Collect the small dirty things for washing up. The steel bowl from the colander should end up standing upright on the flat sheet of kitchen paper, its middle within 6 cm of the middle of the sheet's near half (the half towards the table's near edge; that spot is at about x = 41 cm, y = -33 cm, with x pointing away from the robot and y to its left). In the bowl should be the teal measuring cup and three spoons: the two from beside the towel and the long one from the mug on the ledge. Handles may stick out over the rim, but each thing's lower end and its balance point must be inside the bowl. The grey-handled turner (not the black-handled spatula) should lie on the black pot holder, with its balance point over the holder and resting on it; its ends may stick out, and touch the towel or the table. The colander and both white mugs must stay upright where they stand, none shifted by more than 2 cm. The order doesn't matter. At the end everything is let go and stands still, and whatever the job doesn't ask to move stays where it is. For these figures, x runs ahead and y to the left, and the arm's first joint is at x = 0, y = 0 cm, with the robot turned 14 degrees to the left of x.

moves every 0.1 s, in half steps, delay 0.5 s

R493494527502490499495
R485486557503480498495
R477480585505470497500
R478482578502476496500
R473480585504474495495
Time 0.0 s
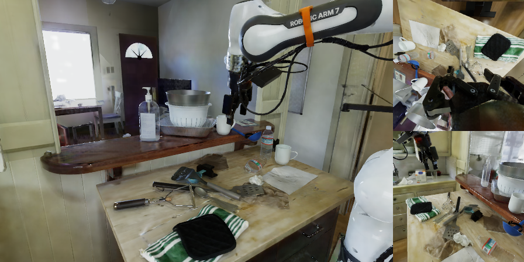C516 R534550435504597523440520423084e625487344

R470476591504470495495
R467472602506466494500
R472476583504474495500
R469476587506472494494
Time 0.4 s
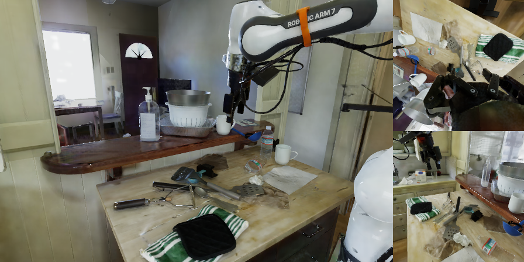C516 R533549442501597524448521418078e623486347

R467476591506468494494
R464472602508464493500
R471476582506474494500
R468478585506472494496
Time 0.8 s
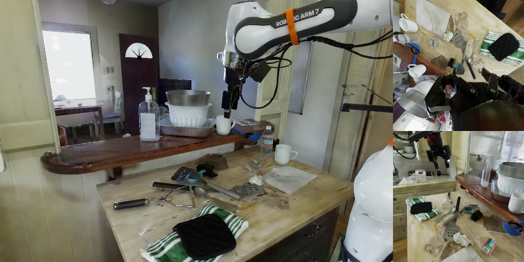C516 R530546453499597526459523412073e618484353

R465476592506470494500
R462474603507464496500
R469478583505474497500
R466480585505474497500
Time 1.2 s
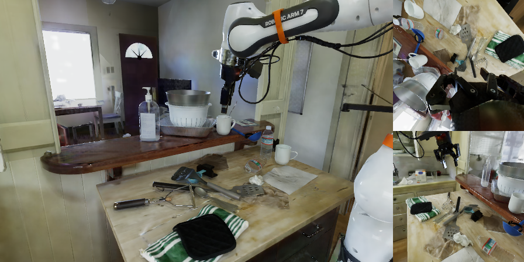C516 R527544464497596528472526407067e613483359

R462480587505470497500
R457476597503466498500
R463480579502474499500
R461482585502476499493
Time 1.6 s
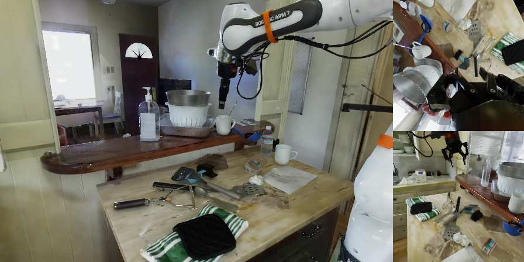C516 R525542475495595530486529405063e608483365

R460482590503474498493
R457480601503470498495
R464482586503476501500
R464484590503476498500
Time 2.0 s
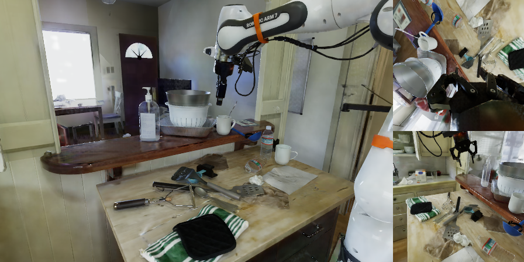C516 R522540486493595531500531405063e602483372

R465484594503474498500
R462482603503472498500
R468484585502478499500
R470486589502476499500
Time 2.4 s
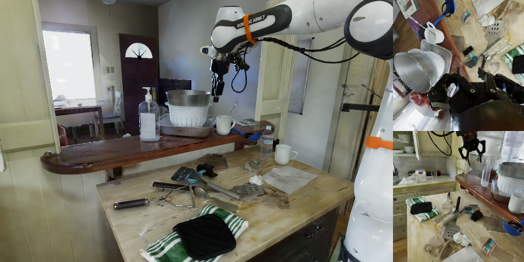C516 R518538497491595531511532406056e596485379

R469486590501474497500
R467482595502472496500
R471484582501476497500
R471486574501478497494
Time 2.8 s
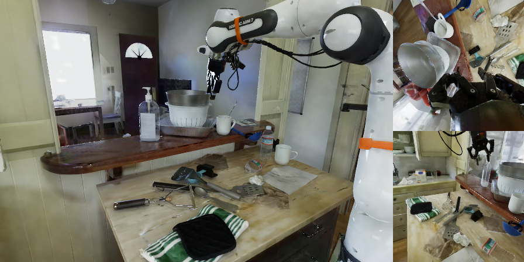C516 R514537508488594532522535409056e590488388

R473488564501480497494
R474486559501482497495
R476486551499484498500
R479488544500486500500
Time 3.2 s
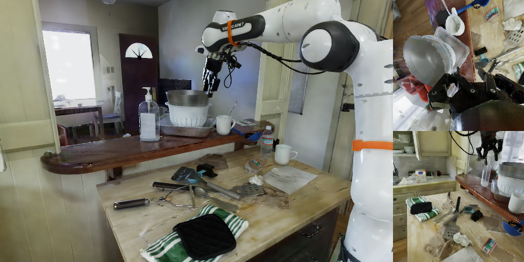C516 R511536521485593532534536413055e583494397

R483488538500488500500
R484490532498490501500
R486488527498490501500
R485488525498490501500
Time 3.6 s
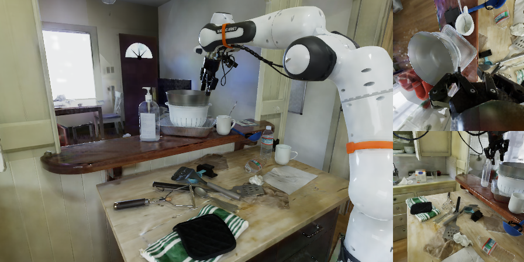C516 R509536527484593532541536416050e579500404

R486490527500490500500
R487490521499492503500
R488492516499494503500
R492492509
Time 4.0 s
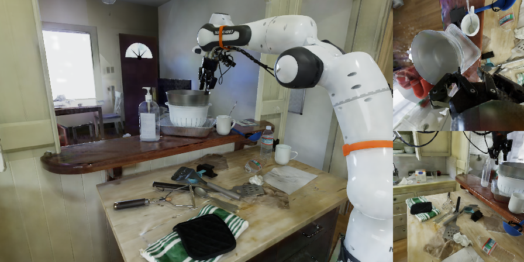C516 R508536532484593532544536418050e577505410

R493492504
R494492501
R496492500
R496492500
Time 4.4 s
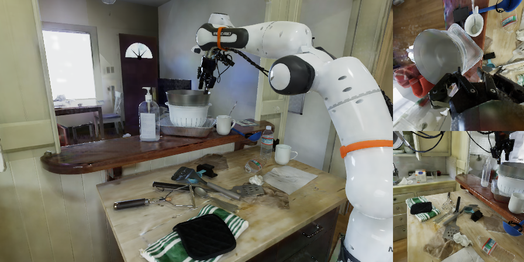C516 R507535535483593532546536419050e575509414

R497494499
R497494502
R497496502
R496494500
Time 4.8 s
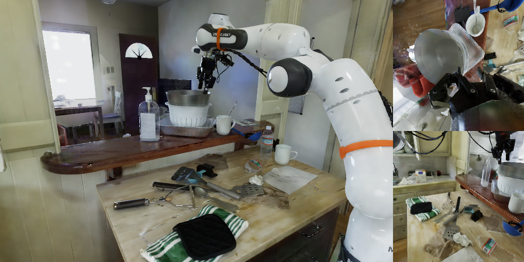C516 R506535535483593532546536419050e575510415

R496494500
R497494499
R497494499
R497496499
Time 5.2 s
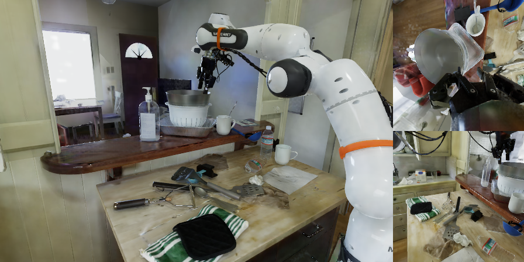C516 R507535535483593531546536419050e575510415

R497496499
R497496499
R497496499
R494522513
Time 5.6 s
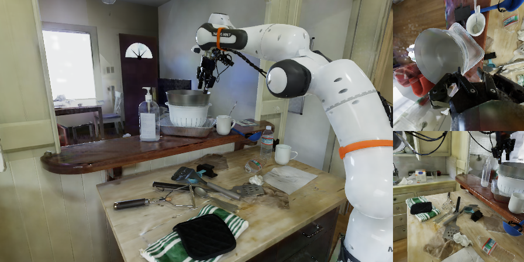C516 R506535535482593531547536419050e574511416

R491550524
R489566532
R487562533
R485550530
R486538524
R486530520
R490518515
R493510511
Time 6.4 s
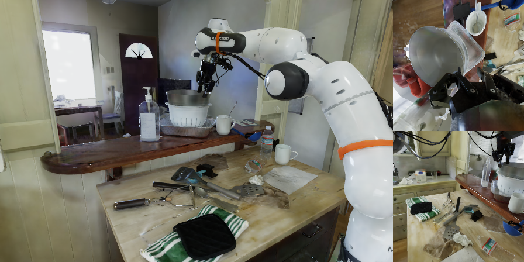C516 R506543538483594529547534419050e574513417

R495502507
R494498506
R497498502504500502460
R498498501503500501460
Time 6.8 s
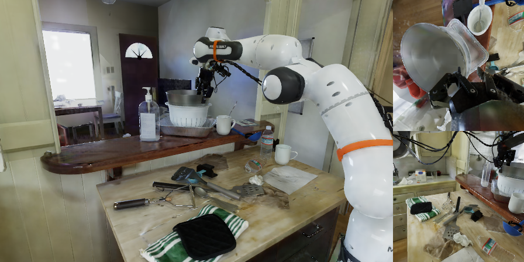C516 R504549540483594529547534419050e573516419

R497500499501500502460
R499500498501500502463
R499500498501500502473
R499500498501500502483
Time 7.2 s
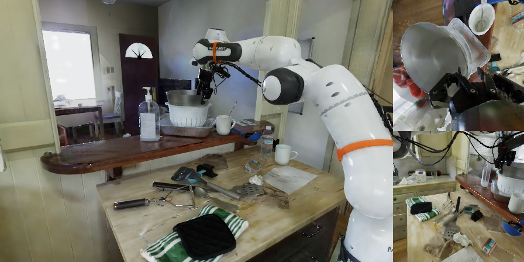C516 R504549541482594530547535419046e573516419

R499500498500500500491
R499492498503500501494
R504454491506500503494
R507416484509500504494
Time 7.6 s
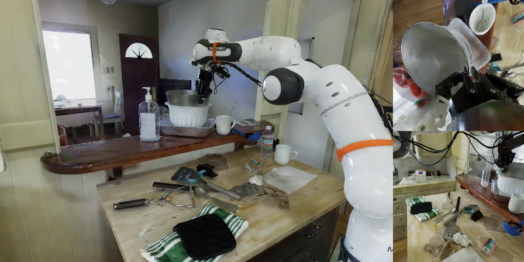C516 R504549541482594531547535419009e573516419

R514382473510500506494
R520358463511500507494
R528354452509500504494
R534360443505500501494
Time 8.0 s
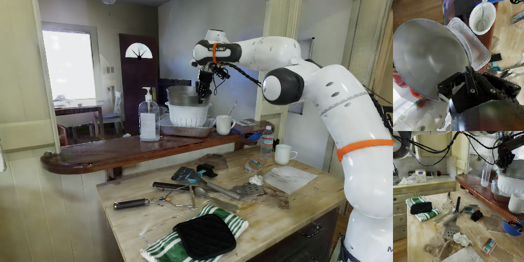C516 R504550541482594530547535419005e573515419

R527402454
R520442470
R511474487
R507492496
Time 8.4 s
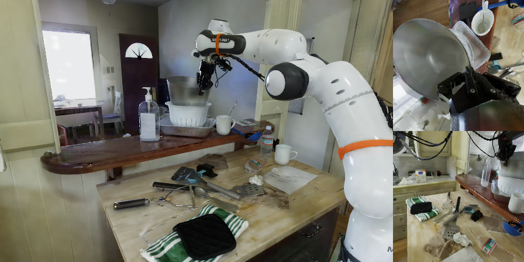C516 R505534539478591535546541421005e575511416

R505494497
R506492499
R506492499
R506490499
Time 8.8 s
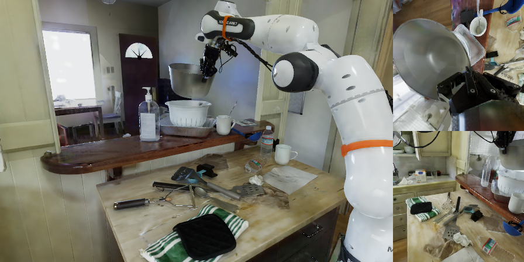C516 R508522533477591535546542422005e577507413

R506490499
R506490499
R506490499
R506490499
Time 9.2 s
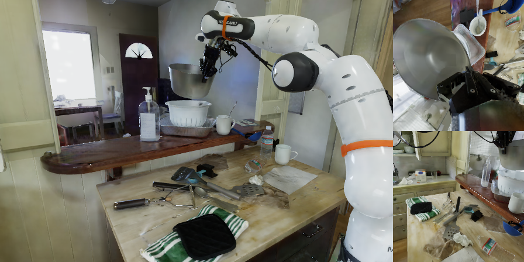C516 R508523533477591535546542421005e577506412

R506490499
R528486477502504496494
R547484454501506497494
R562482432498508497494
R554482434497508499494
R558486425498510501494
R560492424498510501494
R569496419498512501494
R556500433500510500494
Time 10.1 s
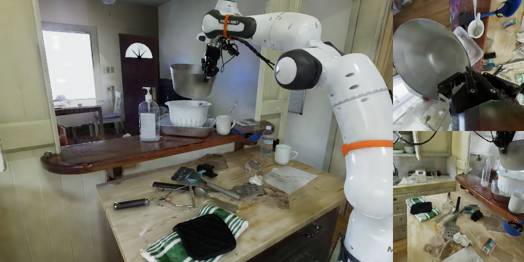C516 R512521531480591535546541421005e580503409

R558498429501510502494
R560498428501512502494
R568498421501512502494
R555498436501510502494
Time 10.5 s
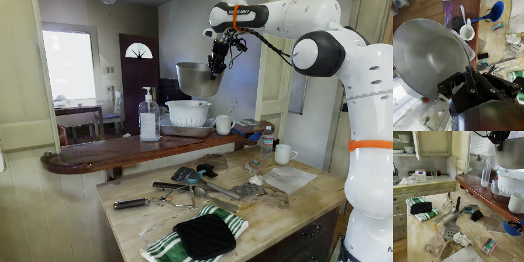C516 R520518522482593533544538419005e586494399

R559500434501510502494
R562504432501512502494
R569506428499512503494
R556506442501510502494
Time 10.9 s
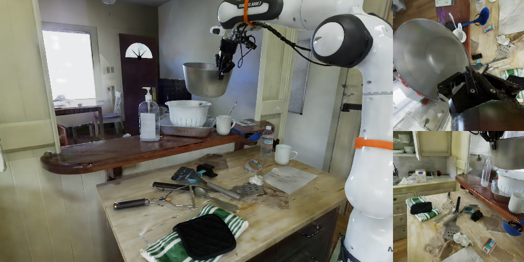C516 R528517513484593532542536417005e593488389

R562514443501510502494
R569524444499512503494
R576534440499514503494
R563528452501512502494
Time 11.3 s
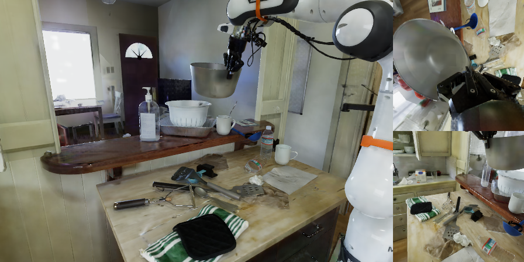C516 R537517504486594531539534415005e599485380

R564536458502512503494
R564544463502512503494
R571556463502512503494
R557548471505512504494
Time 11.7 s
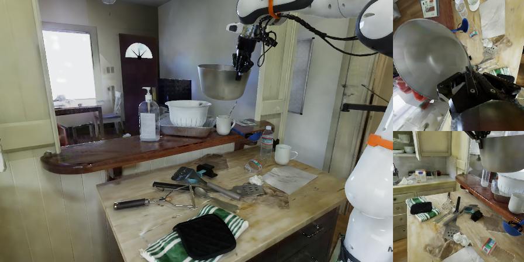C516 R546519496488595530536532412005e605483372

R558552473505512504494
R558556473505512504494
R566564474502512503494
R554554478505510504494
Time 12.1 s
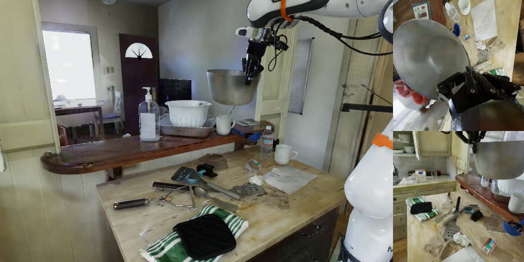C516 R555524490490595528533530410005e611483364

R555554480505510504494
R556558477505510504494
R564564475502512503494
R552552479504510502494
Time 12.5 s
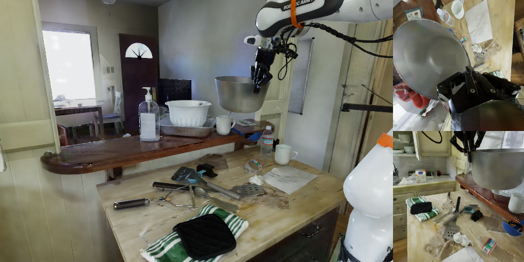C516 R564532487492596528529529409005e615483358

R554552478505510504494
R554556478505510504494
R562562476505510504494
R551552480505510504494
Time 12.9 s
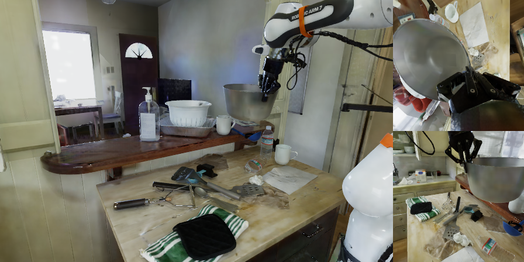C516 R572540484493596527526528407005e618484354

R551554477505510504494
R553556476504508502494
R561562474504510502494
R551550480504508502494
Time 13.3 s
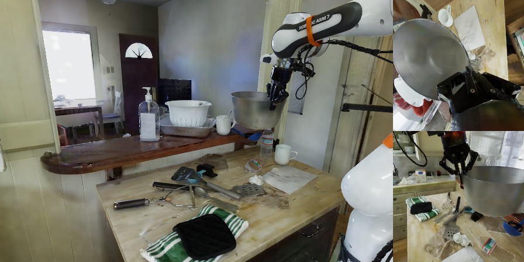C516 R580548481494596526523526406005e621485350

R552552479505508504494
R552554479505508504494
R560562477505508504494
R548552479504506502494
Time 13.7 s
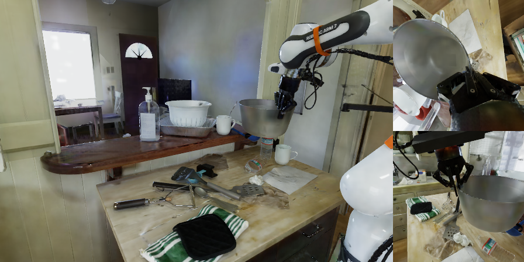C516 R589557478496597525519525405005e623486346

R550554478504506502494
R551556477504506502494
R559562478504506502494
R548550479506504503494
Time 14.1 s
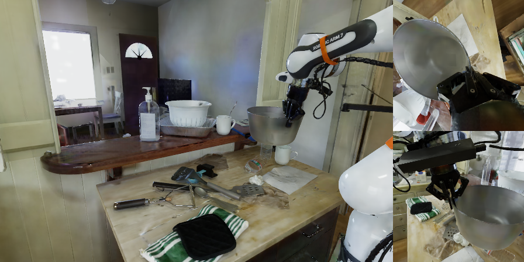C516 R597565476497597524514524404005e624487344

R548554479506504503494
R548556479505506504494
R553564476504506502494
R542552480504504502494
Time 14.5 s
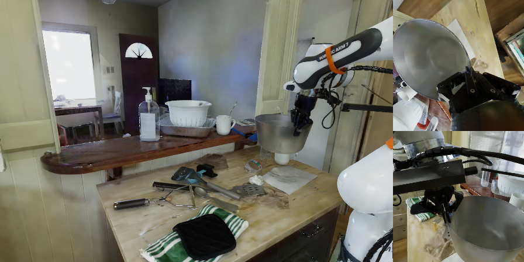C516 R605573473498597522510522403005e624487342

R538560482
R535570484505502501494
R536580486
R531570489
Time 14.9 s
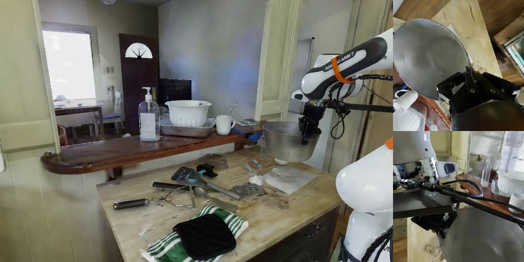C516 R614582470499598522507522403005e625488340

R521566492
R512560497
R507556500
R507550500
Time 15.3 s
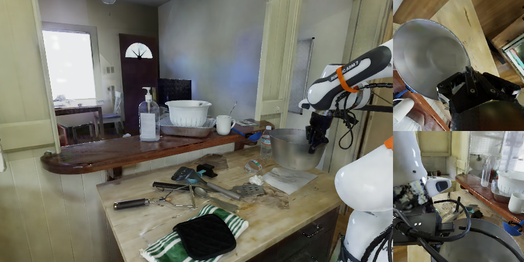C516 R620590467499598522505522403005e625488341

R507544500
R505532501
R503526501
R501524502
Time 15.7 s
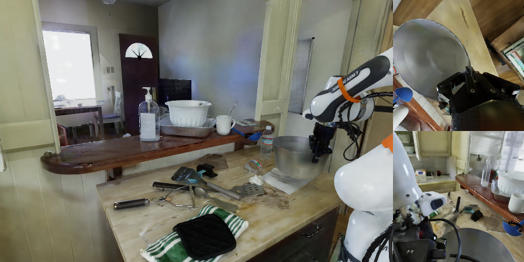C516 R622599465499598522505522403005e624487344

R501522502
R500524500
R500526500
R498526501
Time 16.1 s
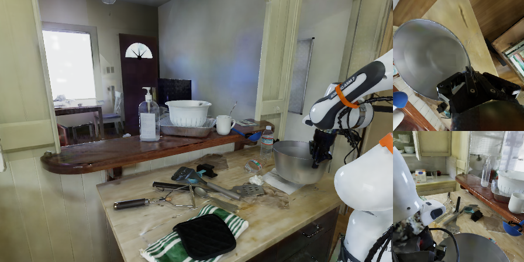C516 R623604465500598522505522402005e624486347

R498520501
R498514501
R497510502
R497508502
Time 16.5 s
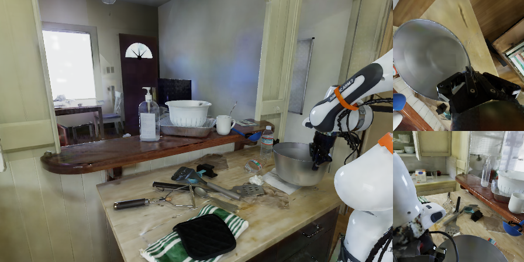C516 R624606465500598522505522403005e623485349

R497508502
R497508502
R497508502
R496508500
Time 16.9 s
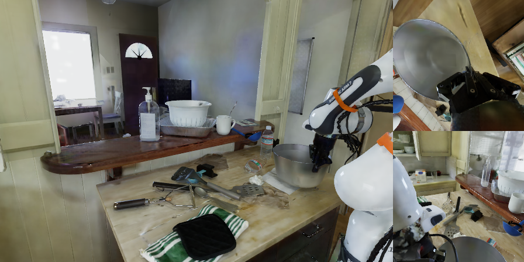C516 R624607465500598522505522402005e623485350

R495506499
R495504499
R496502498
hold
hold
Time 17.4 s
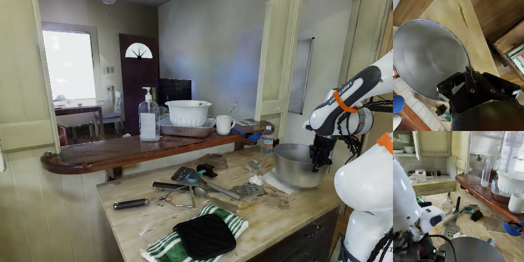C516 R624608466499597523505523403005e623485350

R497500499498502501534
R497500499498502501534
R498500497498502501532
R498500497498502501523
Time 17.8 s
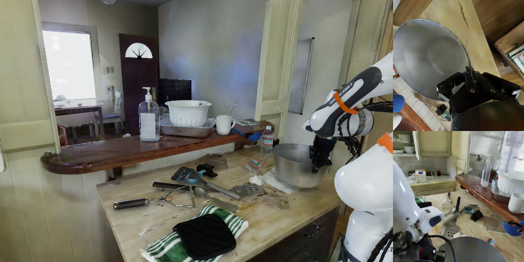C516 R624608466499597524505524403005e623485350

R500502496498502501513
R499502494
R499456482
R499408470
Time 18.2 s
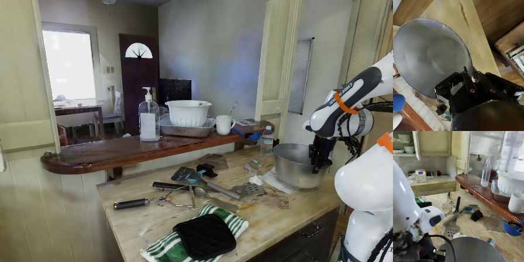C516 R624608466499597524505524403026e623485350

R491382477498510504500
R485370486501520506500
R473394502506534510500
R464424514506544515500
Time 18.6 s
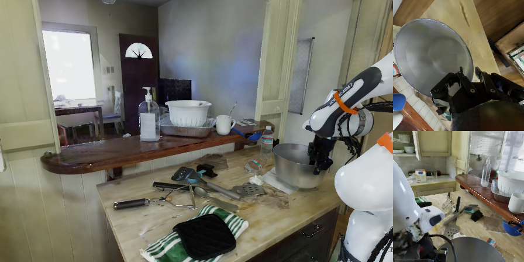C516 R624608466499597525505525403039e624486348

R458450527506552518500
R457464537504554519500
R455466549507556519500
R455470558508558518500
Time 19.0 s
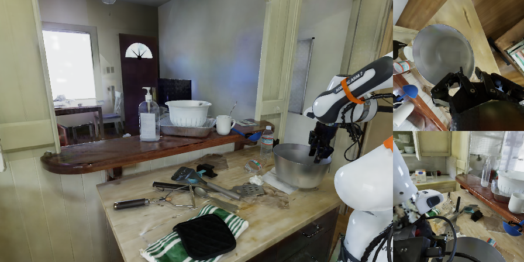C516 R621591468498596529499529404039e626488339

R455472565508558518500
R453474571508558518500
R451476575507556517500
R450476577507554517500
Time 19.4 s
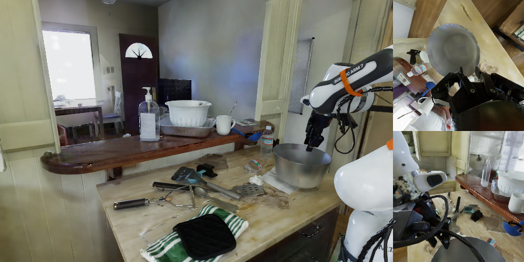C516 R614582473497593537475535410039e624489336

R462486561504542514500
R461488564504544514500
R459486570505548516500
R469492555503538512500
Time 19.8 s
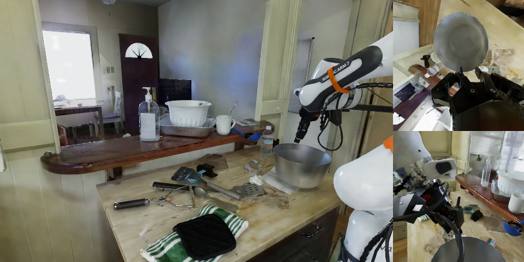C516 R606576482499589545449538423039e620487341

R469492555505540513500
R472494555508546514500
R468490560509552516500
R462490566509554516500
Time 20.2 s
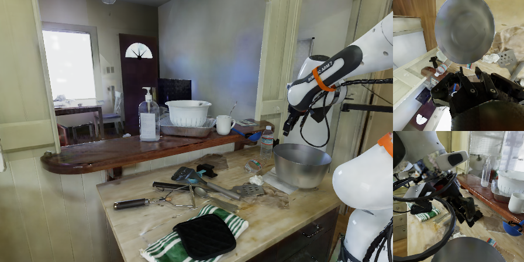C516 R599572491502587550432537437039e614484347

R458488571510556517500
R458488575512556516500
R457488578513556518500
R458488580511556519500
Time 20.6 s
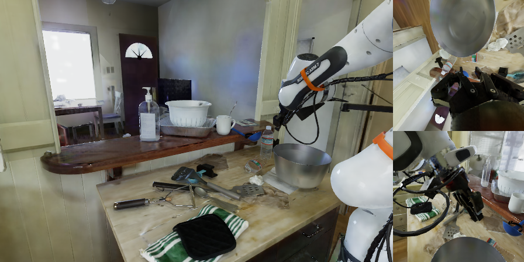C516 R594569498505584554418535454039e609483353

R458488580511558519500
R459488581508558518500
R458486582510560517500
R457484585510560517500
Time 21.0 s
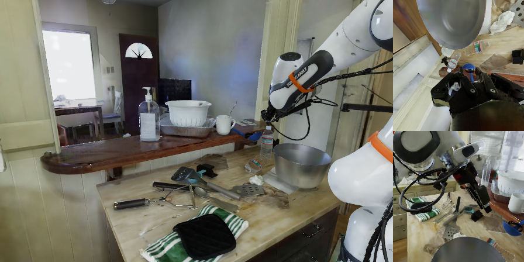C516 R586565507512580559407530479039e603483360

R455484586510560517500
R456484588510560517500
R454484589510560517500
R452484588511560519500
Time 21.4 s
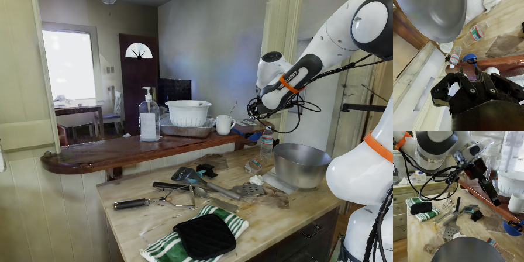C516 R577562519520576561402520508039e601483372

R449486587511560519500
R448486586511560519500
R446486587513560518500
R446484587513560518500
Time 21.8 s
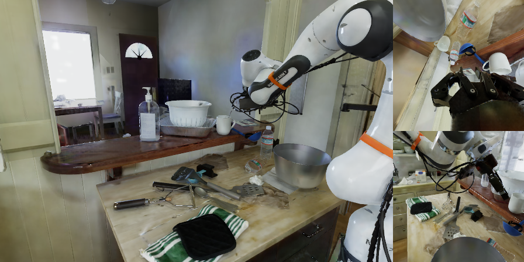C516 R571558528529574561406511531039e600486383

R450486582511558519500
R457490573509554516500
R467492563508546514500
R479498544503536510500
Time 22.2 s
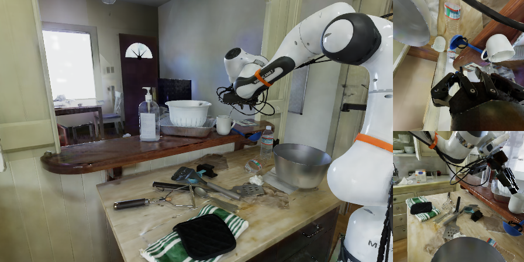C516 R563555539537573558416499554039e597491398

R486498536502530508500
R493496527501528506500
R492494523501528506500
R494496517501526506500
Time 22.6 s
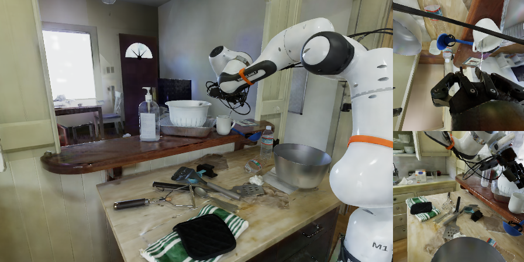C516 R555552549544572554431488571039e592500411

R495498515499524505500
R495500512499522505500
R497500511499522505500
R497502511500522504500
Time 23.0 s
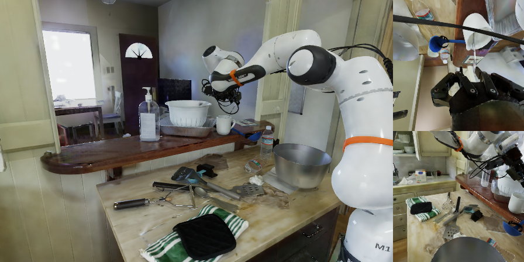C516 R552551554546572552438484577039e586508418

R501504506499518503500
R504506500498516504500
R510506494497514502500
R514504492497512502500
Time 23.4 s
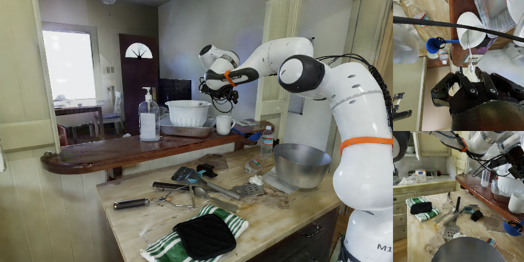C516 R549550557548572551443481580039e582514422

R515502489496512500500
R514504488496512500500
R514504488496512500500
R513506486496510500500
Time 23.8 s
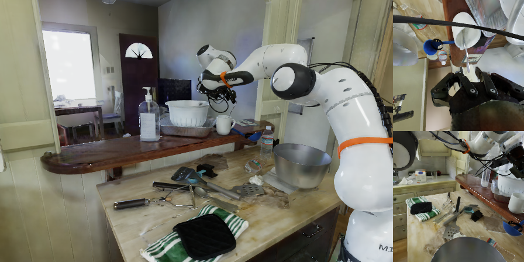C516 R548550559548572550446479582039e579518425

R513506486496510500500
R513506486496510500500
R513506486496510500500
R513506486496510500500
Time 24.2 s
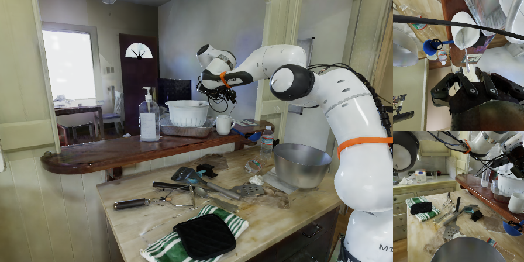C516 R548550559548572550447479582039e579519425

R513506486496510500500
R512504489496510500500
R505504493497506502500
R501502497
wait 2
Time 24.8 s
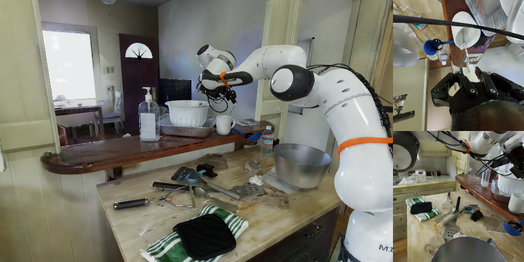C516 R549550558549572549448480583039e579519425

R501502497
R500504496
R498504497
R498504497
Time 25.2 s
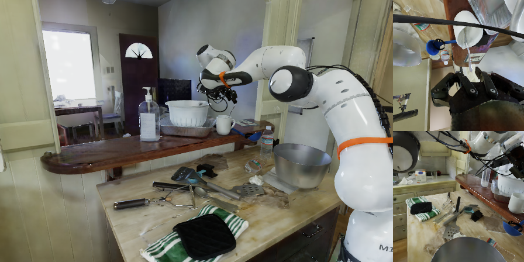C516 R550550558551572547450480584039e578520425

R498504497
R498502497
R498502497
R506516515493488500500
R513530534487476498500
R521540548485466497500
R522546559483460498500
R520544551487468501500
R513538539490478503500
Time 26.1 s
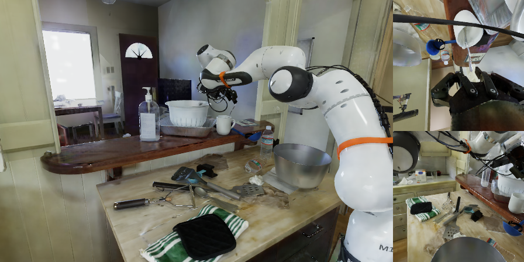C516 R550550558551572547450481584039e579521426

R506534527493486504500
R501532522496488505500
R496522516497490506500
R496512514499490505500
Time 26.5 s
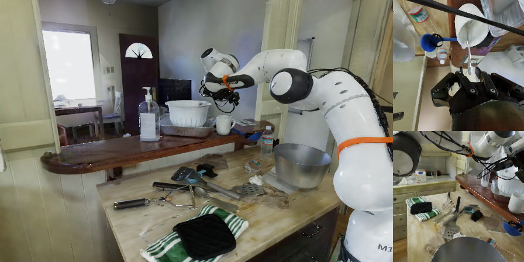C516 R554555565547573549438488578039e581522428

R496506509499492505500
R495502507499492505500
R494502506498492504460
R494502506498492504460
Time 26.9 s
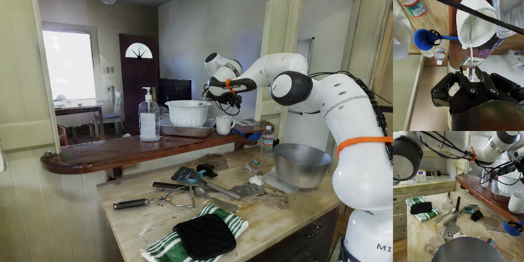C516 R556560568546574549436490576039e582524430

R494502506498492504464
R494502506498492504474
R494502506498492504484
R496502505499494505488
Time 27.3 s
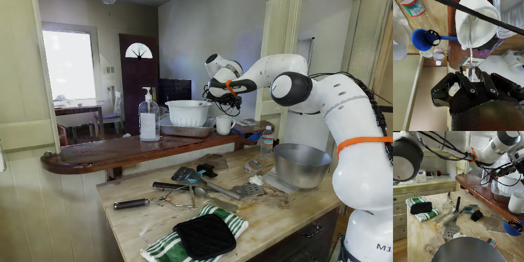C516 R556560568546574549436489576036e582525430

R494460501505492497488
R491418496513492486488
R488378491517490478490
R487352485520490475490
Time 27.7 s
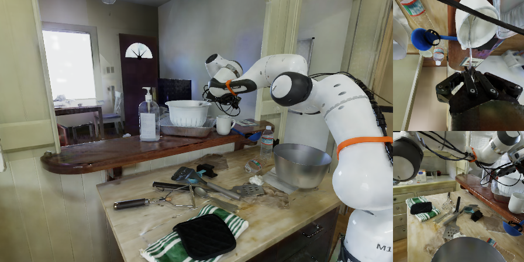C516 R556560569545574550435490575012e583524430

R487344482518492476490
R491344480516494477490
R502390483511498482490
R508436486506502487490
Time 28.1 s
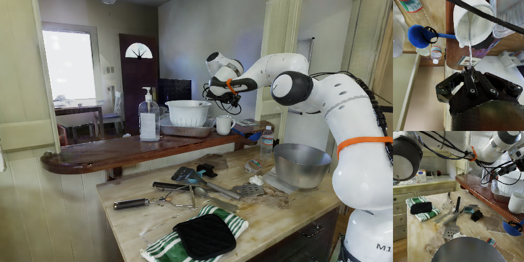C516 R554554570544572554431488571012e582523429

R514472492503504489490
R518488494501506490490
R517492493501506490490
R514492492502506492490
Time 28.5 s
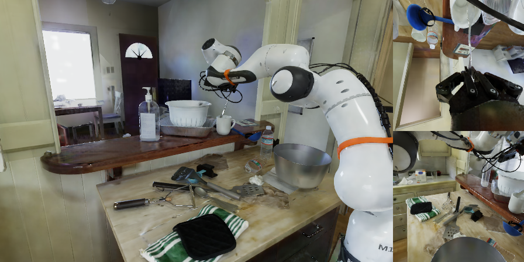C516 R550533568545563563426488566012e580520426

R511492491502506492490
R511492491500506493490
R511492491500506493490
R511492491500506493490
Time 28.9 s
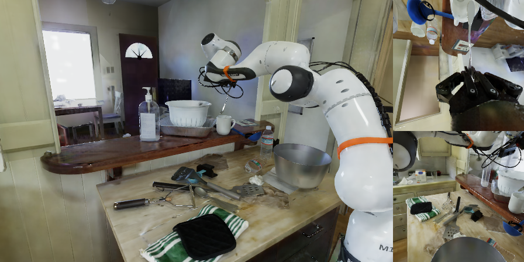C516 R551530568546562564425488565012e579519425

R509492492502504492490
R509492492502504492490
R508492493501504495490
R509494492501504495490
R509494492501504495490
R509494492501504495490
R509494492501504495490
R509494492501504495490
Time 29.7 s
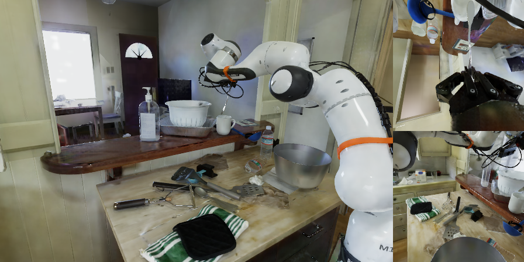C516 R551530568546562564425489565011e579519425

R507496492
R503496494
R501498495
R501498495
R502498496
R502498496
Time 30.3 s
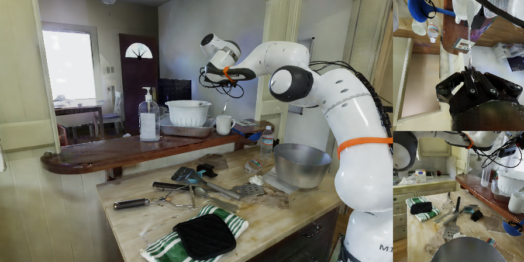C516 R552529568548560563426490566011e579519425

R502498496
R502498496
R502498496
R502498496
R502498496
R500498496
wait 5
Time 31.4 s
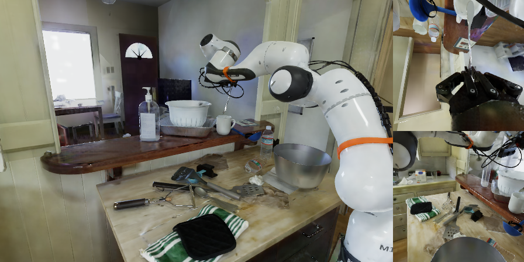C516 R552529567549560563426490566011e579519425

hold
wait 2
R524494482
R545490462
R566484446
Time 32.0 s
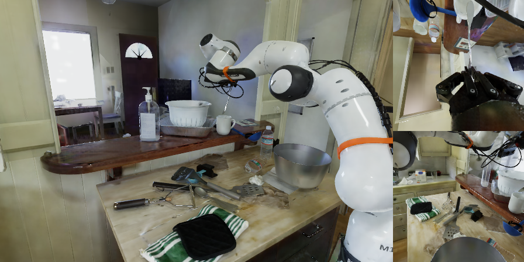C516 R552529567549560563426490567011e579519424

R552484454
R556500449496494505490
R556518445492492507490
R561530442493490508490
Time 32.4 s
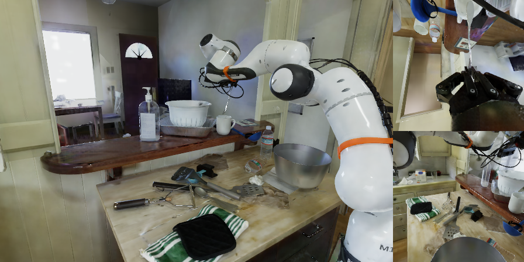C516 R554529565550560562427491568011e581515422

R544526456495490507490
R544532456492488509490
R545542458488486511490
R552548458485482513490
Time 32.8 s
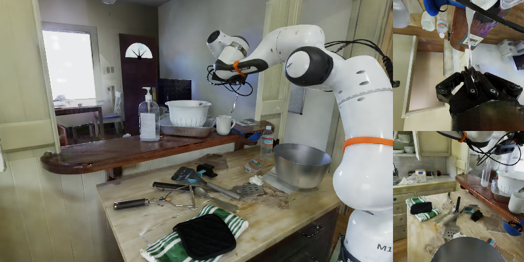C516 R564526559552559562428492569011e588504414

R539536471487484510490
R541534471487484510490
R540538470485482511490
R545546469484480512490
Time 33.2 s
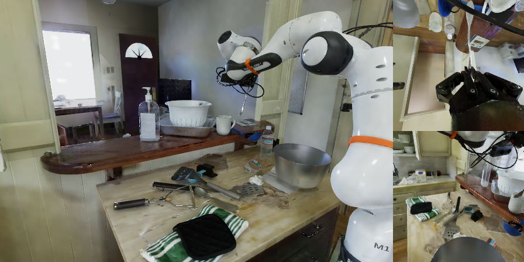C516 R574530553550563560427493568011e595496406

R532532479489482509490
R534530478490482510490
R535532477490480510490
R543538475488480511490
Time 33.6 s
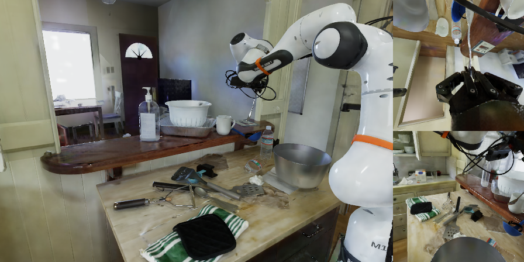C516 R583537548546568557425495566011e599491399

R531526482492482509490
R534526483492482509490
R533530481490482510490
R544536479488480511490
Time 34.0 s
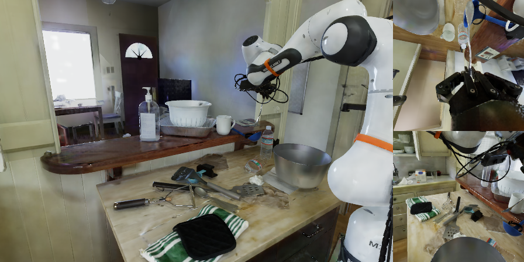C516 R593545542540575553422498562011e602489394

R530522487492482509490
R532524488492482509490
R532528488492482509490
R539536484490480510490
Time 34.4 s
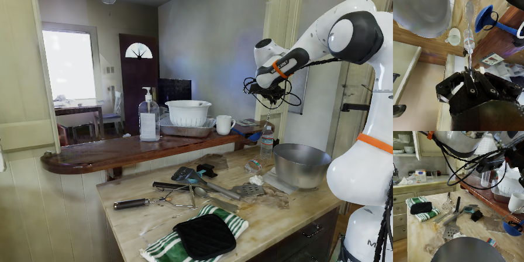C516 R601550538536579550420500559011e604487390

R528522493494482510490
R529526495494482510490
R530530492493480511490
R537540488488478511490
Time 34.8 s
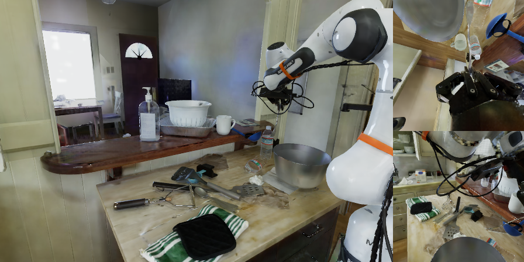C516 R609557534532584545417501556011e606486387

R526526497493482508490
R524530498500486507490
R521538497504488507490
R527552491506490506490
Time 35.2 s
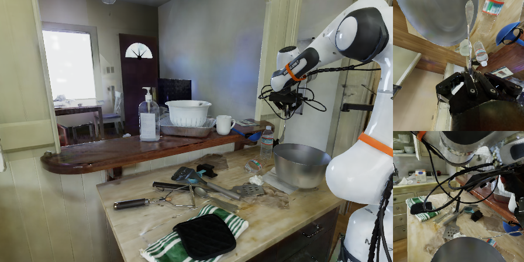C516 R617564529526588540414502552011e607486386

R520536498506490503490
R514540496506492503490
R510544497508492502490
R509556492508492502490
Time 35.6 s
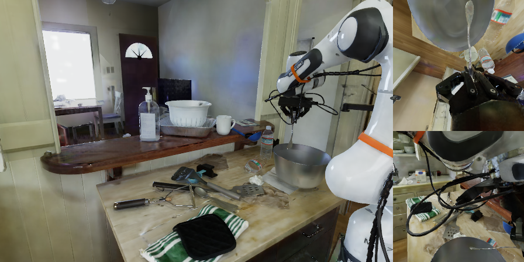C516 R624572524522591535412503548011e608486386

R507538500508492502490
R509544499509492499490
R508544502509492499490
R508550502508492498490
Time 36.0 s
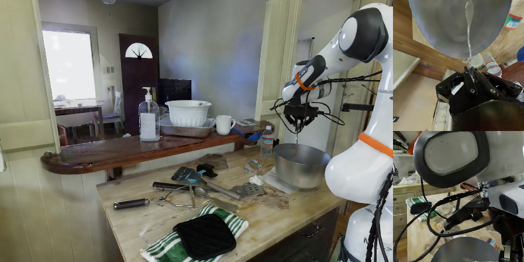C516 R628582520521591535412502548011e609486385

R507546508509494499490
R505538516509496499490
R503532521509496499490
R500518528509496499490
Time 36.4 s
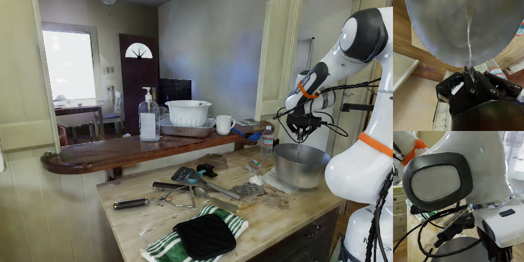C516 R630591515520592535412501547011e610486385

R499514531510496501490
R498512533510496501490
R500512532510496501490
R498506533507496500490
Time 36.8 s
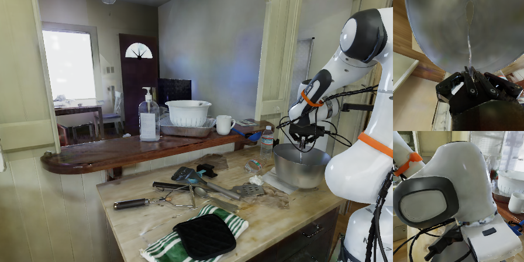C516 R631599511520592535411502546011e610486386

R498506533507496500490
R498506536508496502490
R499510535510496501490
R498510533510496501490
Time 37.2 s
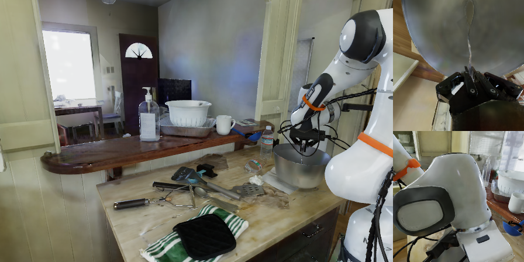C516 R632602510520591535411502546011e611486387

R499506535509498499490
R498500536507498500490
R495494540508496502490
R495492540508496502490
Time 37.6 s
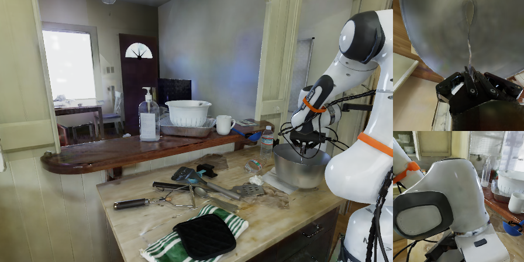C516 R632604509520592535411502546011e611486388

R495492540508496502490
R495492540508496502490
R495492540508496502490
R495492540508496502490
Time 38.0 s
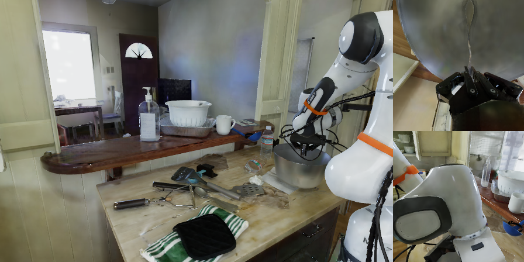C516 R632606508520591535411502546011e611487388

R498494536507496500490
R498498529
R500500521
R501500513
R502498511
R502496511
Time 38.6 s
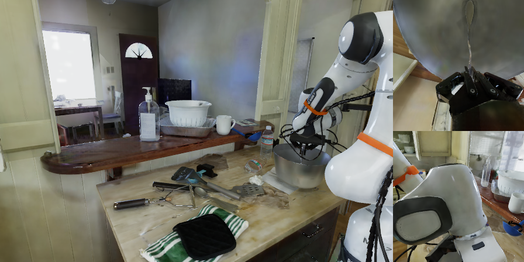C516 R632605511519590538411500545011e612487389

R502496511
R502496511
R501496509
R501498509
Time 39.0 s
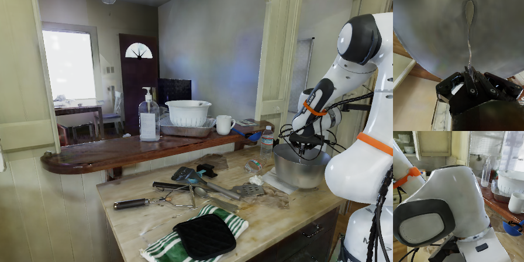C516 R631606512519590538411500545011e612487390

R501498509
R501498506
R501498506
R500498504
R500498504
R500498504
R500498504
R500498504
R500498504
R500500504
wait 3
R500500500500500500524
R500498500500500500524
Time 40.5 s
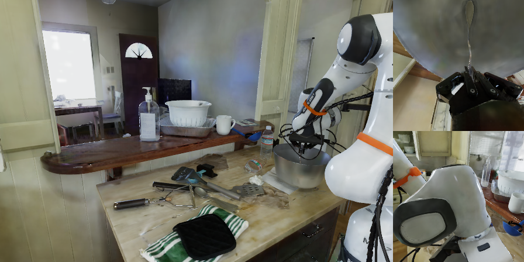C516 R632605513519590539411500545011e612487391

R500498500500500500523
R499500498500500500514
R499500498498500501505
hold
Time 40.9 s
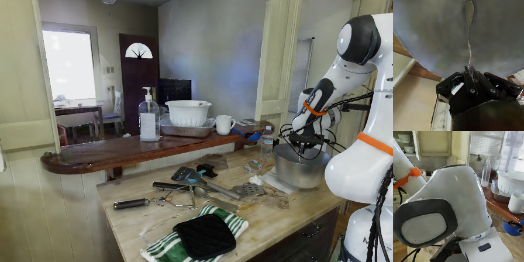C516 R632605513519590539410500545016e612487391

R477470472
R455442445498498501500
R431436429493486500500
R419442413487476498500
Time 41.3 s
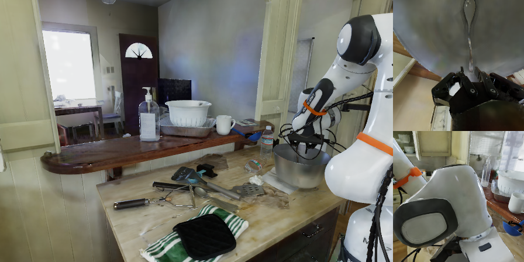C516 R632605513519590539410500545035e612487391

R424458412485474497500
R422472413485472497500
R420480414483470498500
R414484416483468498500
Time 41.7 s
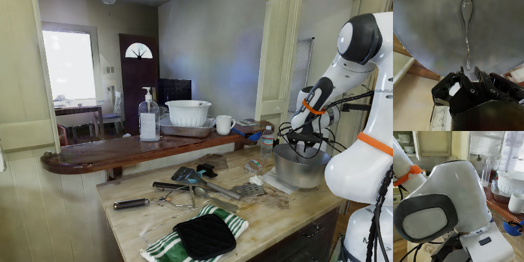C516 R628601513518590541409499542035e611486387

R437488430486478499500
R434488430486478499500
R429488430486474499500
R417488425484470500500
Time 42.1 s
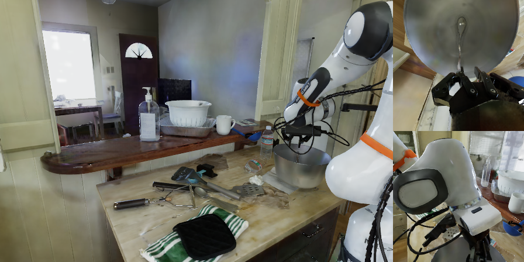C516 R616595505514591539404504527035e607484377

R436490433487478501500
R433494432487478501506
R430500432485474502506
R417502428482470501500
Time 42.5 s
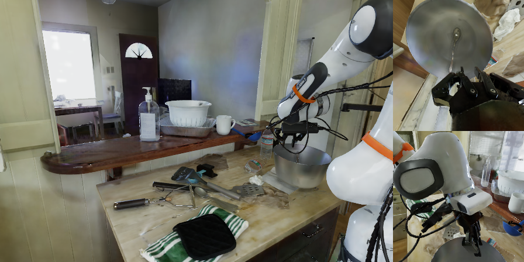C516 R604593499511593535401507511035e606483371

R434502439487478501500
R432504438487478501500
R429510437484474500500
R419514431482470501500
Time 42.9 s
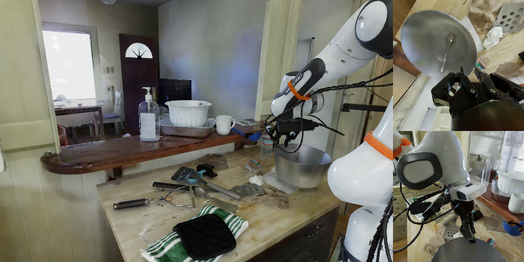C516 R596592495508594533400509500041e605483368

R411520434481468499500
R409524435481466499500
R409528439481466499500
R410534444481466499500
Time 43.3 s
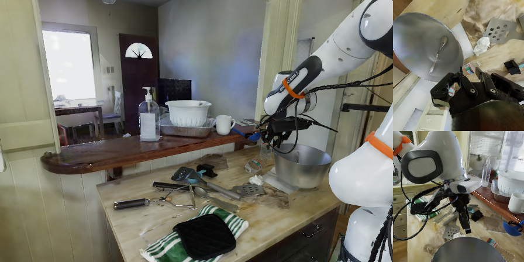C516 R585593490505596529401510486041e604483366

R411540450481468499500
R410544453481468499500
R431534464482476501500
R431534468482476501500
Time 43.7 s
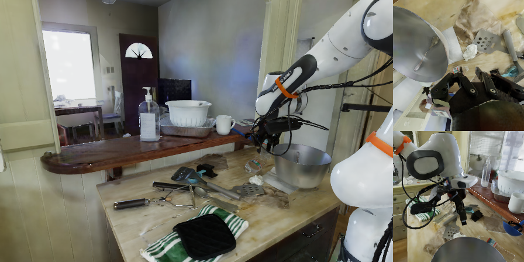C516 R572595483503597524406510468041e604483366

R428536468481474499500
R417540465481472499500
R430534467483478498500
R427536466483478498500
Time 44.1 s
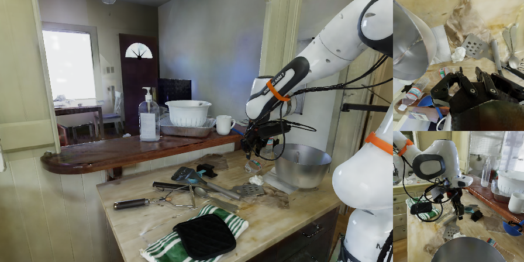C516 R559601478500598519413510452041e602483369

R425538467483474498500
R420540465480472498500
R431534468483478498500
R437532472483480498500
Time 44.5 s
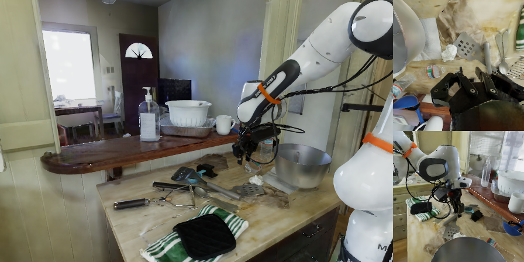C516 R549606475499599515420508441041e599484375

R447528473485482497500
R453524474485484497500
R460518475487486498500
R466514478487488498500
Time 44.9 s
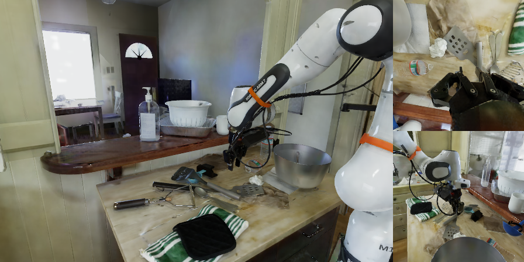C516 R539611472499600510429506430041e596485381

R474512478489490497500
R476510479489492497500
R478508478490494499500
R481508479490494499500
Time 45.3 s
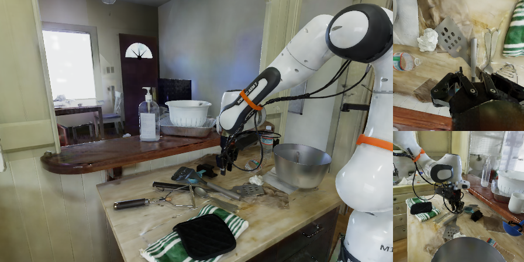C516 R531615470499600506435504424041e593487386

R481508479490494499500
R485506478492496498500
R488502479492496498500
R493500481492498498500
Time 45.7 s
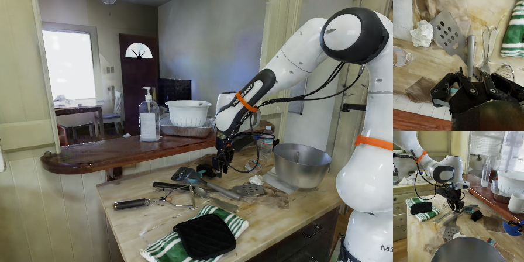C516 R528617469499600504439503421041e592488388

R497498483492500498500
R499498482492500498500
R499498482492500498500
R499498482492500498500
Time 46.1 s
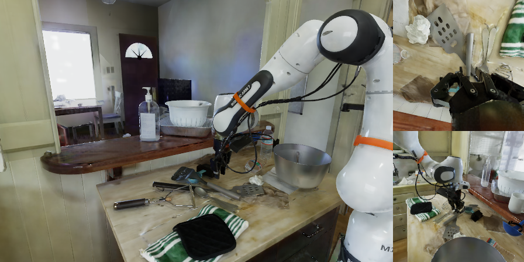C516 R526618469499600503441502420041e591489390

R499498482492500498500
R499500482494500497500
R499500482494500497500
R499500482494500497500
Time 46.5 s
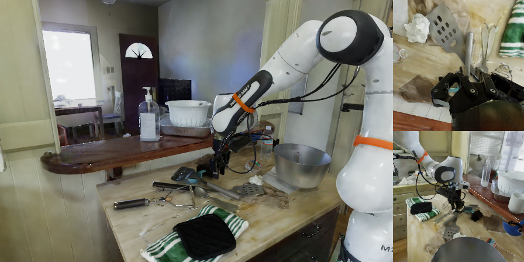C516 R525618469499600503441502419041e590489391

R499498482494500497500
R499498482494500497500
R500498484494500497500
R500528484494500497500
R500558484494500497500
R499584487495500499500
R498584492
R500576493
R500560493
R500548493
R500530493
R500516493
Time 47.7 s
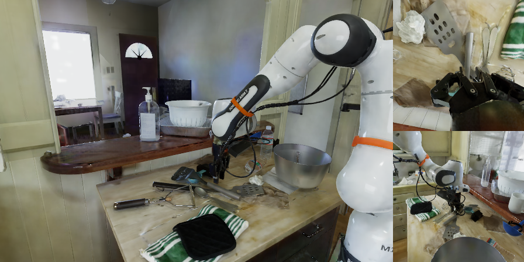C516 R525626468499600501442500419041e589491395

R500506493
R500506493
R500506493501504497460
R502504492499504498460
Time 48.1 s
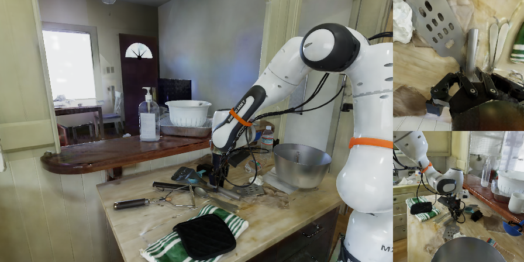C516 R525635468499600500443499418041e586494400

R501506490499504498462
R504508486499504498472
R505510485498504497478
R505510485498502497478
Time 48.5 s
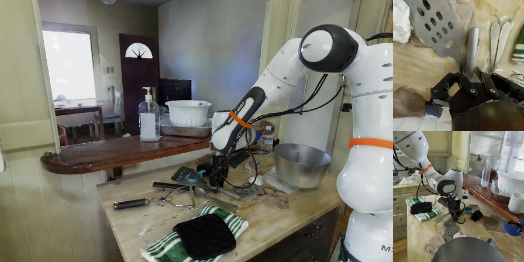C516 R525635468499600500442500419038e586495400

R505472485498502497478
R505436485
R505398485
R505366485
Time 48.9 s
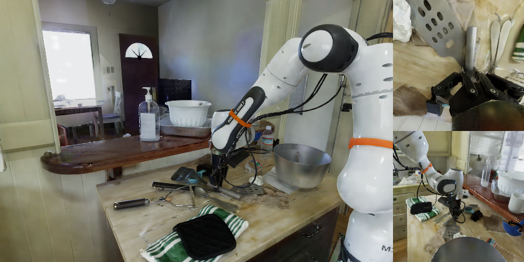C516 R524634469499600501442500419021e586494399

R505388481
R508422477
R508460474
R507484473493500500490
R507492473493500500490
R507492473493500500490
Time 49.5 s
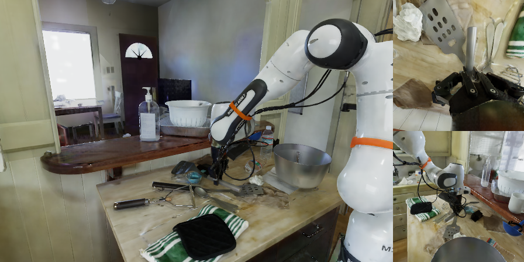C516 R524622470500600503441502419021e588492395

R507492473493500500490
R506492474493500500490
R507490475493500500490
R507490475493500500490
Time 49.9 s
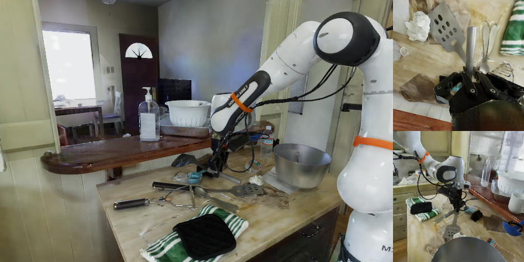C516 R524618470500600503441503419021e590490391

R507490475493500500490
R507490475493500500490
R507490475493500500490
R506490478
R504488484
R504490491
R505494493
R505496493
R505498493
R504496495
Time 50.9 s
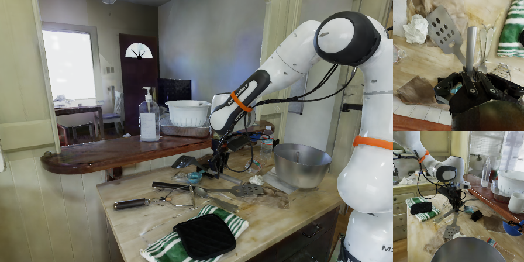C516 R525618468500600500441500420021e590489391

R504496495
R504496495
R504496495
R504496495
R504496495
R504496495
R502498496
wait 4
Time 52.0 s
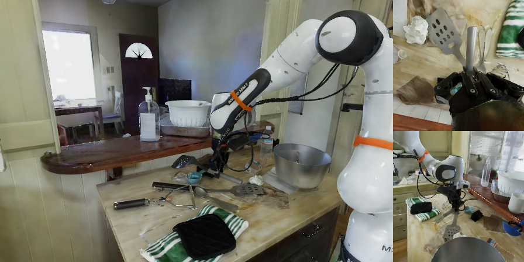C516 R525617467500600500441500419021e590489390

hold
R499498470500490500490
R498498441499482498490
R498496416499474498490
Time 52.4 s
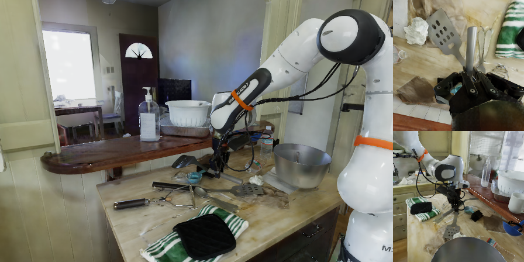C516 R525617467500600500441500419021e590488388

R497492403501472497490
R499488399502470499490
R500488401502470499490
R503488401502470499490
R502490404503470498490
R502490404503470498490
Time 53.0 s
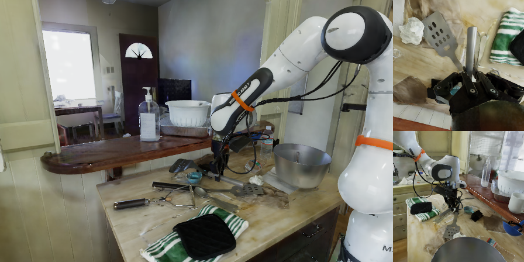C516 R524617457502600498450499413021e591487384

R500492405503468498490
R500490405502468499490
R501490407502468499490
R501490407502468499490
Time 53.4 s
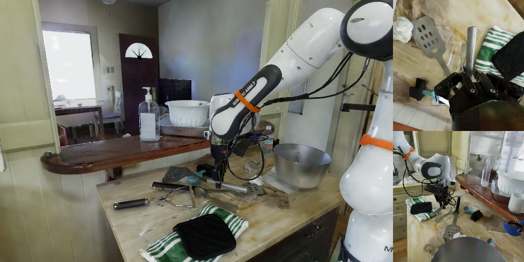C516 R523616442503600498464499407021e594485375

R501492407502468496490
R501492407502470496490
R501502409503472498490
R500510412502476499490
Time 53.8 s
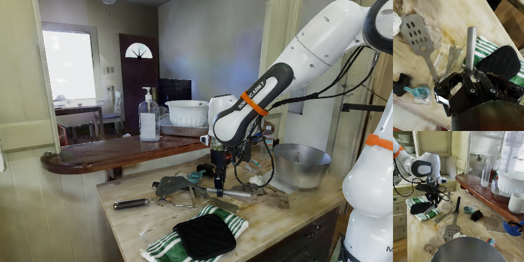C516 R523616427504600498480499402021e597483367

R502516423502480499490
R499528443503486501490
R497536463503492501490
R493538476
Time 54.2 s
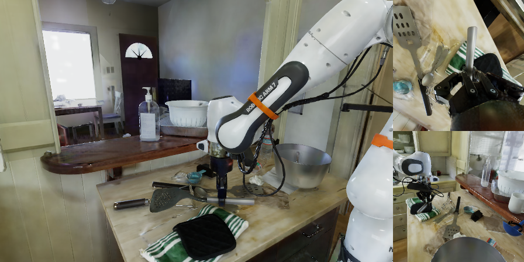C516 R522615412506600499495499400021e601483359

R489538485
R483532491
R480530493503504505490
R479530496503504505490
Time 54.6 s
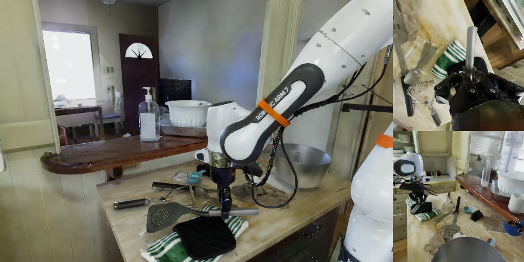C516 R524618400509600499505499400021e603483356

R480530498502504503490
R481530499
R481532499
R482534501
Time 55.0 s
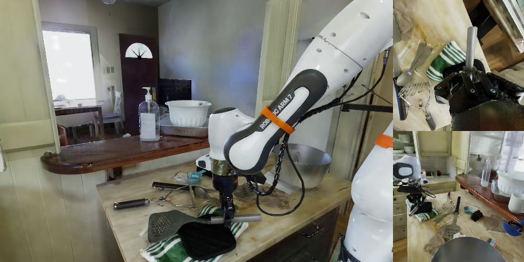C516 R525622398509600500506499400021e602483356

R485530502
R488526503
R489522504
R489520504
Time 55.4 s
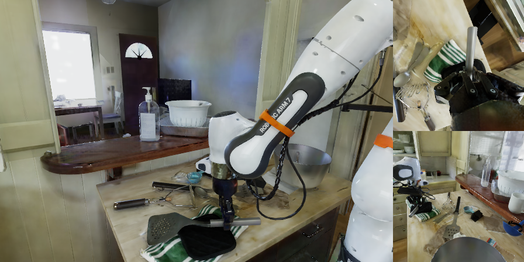C516 R524624398508600499505499400021e600483357

R489518504
R489518504
R489518504
R489518504
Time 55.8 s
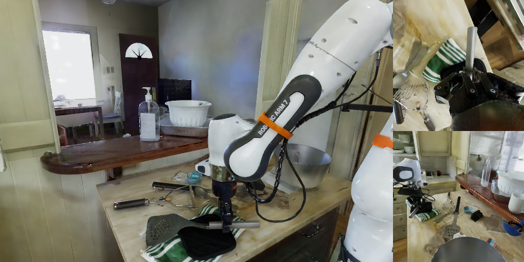C516 R523626397507600499505498400021e599483359

R489516504
R491516505
R495512503
R494506506
R494502506
R494502506
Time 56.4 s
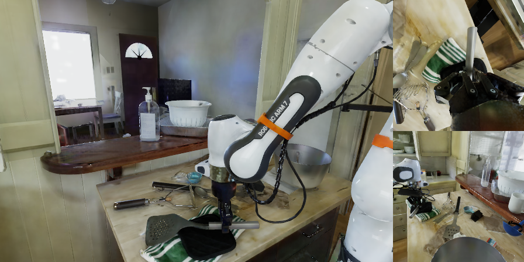C516 R523626398507600500505500400021e598483359

R494502506
R494502506
R494502506
R494500506
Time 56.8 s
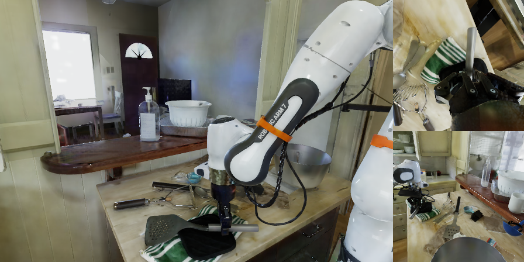C516 R523628397507600500504499400021e597483361

R494500506
R495500503
R495500503
R495500503
R495500503
R495498503
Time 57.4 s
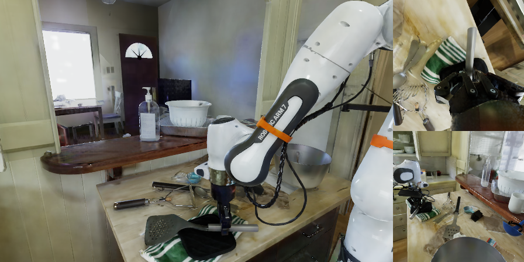C516 R523628398507600500505500400021e597483361

R495498503
R497498502
R497498502
R497498502
R497498502
R497498502501500502523
R497496502501500502523
R497496499500500500523
R498496501500500500515
R498498501500500500506
hold
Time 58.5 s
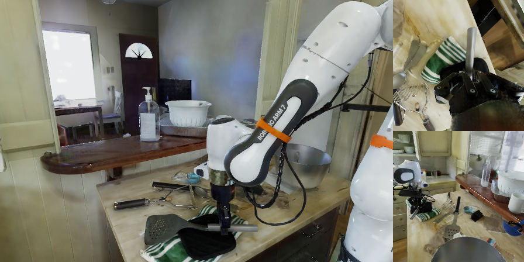C516 R522628398507600500504500400021e596483361

R499450505
R498404508
R500398537500506504500
R505408560501512509500
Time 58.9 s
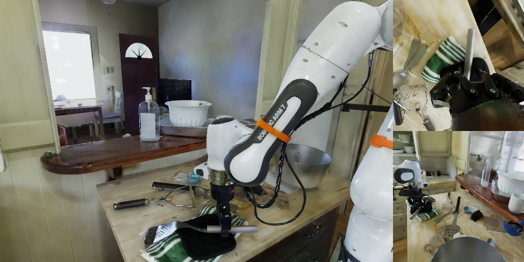C516 R522628398507600500504500400045e597483361

R510432573498516513500
R514460552495512507500
R510476554493512508506
R505486560493512508506
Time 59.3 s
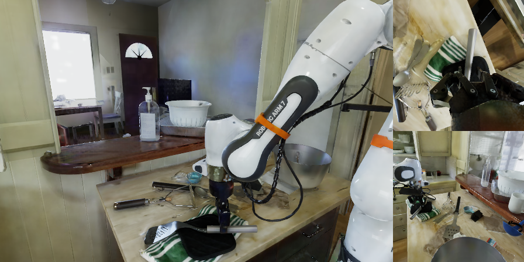C516 R521622401507600501503501400045e599483359

R501488573494514510500
R497494562494510510500
R492498570495510512500
R487500574495512512500
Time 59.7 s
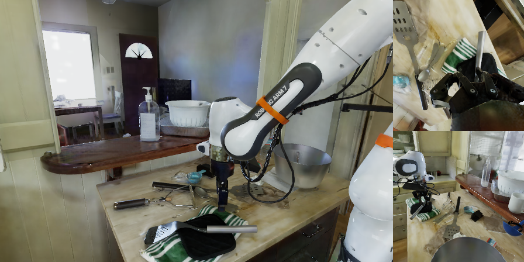C516 R522614412503600503494503400046e603483357

R487500586496514514500
R489500569497510511500
R489502573497510511505
R488500579498512513505
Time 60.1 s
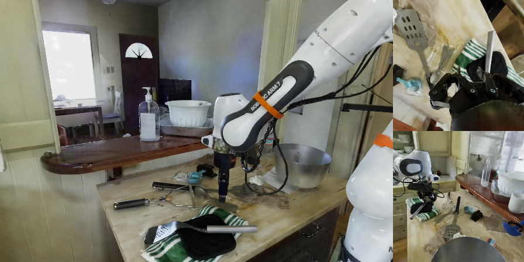C516 R523613423499600503486503401050e601483360

R487498589498514513500
R488498572497510511500
R487500574498510513500
R486500580498510513500
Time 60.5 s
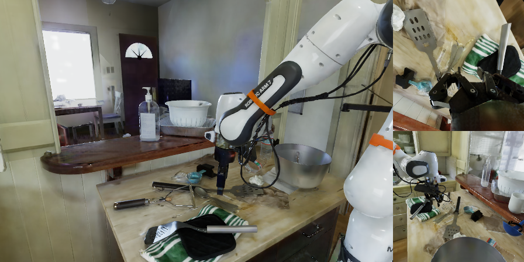C516 R523614434495600503478502403052e599483366

R487498589497514515500
R486498573498510513500
R487498577498510513506
R484498581499512514506
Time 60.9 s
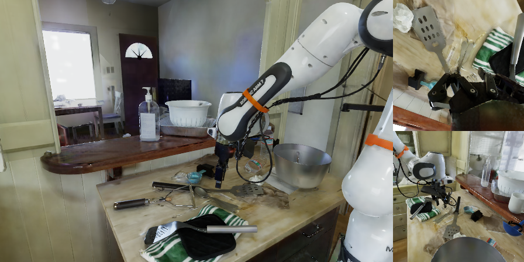C516 R523614446492600504470501405055e596484372

R483496591500514516500
R485496574499510514500
R487498577498510513500
R485496582499512514500
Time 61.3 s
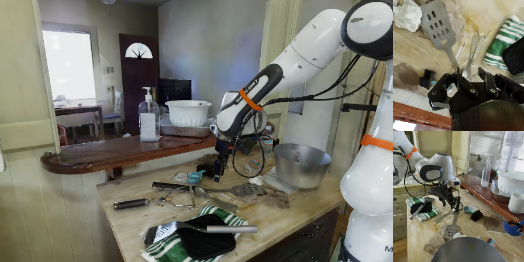C516 R523614458488599505462500407057e594485379

R485496594500514516500
R485496578501510513500
R484496581501510513505
R482496584501512513505
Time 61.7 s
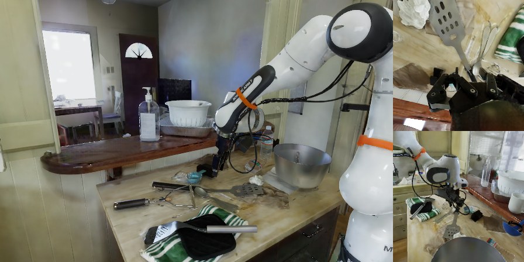C516 R523615470483598506455498411062e592487386

R483492591501514513500
R485492578503510512500
R484494572502510511500
R482494561502508511500
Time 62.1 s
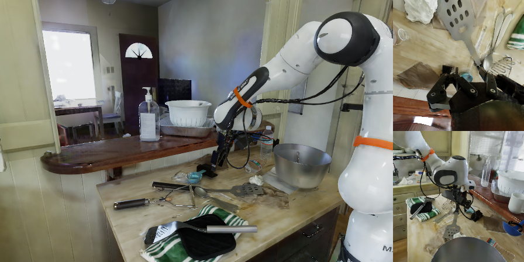C516 R523615482479598508448496415063e590490392

R482492557502508511500
R484490548502506511500
R485488541501506509500
R485488534501504509500
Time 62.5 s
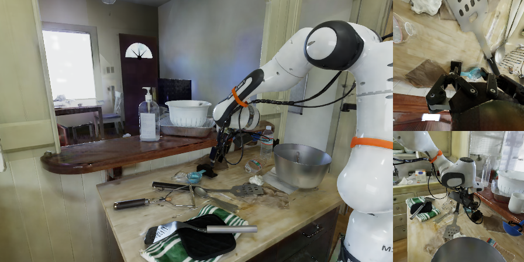C516 R523615493476597510442494419067e589493399

R485488530501504509500
R487488526501502509500
R486488524501502506500
R488486523501502506500
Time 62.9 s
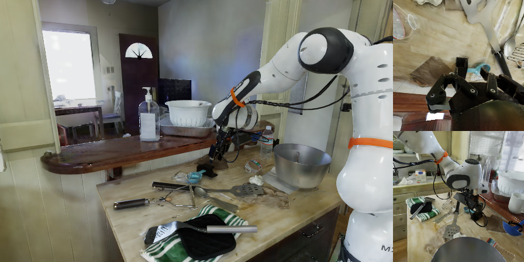C516 R523616500474596511438492422067e588495403

R488486519501502506500
R486486512
R489486509
R489486504
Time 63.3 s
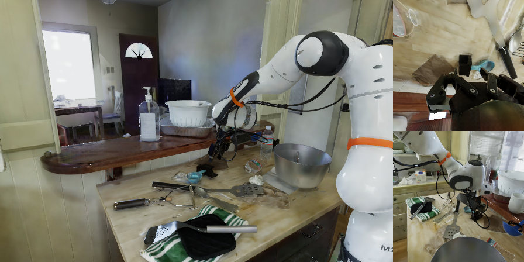C516 R522616504473595512437491423067e588497405

R489486504
R489486504
R489486504
R489486502
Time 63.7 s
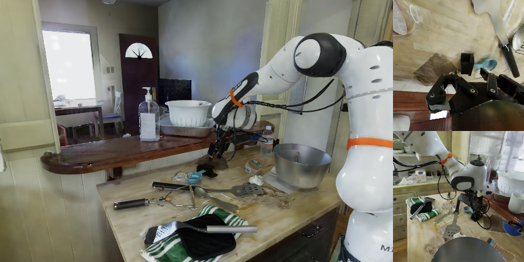C516 R522616506472595512436491424067e588498406

R489486502
R491488501
R491488501
R491488501
R493490500
R495492499
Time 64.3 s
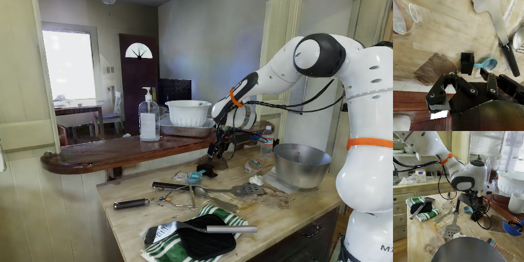C516 R522616506471595512435491424067e587498406

R494494497
R494494497
R494494497
R494494497
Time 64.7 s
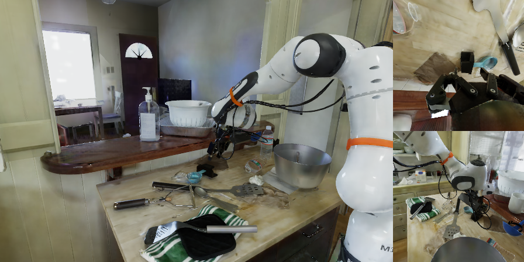C516 R522615506471595513435490425067e587498406

R494494497
R496494498
R499494498
R502494499
R502496499
R502496499
R501496497
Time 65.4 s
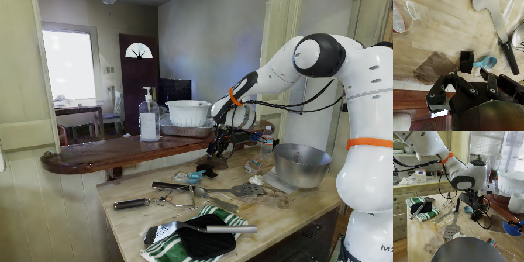C516 R521615506470595513436490424067e587498406

R501496497
R502496496
R502496496
R502496496
R502496496
R490524503502496503500
R478550510506494506500
R469572518507492508500
R469576518506494506500
R472568519505496504500
R475552521
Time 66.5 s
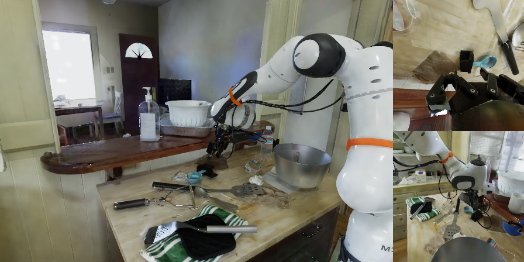C516 R520615506470594513436490424067e587498407

R477542520
R482526517
R487514514
R491506512
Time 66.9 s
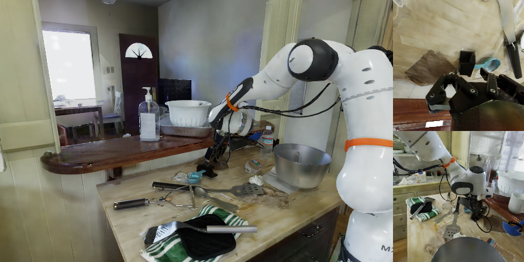C516 R517624507467594514439490421067e585502411

R492502509
R494502506499500503460
R498502504499500503460
R501502502500500500460
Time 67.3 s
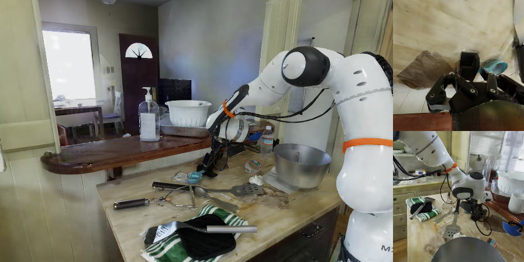C516 R515629508467593514440491421067e583505414

R504506500500500500460
R507510496499500498460
R505510497499500498460
R512462493499500498460
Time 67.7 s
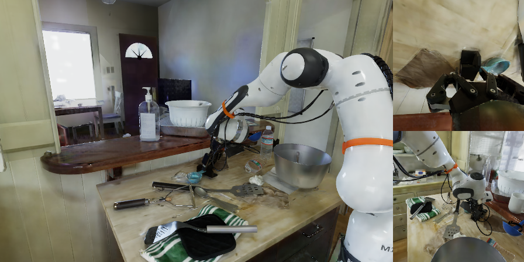C516 R514629510466593515440490421053e583506415

R518416492
R539374480
R560346463
R558378457495500496490
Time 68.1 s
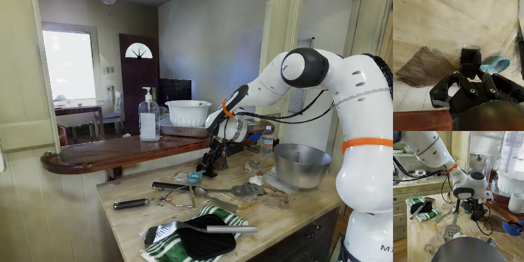C516 R514628510465593515440490421045e583505414

R552426454494500494490
R538472455494502494490
R528500461493502495490
R522508466493502495490
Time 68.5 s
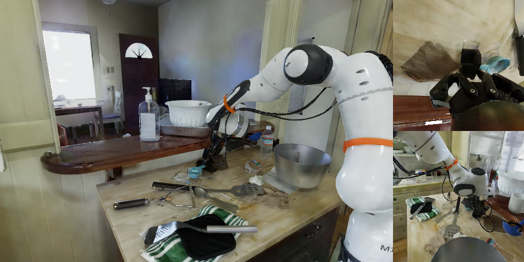C516 R515616512464592517440491420045e585502411

R519502473494502494490
R518498476495502496490
R517496478495502496490
R517496478495502496490
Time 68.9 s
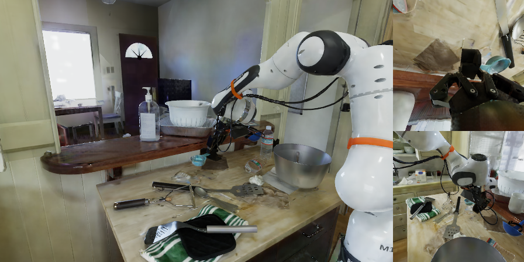C516 R518607510464592517440491420045e589496405

R517496478495502496490
R517496478495502496490
R517496478495502496490
R517494478495502496490
R513492483
R509492488
R507496492
R506500494
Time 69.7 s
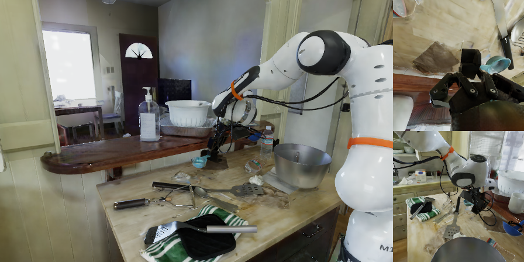C516 R519608509464592516440490420045e589496404

R504500495
R504500495
R505500497
R505500497
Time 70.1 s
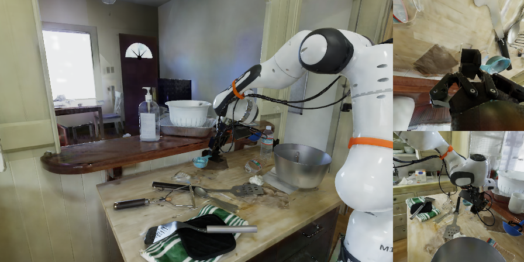C516 R520607507465592515440490421045e590495403

R505498497
R503498498
R502498496
R502498496
R502498496
R502498496
R502498496
R502498496
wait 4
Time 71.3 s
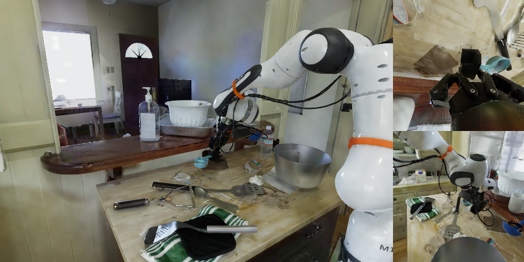C516 R521607507465593515440490421045e590495403

hold
R527486498499512498490
R553472495498526497490
R560466493498530497490
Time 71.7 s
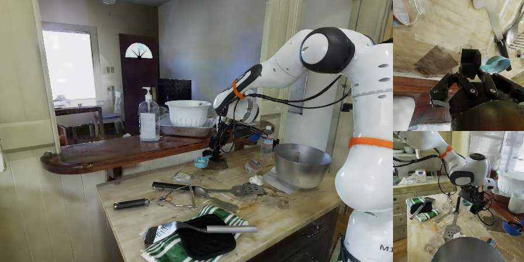C516 R521607506466593514439490421045e590494402

R572456488498534497490
R574452485498538497490
R566458483498534497490
R570458481498536497490
R572458481497538495490
R564464484498534497490
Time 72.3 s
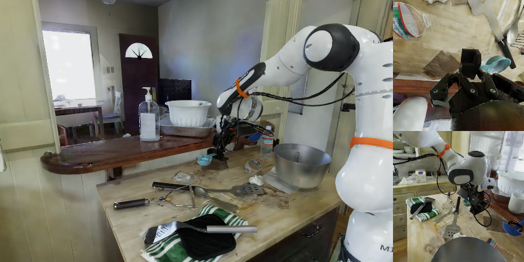C516 R529603507470594518429490430045e592492398

R569462483498534497490
R573462483498536497490
R567466484498534497490
R572466484498536497490
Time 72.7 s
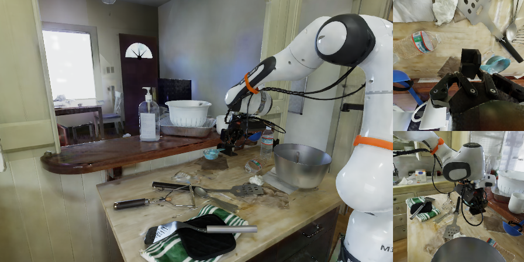C516 R540597505476595522417492445045e596488391

R576468484498538497490
R571472487498534497490
R577474485498534497490
R582476485497534495490
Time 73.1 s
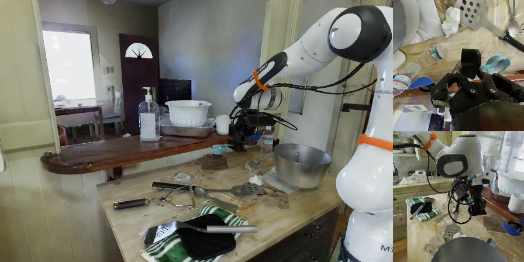C516 R551591504483595525408493462045e599486384

R583478487497534495490
R586480485498532497490
R589482486498532497490
R592484484498532497490
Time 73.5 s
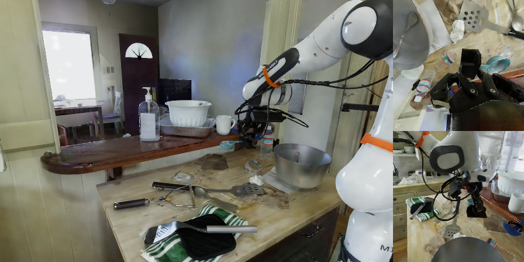C516 R562586502490596526402495480045e603484378

R569488488500524496490
R568490486500522496490
R573492486498524497490
R583494484498528497490
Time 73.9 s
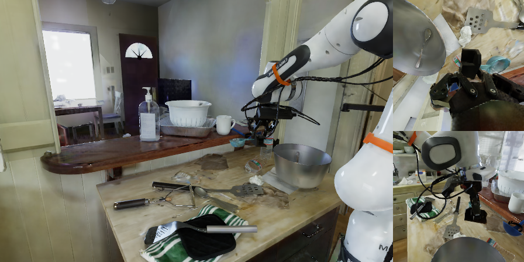C516 R576584499497597526400497498045e606483373

R568494490499522498490
R570496489501522497490
R574496487500524496490
R584498486500526496490
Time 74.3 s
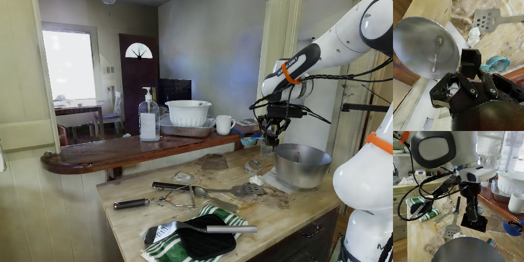C516 R588582497502597525401499512045e608483369

R567498489500520496490
R570498489498522497490
R574500487498524497490
R584500486498528497490
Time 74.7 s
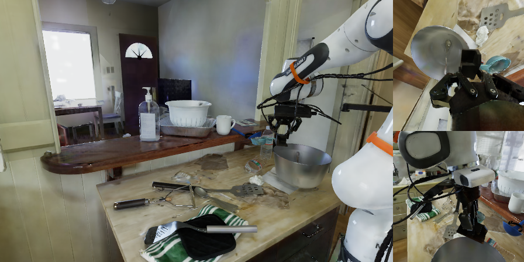C516 R600582495507597523403500526045e609483366

R568500490500522496490
R565516492500520496490
R562532492500520496490
R553534495498516497490
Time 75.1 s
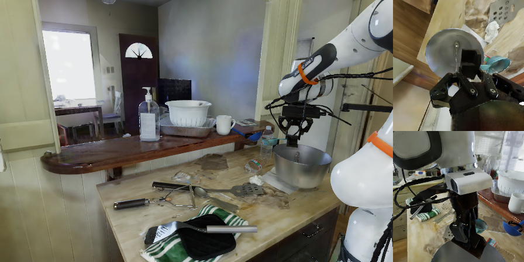C516 R612582492511597521408502538045e610482364

R543554503501510497490
R532572511
R523590519
R516604521
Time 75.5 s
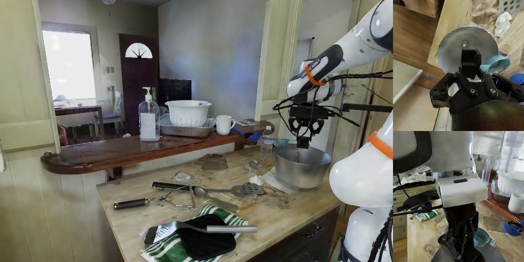C516 R623583489515597518413504550045e610482363

R516606523
R514604524
R511576526
R508562526
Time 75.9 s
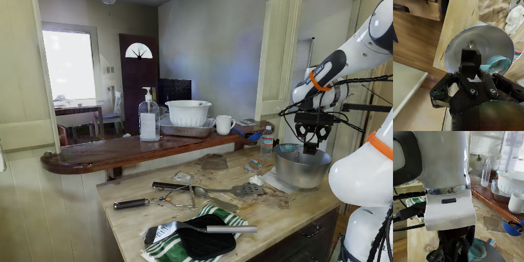C516 R629591486517597516416506554045e611483366

R508552526
R507548524
R507550524
R506538522
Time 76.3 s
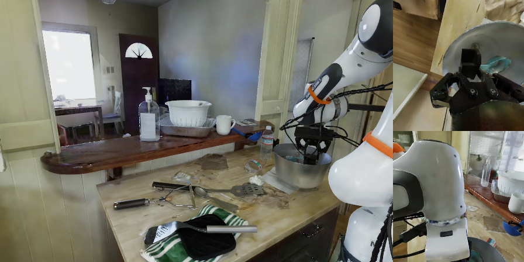C516 R630605486517597516416506554045e611483373

R506536522
R504532523
R504532523
R504526523
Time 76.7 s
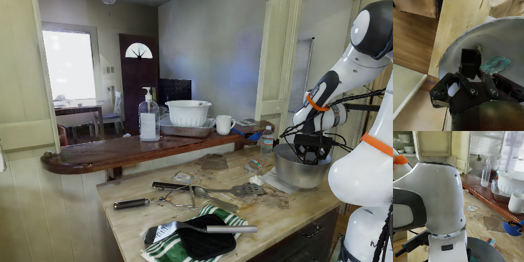C516 R631612486517597516416506554045e611484378

R505526520
R505526520
R505528520
R503530521
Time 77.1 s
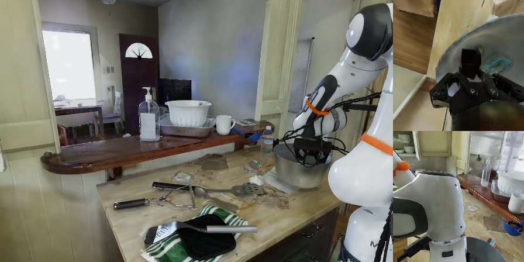C516 R631615486517597516416506554045e611484381

R503526521
R503520521
R505514520
R505510520
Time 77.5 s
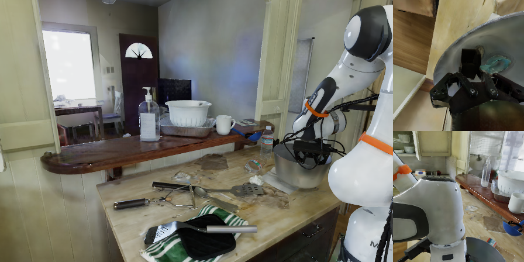C516 R631618486517597516416506554045e611485383

R504508519
R503508517
R502506515
R502506515
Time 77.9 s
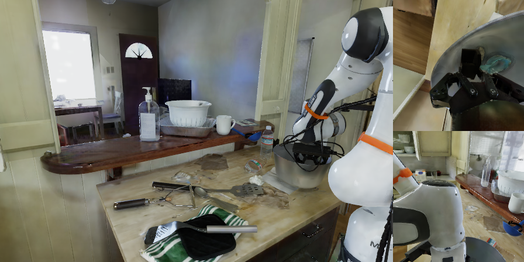C516 R631620486517597516416506554045e610485385

R502506515
R502506515
R502506515
R501506513
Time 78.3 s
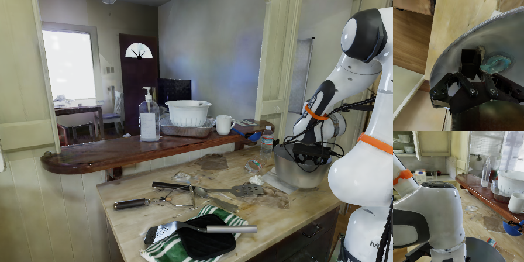C516 R631620487517597517416506554045e611486385

R500504512
R499502510
R498500508
R499500505
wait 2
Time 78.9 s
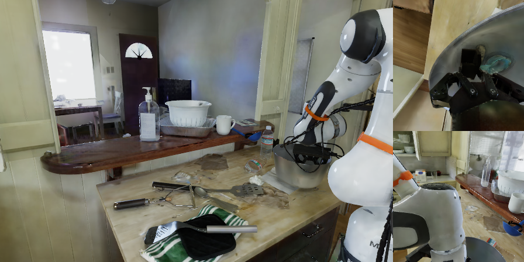C516 R632621488517597518416505554045e611486386

hold
R499500498498498501518
R499500498498500501518
R499500498498500501518
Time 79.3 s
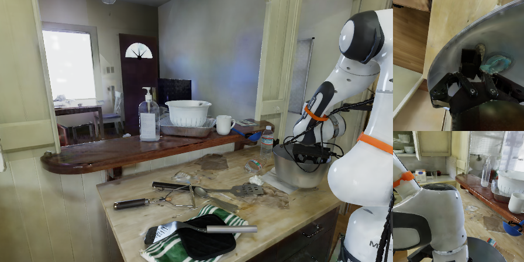C516 R632621489517597518416505554045e611486387

R499500498498500501512
hold
R500498496
R495452499
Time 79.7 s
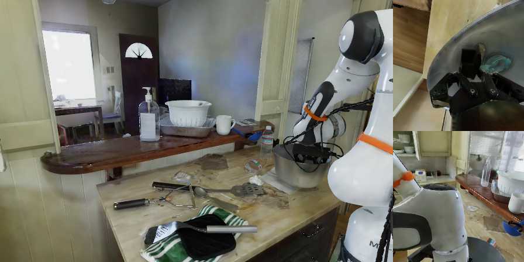C516 R632621489517597518416505554051e611486387

R489404502
R470368496498498501500
R452346489498494501500
R427370473494480501493
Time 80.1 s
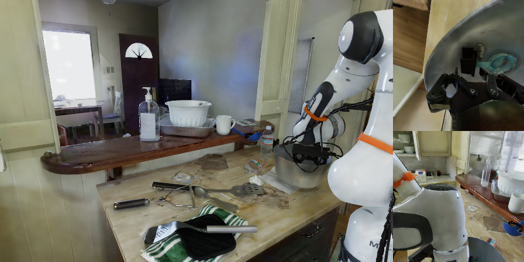C516 R631621489517597518416505553064e610486386

R412402461490466503493
R428444459490470503495
R427468457489468504494
R422480453488464503494
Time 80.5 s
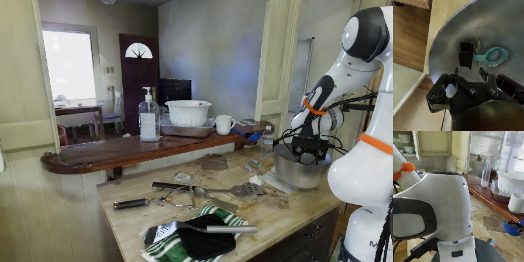C516 R630608493518596519415506553064e610485381

R422486453489466504500
R414484451489464504495
R411482445489462504494
R418482446490464503500
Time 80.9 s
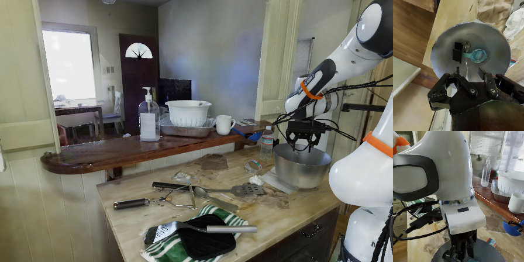C516 R619595491516597520408507540055e609483371

R414486443490464503494
R413490442488462503494
R419494443488466503500
R416500442489464504500
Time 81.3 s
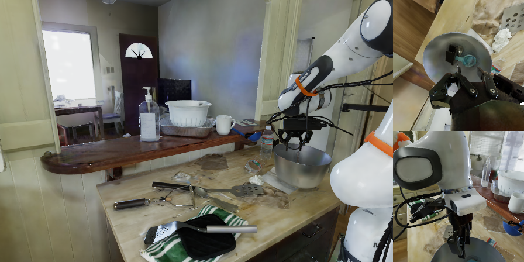C516 R607594489512598518403508522045e609483368

R413504442490464503500
R415508441490464503500
R413512437489464502500
R415516436488466503500
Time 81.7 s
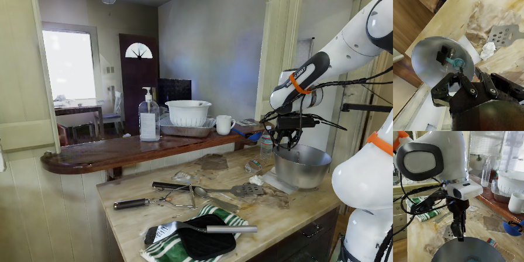C516 R593593484509598516400509501039e608482366

R413520437488466503500
R438516448490474503500
R439522450489474502500
R435528452489474502500
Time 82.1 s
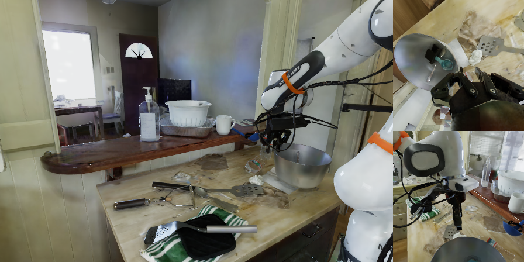C516 R581594480507599515402509485039e608482365

R424536449489472502500
R437532455492478502500
R437534458492476502500
R433536460493474504500
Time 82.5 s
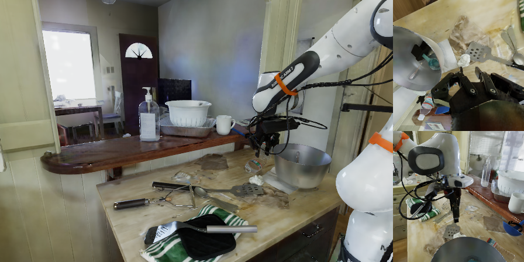C516 R569597475505599513405508470039e607482366

R423540459493472504500
R436534465493478504500
R433536465493476504500
R430536467493474504500
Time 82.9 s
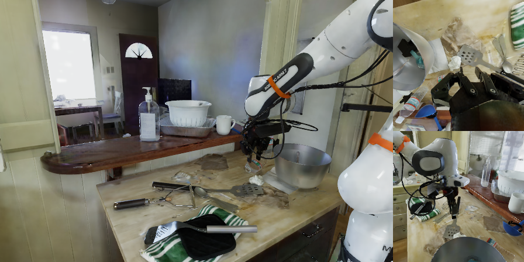C516 R559601469504599510410508458039e605483368

R422538464493472504500
R433530472495478503500
R431532473495478503500
R427534473495476503500
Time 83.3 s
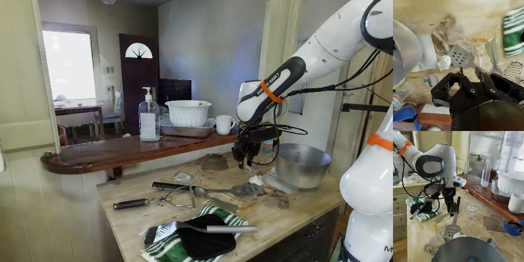C516 R550606464503600507416506446039e602483371

R422536469493474504500
R432530475494478501500
R439528478494480501500
R446524483495482503500
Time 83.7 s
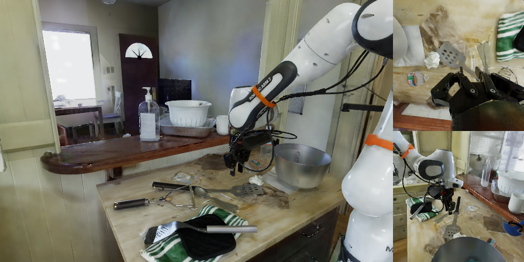C516 R540611460502600505423505436039e599484375

R452520484495484503500
R459518485495486503500
R464514486497488502500
R468510489498490504500
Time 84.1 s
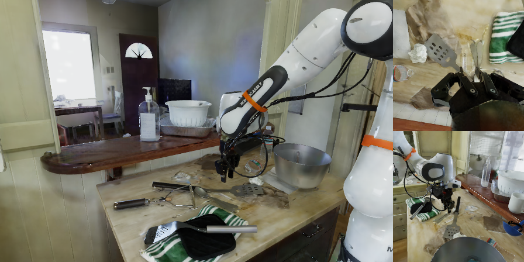C516 R530616455502600503431503427039e594485379

R472508488498492504500
R475506489498494504500
R475506489497494502500
R475506489497494502500
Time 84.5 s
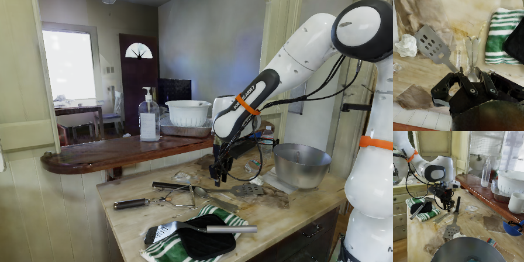C516 R524619453501600501437502422039e591486382

R481506490497494502500
R486504492
R490500494
R493498495
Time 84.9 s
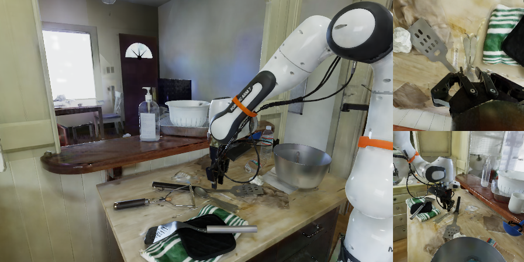C516 R521620452501600501440501420039e590487383

R494496494
R494496494
R494498494
R494498494
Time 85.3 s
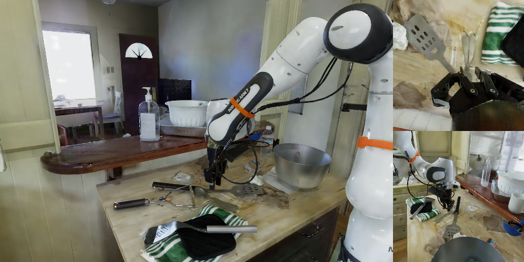C516 R520622452501600500442501419039e589487384

R496498493
R496498493
R494496494
R494496494
R494496494
R496498493
R495528491499498503500
R495558491499496503500
R495572491
R499570491
R501558495
R503544498
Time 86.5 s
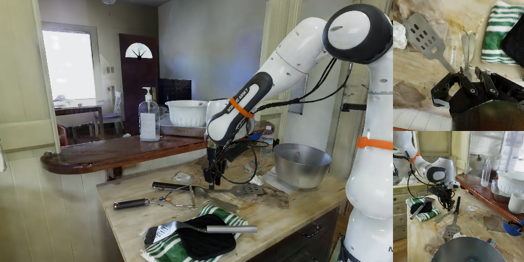C516 R519622452501600500442500419039e588488385

R504536500
R507522500
R507512500
R507504500
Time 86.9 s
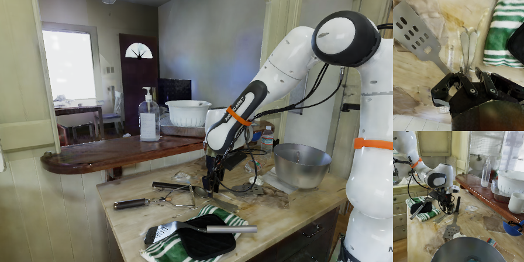C516 R518632451500600499443499418039e584490390

R507502500
R507502500503496498460
R507500500503496498460
R509498499503498498464
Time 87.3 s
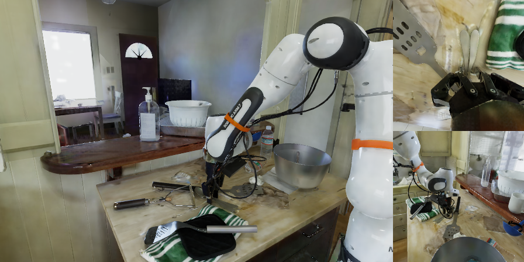C516 R518636450499600498442498418039e582492392

R510500497502498496474
R509500495501498497484
R509500495501500497491
R509500495501500497491
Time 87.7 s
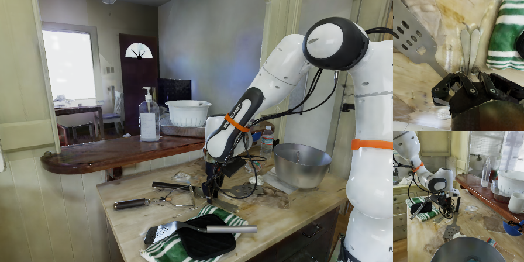C516 R517636451499600499443499418026e582492392

R509500495501500497491
R509466495
R509430495
R509396495
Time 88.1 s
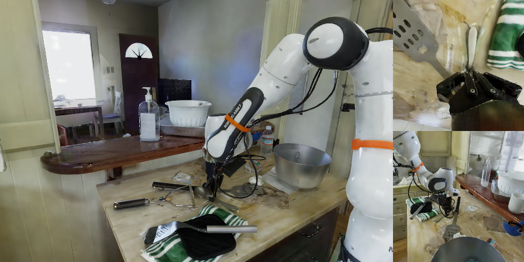C516 R518636451499600500443499417008e583492392

R509370492
R509392488
R512426484
R512460481
R512482481
R511490480
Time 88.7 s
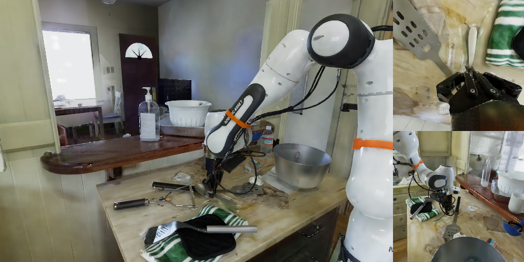C516 R517628453500600501444500417008e585490389

R510490481
R511490482
R511490482
R511490482
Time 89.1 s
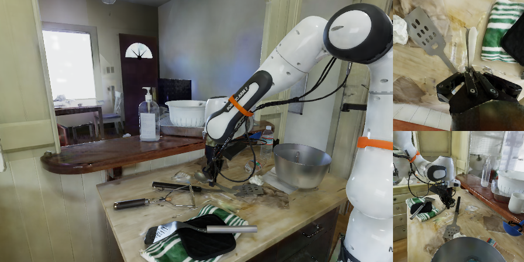C516 R517619453500600502444501417008e589487384

R511490482
R511490482
R509488483
R506488487
R505490493
R503492494
R504494495
R504496495
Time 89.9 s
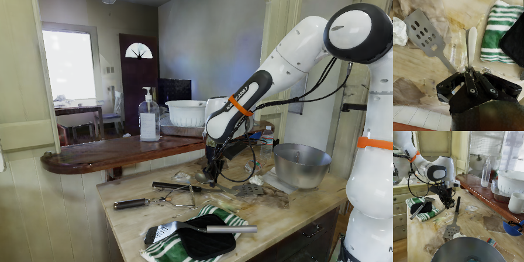C516 R518619452500600500443500418008e589487384

R504496495
R504496495
R502496496
R502494496
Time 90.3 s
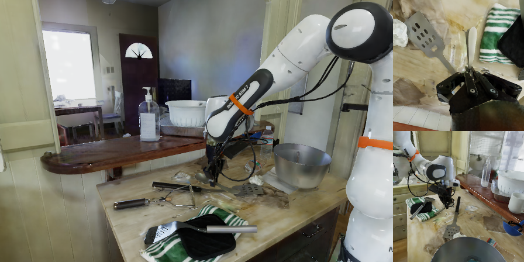C516 R519619451500600500444500417008e589487383

R502494496
R502496496
R502496496
R501498497
R501496497
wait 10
R525488511
R549472520499498498491
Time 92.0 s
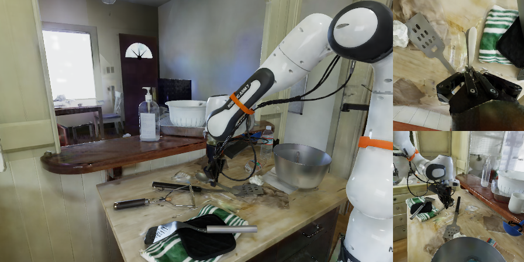C516 R519618451500600500444500417008e590487382

R572460532
R564462530
R568460530499498498491
R572460528499496498491
R578456531498496497491
R564466527
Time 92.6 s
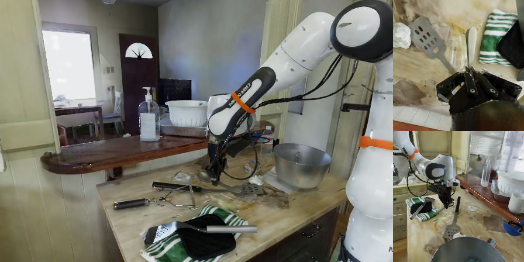C516 R523616452501600499444500417008e592486380

R565464529499498498491
R568464530501496497491
R577460534
R565466529
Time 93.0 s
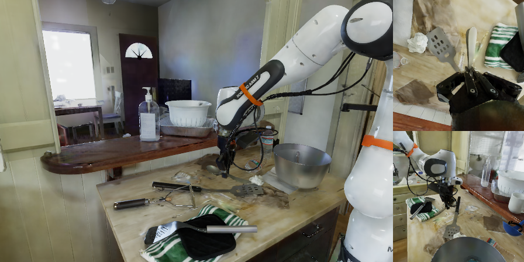C516 R533609456502600498446500416008e596484377

R570466533500496496491
R576464535500496496491
R583462540500496493491
R569468539501496495491
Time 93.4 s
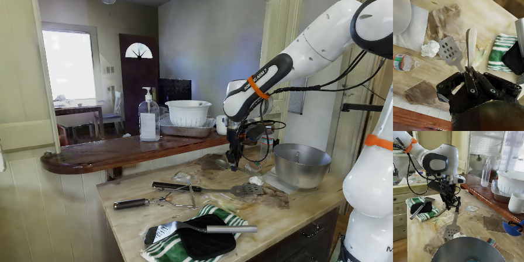C516 R542604460503600497447499415008e600483373

R573466543502496492491
R578466547502496492491
R588464553501496490491
R574470547502496492491
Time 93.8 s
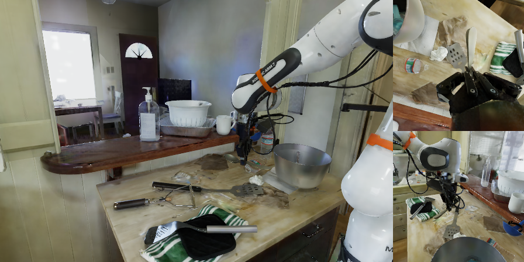C516 R553598463503600496448498415008e604483370

R577472550500496493491
R580474551501496490491
R592474555501496490491
R577478550501496490491
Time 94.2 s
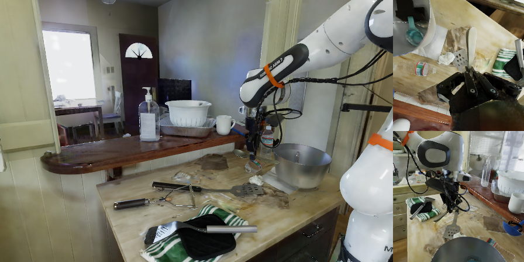C516 R563594467504600495449498414008e606483369

R580482551499496491491
R584484553499496491491
R594486559501496490491
R579490553501496490491
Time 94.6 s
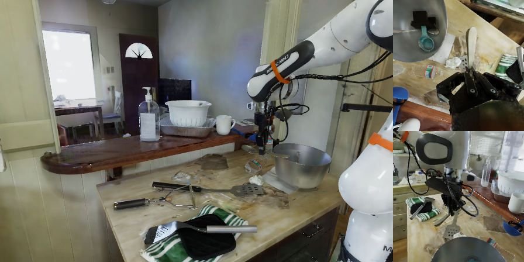C516 R572591471505600495451498413008e607483368

R583496556500496488491
R587500558498496489491
R596502567497496488491
R583504560497496488491
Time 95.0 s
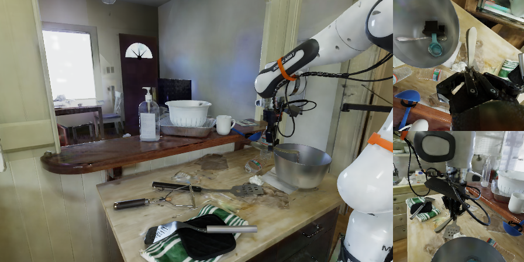C516 R583588475506600495452498412008e609483369

R586506561497496488491
R589508562497496488491
R600508565497496488491
R584506558497496488491
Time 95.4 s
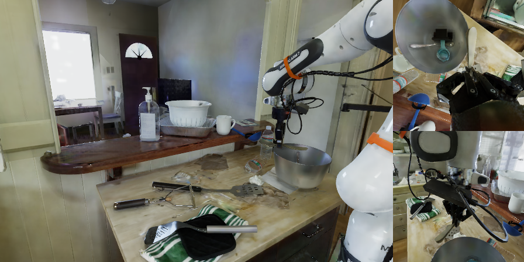C516 R593587479507600495454499411008e609483370

R583524556497498488491
R580542555497496488491
R572546553497496488491
R565564552500498488491
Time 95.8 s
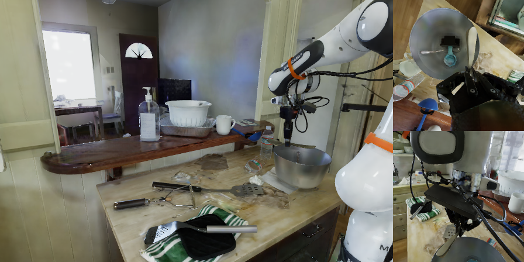C516 R604587484508599494455499411008e609483374

R554580554503498489491
R545594550504498491491
R538600542505498493491
R532580535505498493491
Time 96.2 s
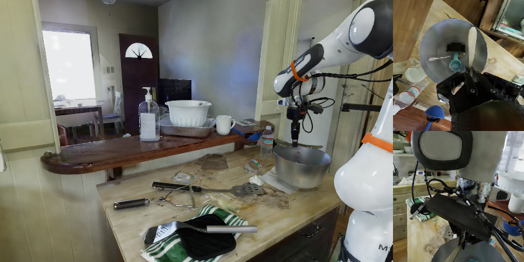C516 R613590487510599492456497410008e609484379

R526568529504500495491
R522556526504500495491
R520552527505500497491
R518552527505500497491
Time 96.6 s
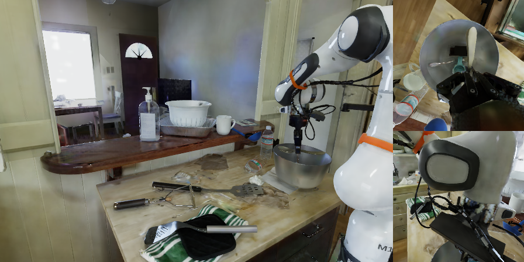C516 R618601491512599491457497410008e607486386

R517542525505500497491
R516540523
R516538523506500499491
R515538522506500499491
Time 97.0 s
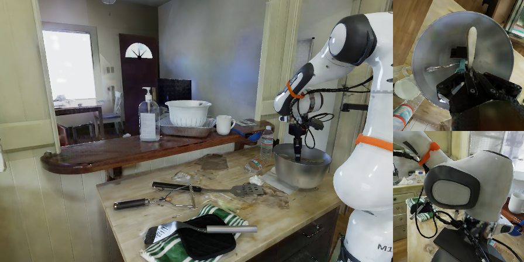C516 R619609491513599491457497410008e606488392

R515532522
R515530522
R513530523
R513534523
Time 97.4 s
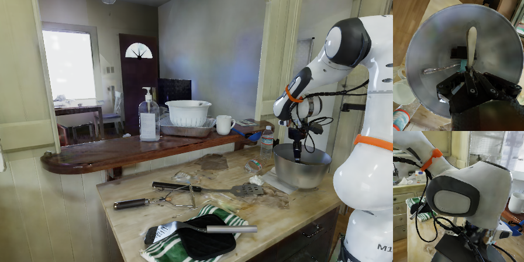C516 R619613492513599491457497410008e605488394

R515536522
R515532522
R515526522
R512520521
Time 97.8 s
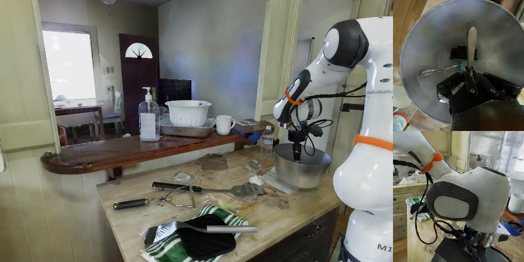C516 R619615492513599491457498410008e605489395

R512516521
R512514516
R509512516
R508510514
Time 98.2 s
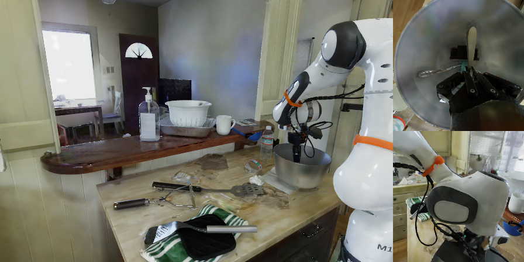C516 R619618492513599491457498410008e605490396

R507508512
R506506510
R504506511
R504504511
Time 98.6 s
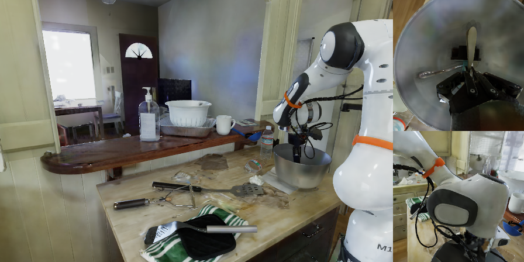C516 R620619493514599492457499410008e605490397

R503506510
R503506510
R503506510
R503506510
R503506510
R505504509
R504502507
R503500505
R501498506
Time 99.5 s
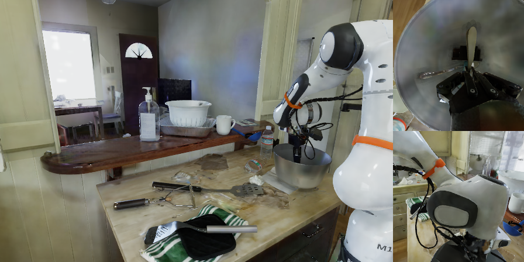C516 R621619493514599493457499410008e605490398

R500498504
R500498504
R500498504
R500498504
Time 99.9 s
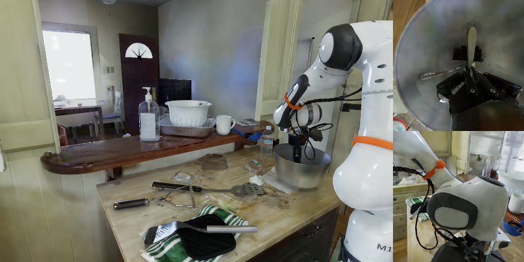C516 R621620494514599493457500410008e605490398

R500498504
R500498504
R500500504
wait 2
R500500500500500500527
R500498500500500500527
R500498500500500500526
R499500498500500500517
R500500496498500501507
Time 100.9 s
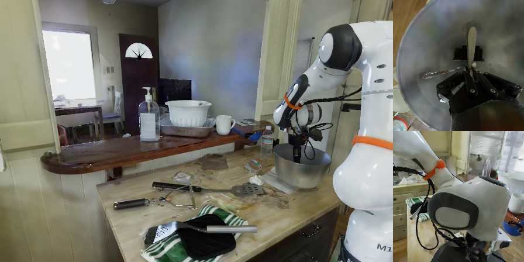C516 R621620495514599494457500410008e605491398

R500500496
R500460496498500501508
R500418496498500501508
R498380492497500499514
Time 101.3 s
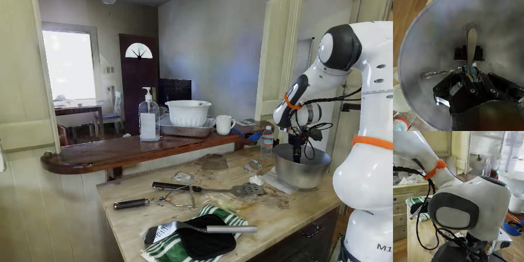C516 R621619495514599494457501410036e605491399

R498352485497500499507
R500342479497500499514
R501344474496500498508
R501392474496500498506
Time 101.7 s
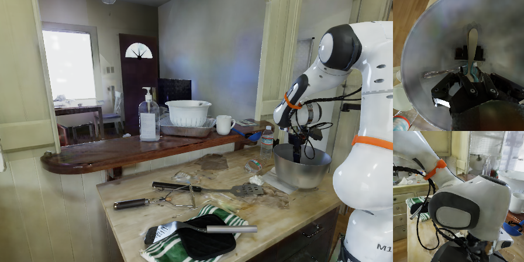C516 R621617496514599494457501410044e605490397

R502438476495500496500
R502478476495498496500
R505498476493498495500
R503500477493498495500
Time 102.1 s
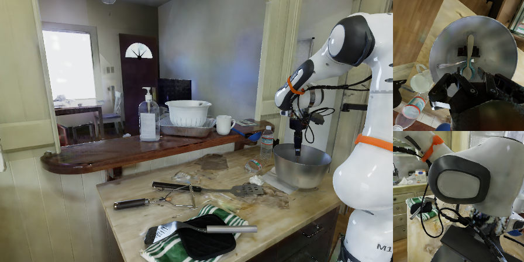C516 R621594498512599495457501410060e607487389

R504500479494500494500
R504500479494500494500
R505500481494500494500
R505500481494500494500
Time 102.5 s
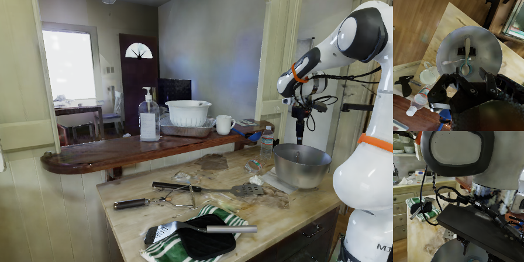C516 R621588497512599496457502410059e608486385

R504500479494500494500
R504500479494500494500
R504500479495500496500
R504500479495500496500
R504500479495500496500
R504500479495500496500
R504500479495500496500
R503500482495500496500
R501498486
R498498489
R499496491
R500496493
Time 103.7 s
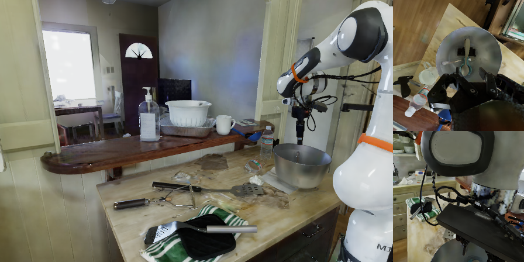C516 R621589496513599495457501410059e608486385

R500496493
R500496493
R500496493
R500496493
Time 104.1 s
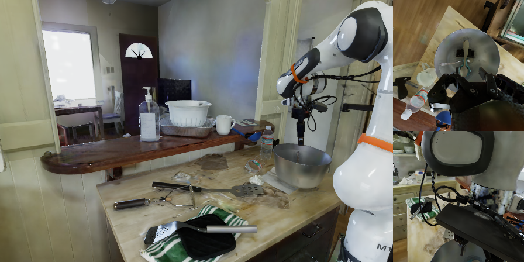C516 R621589495514599493458500409059e608486385

done
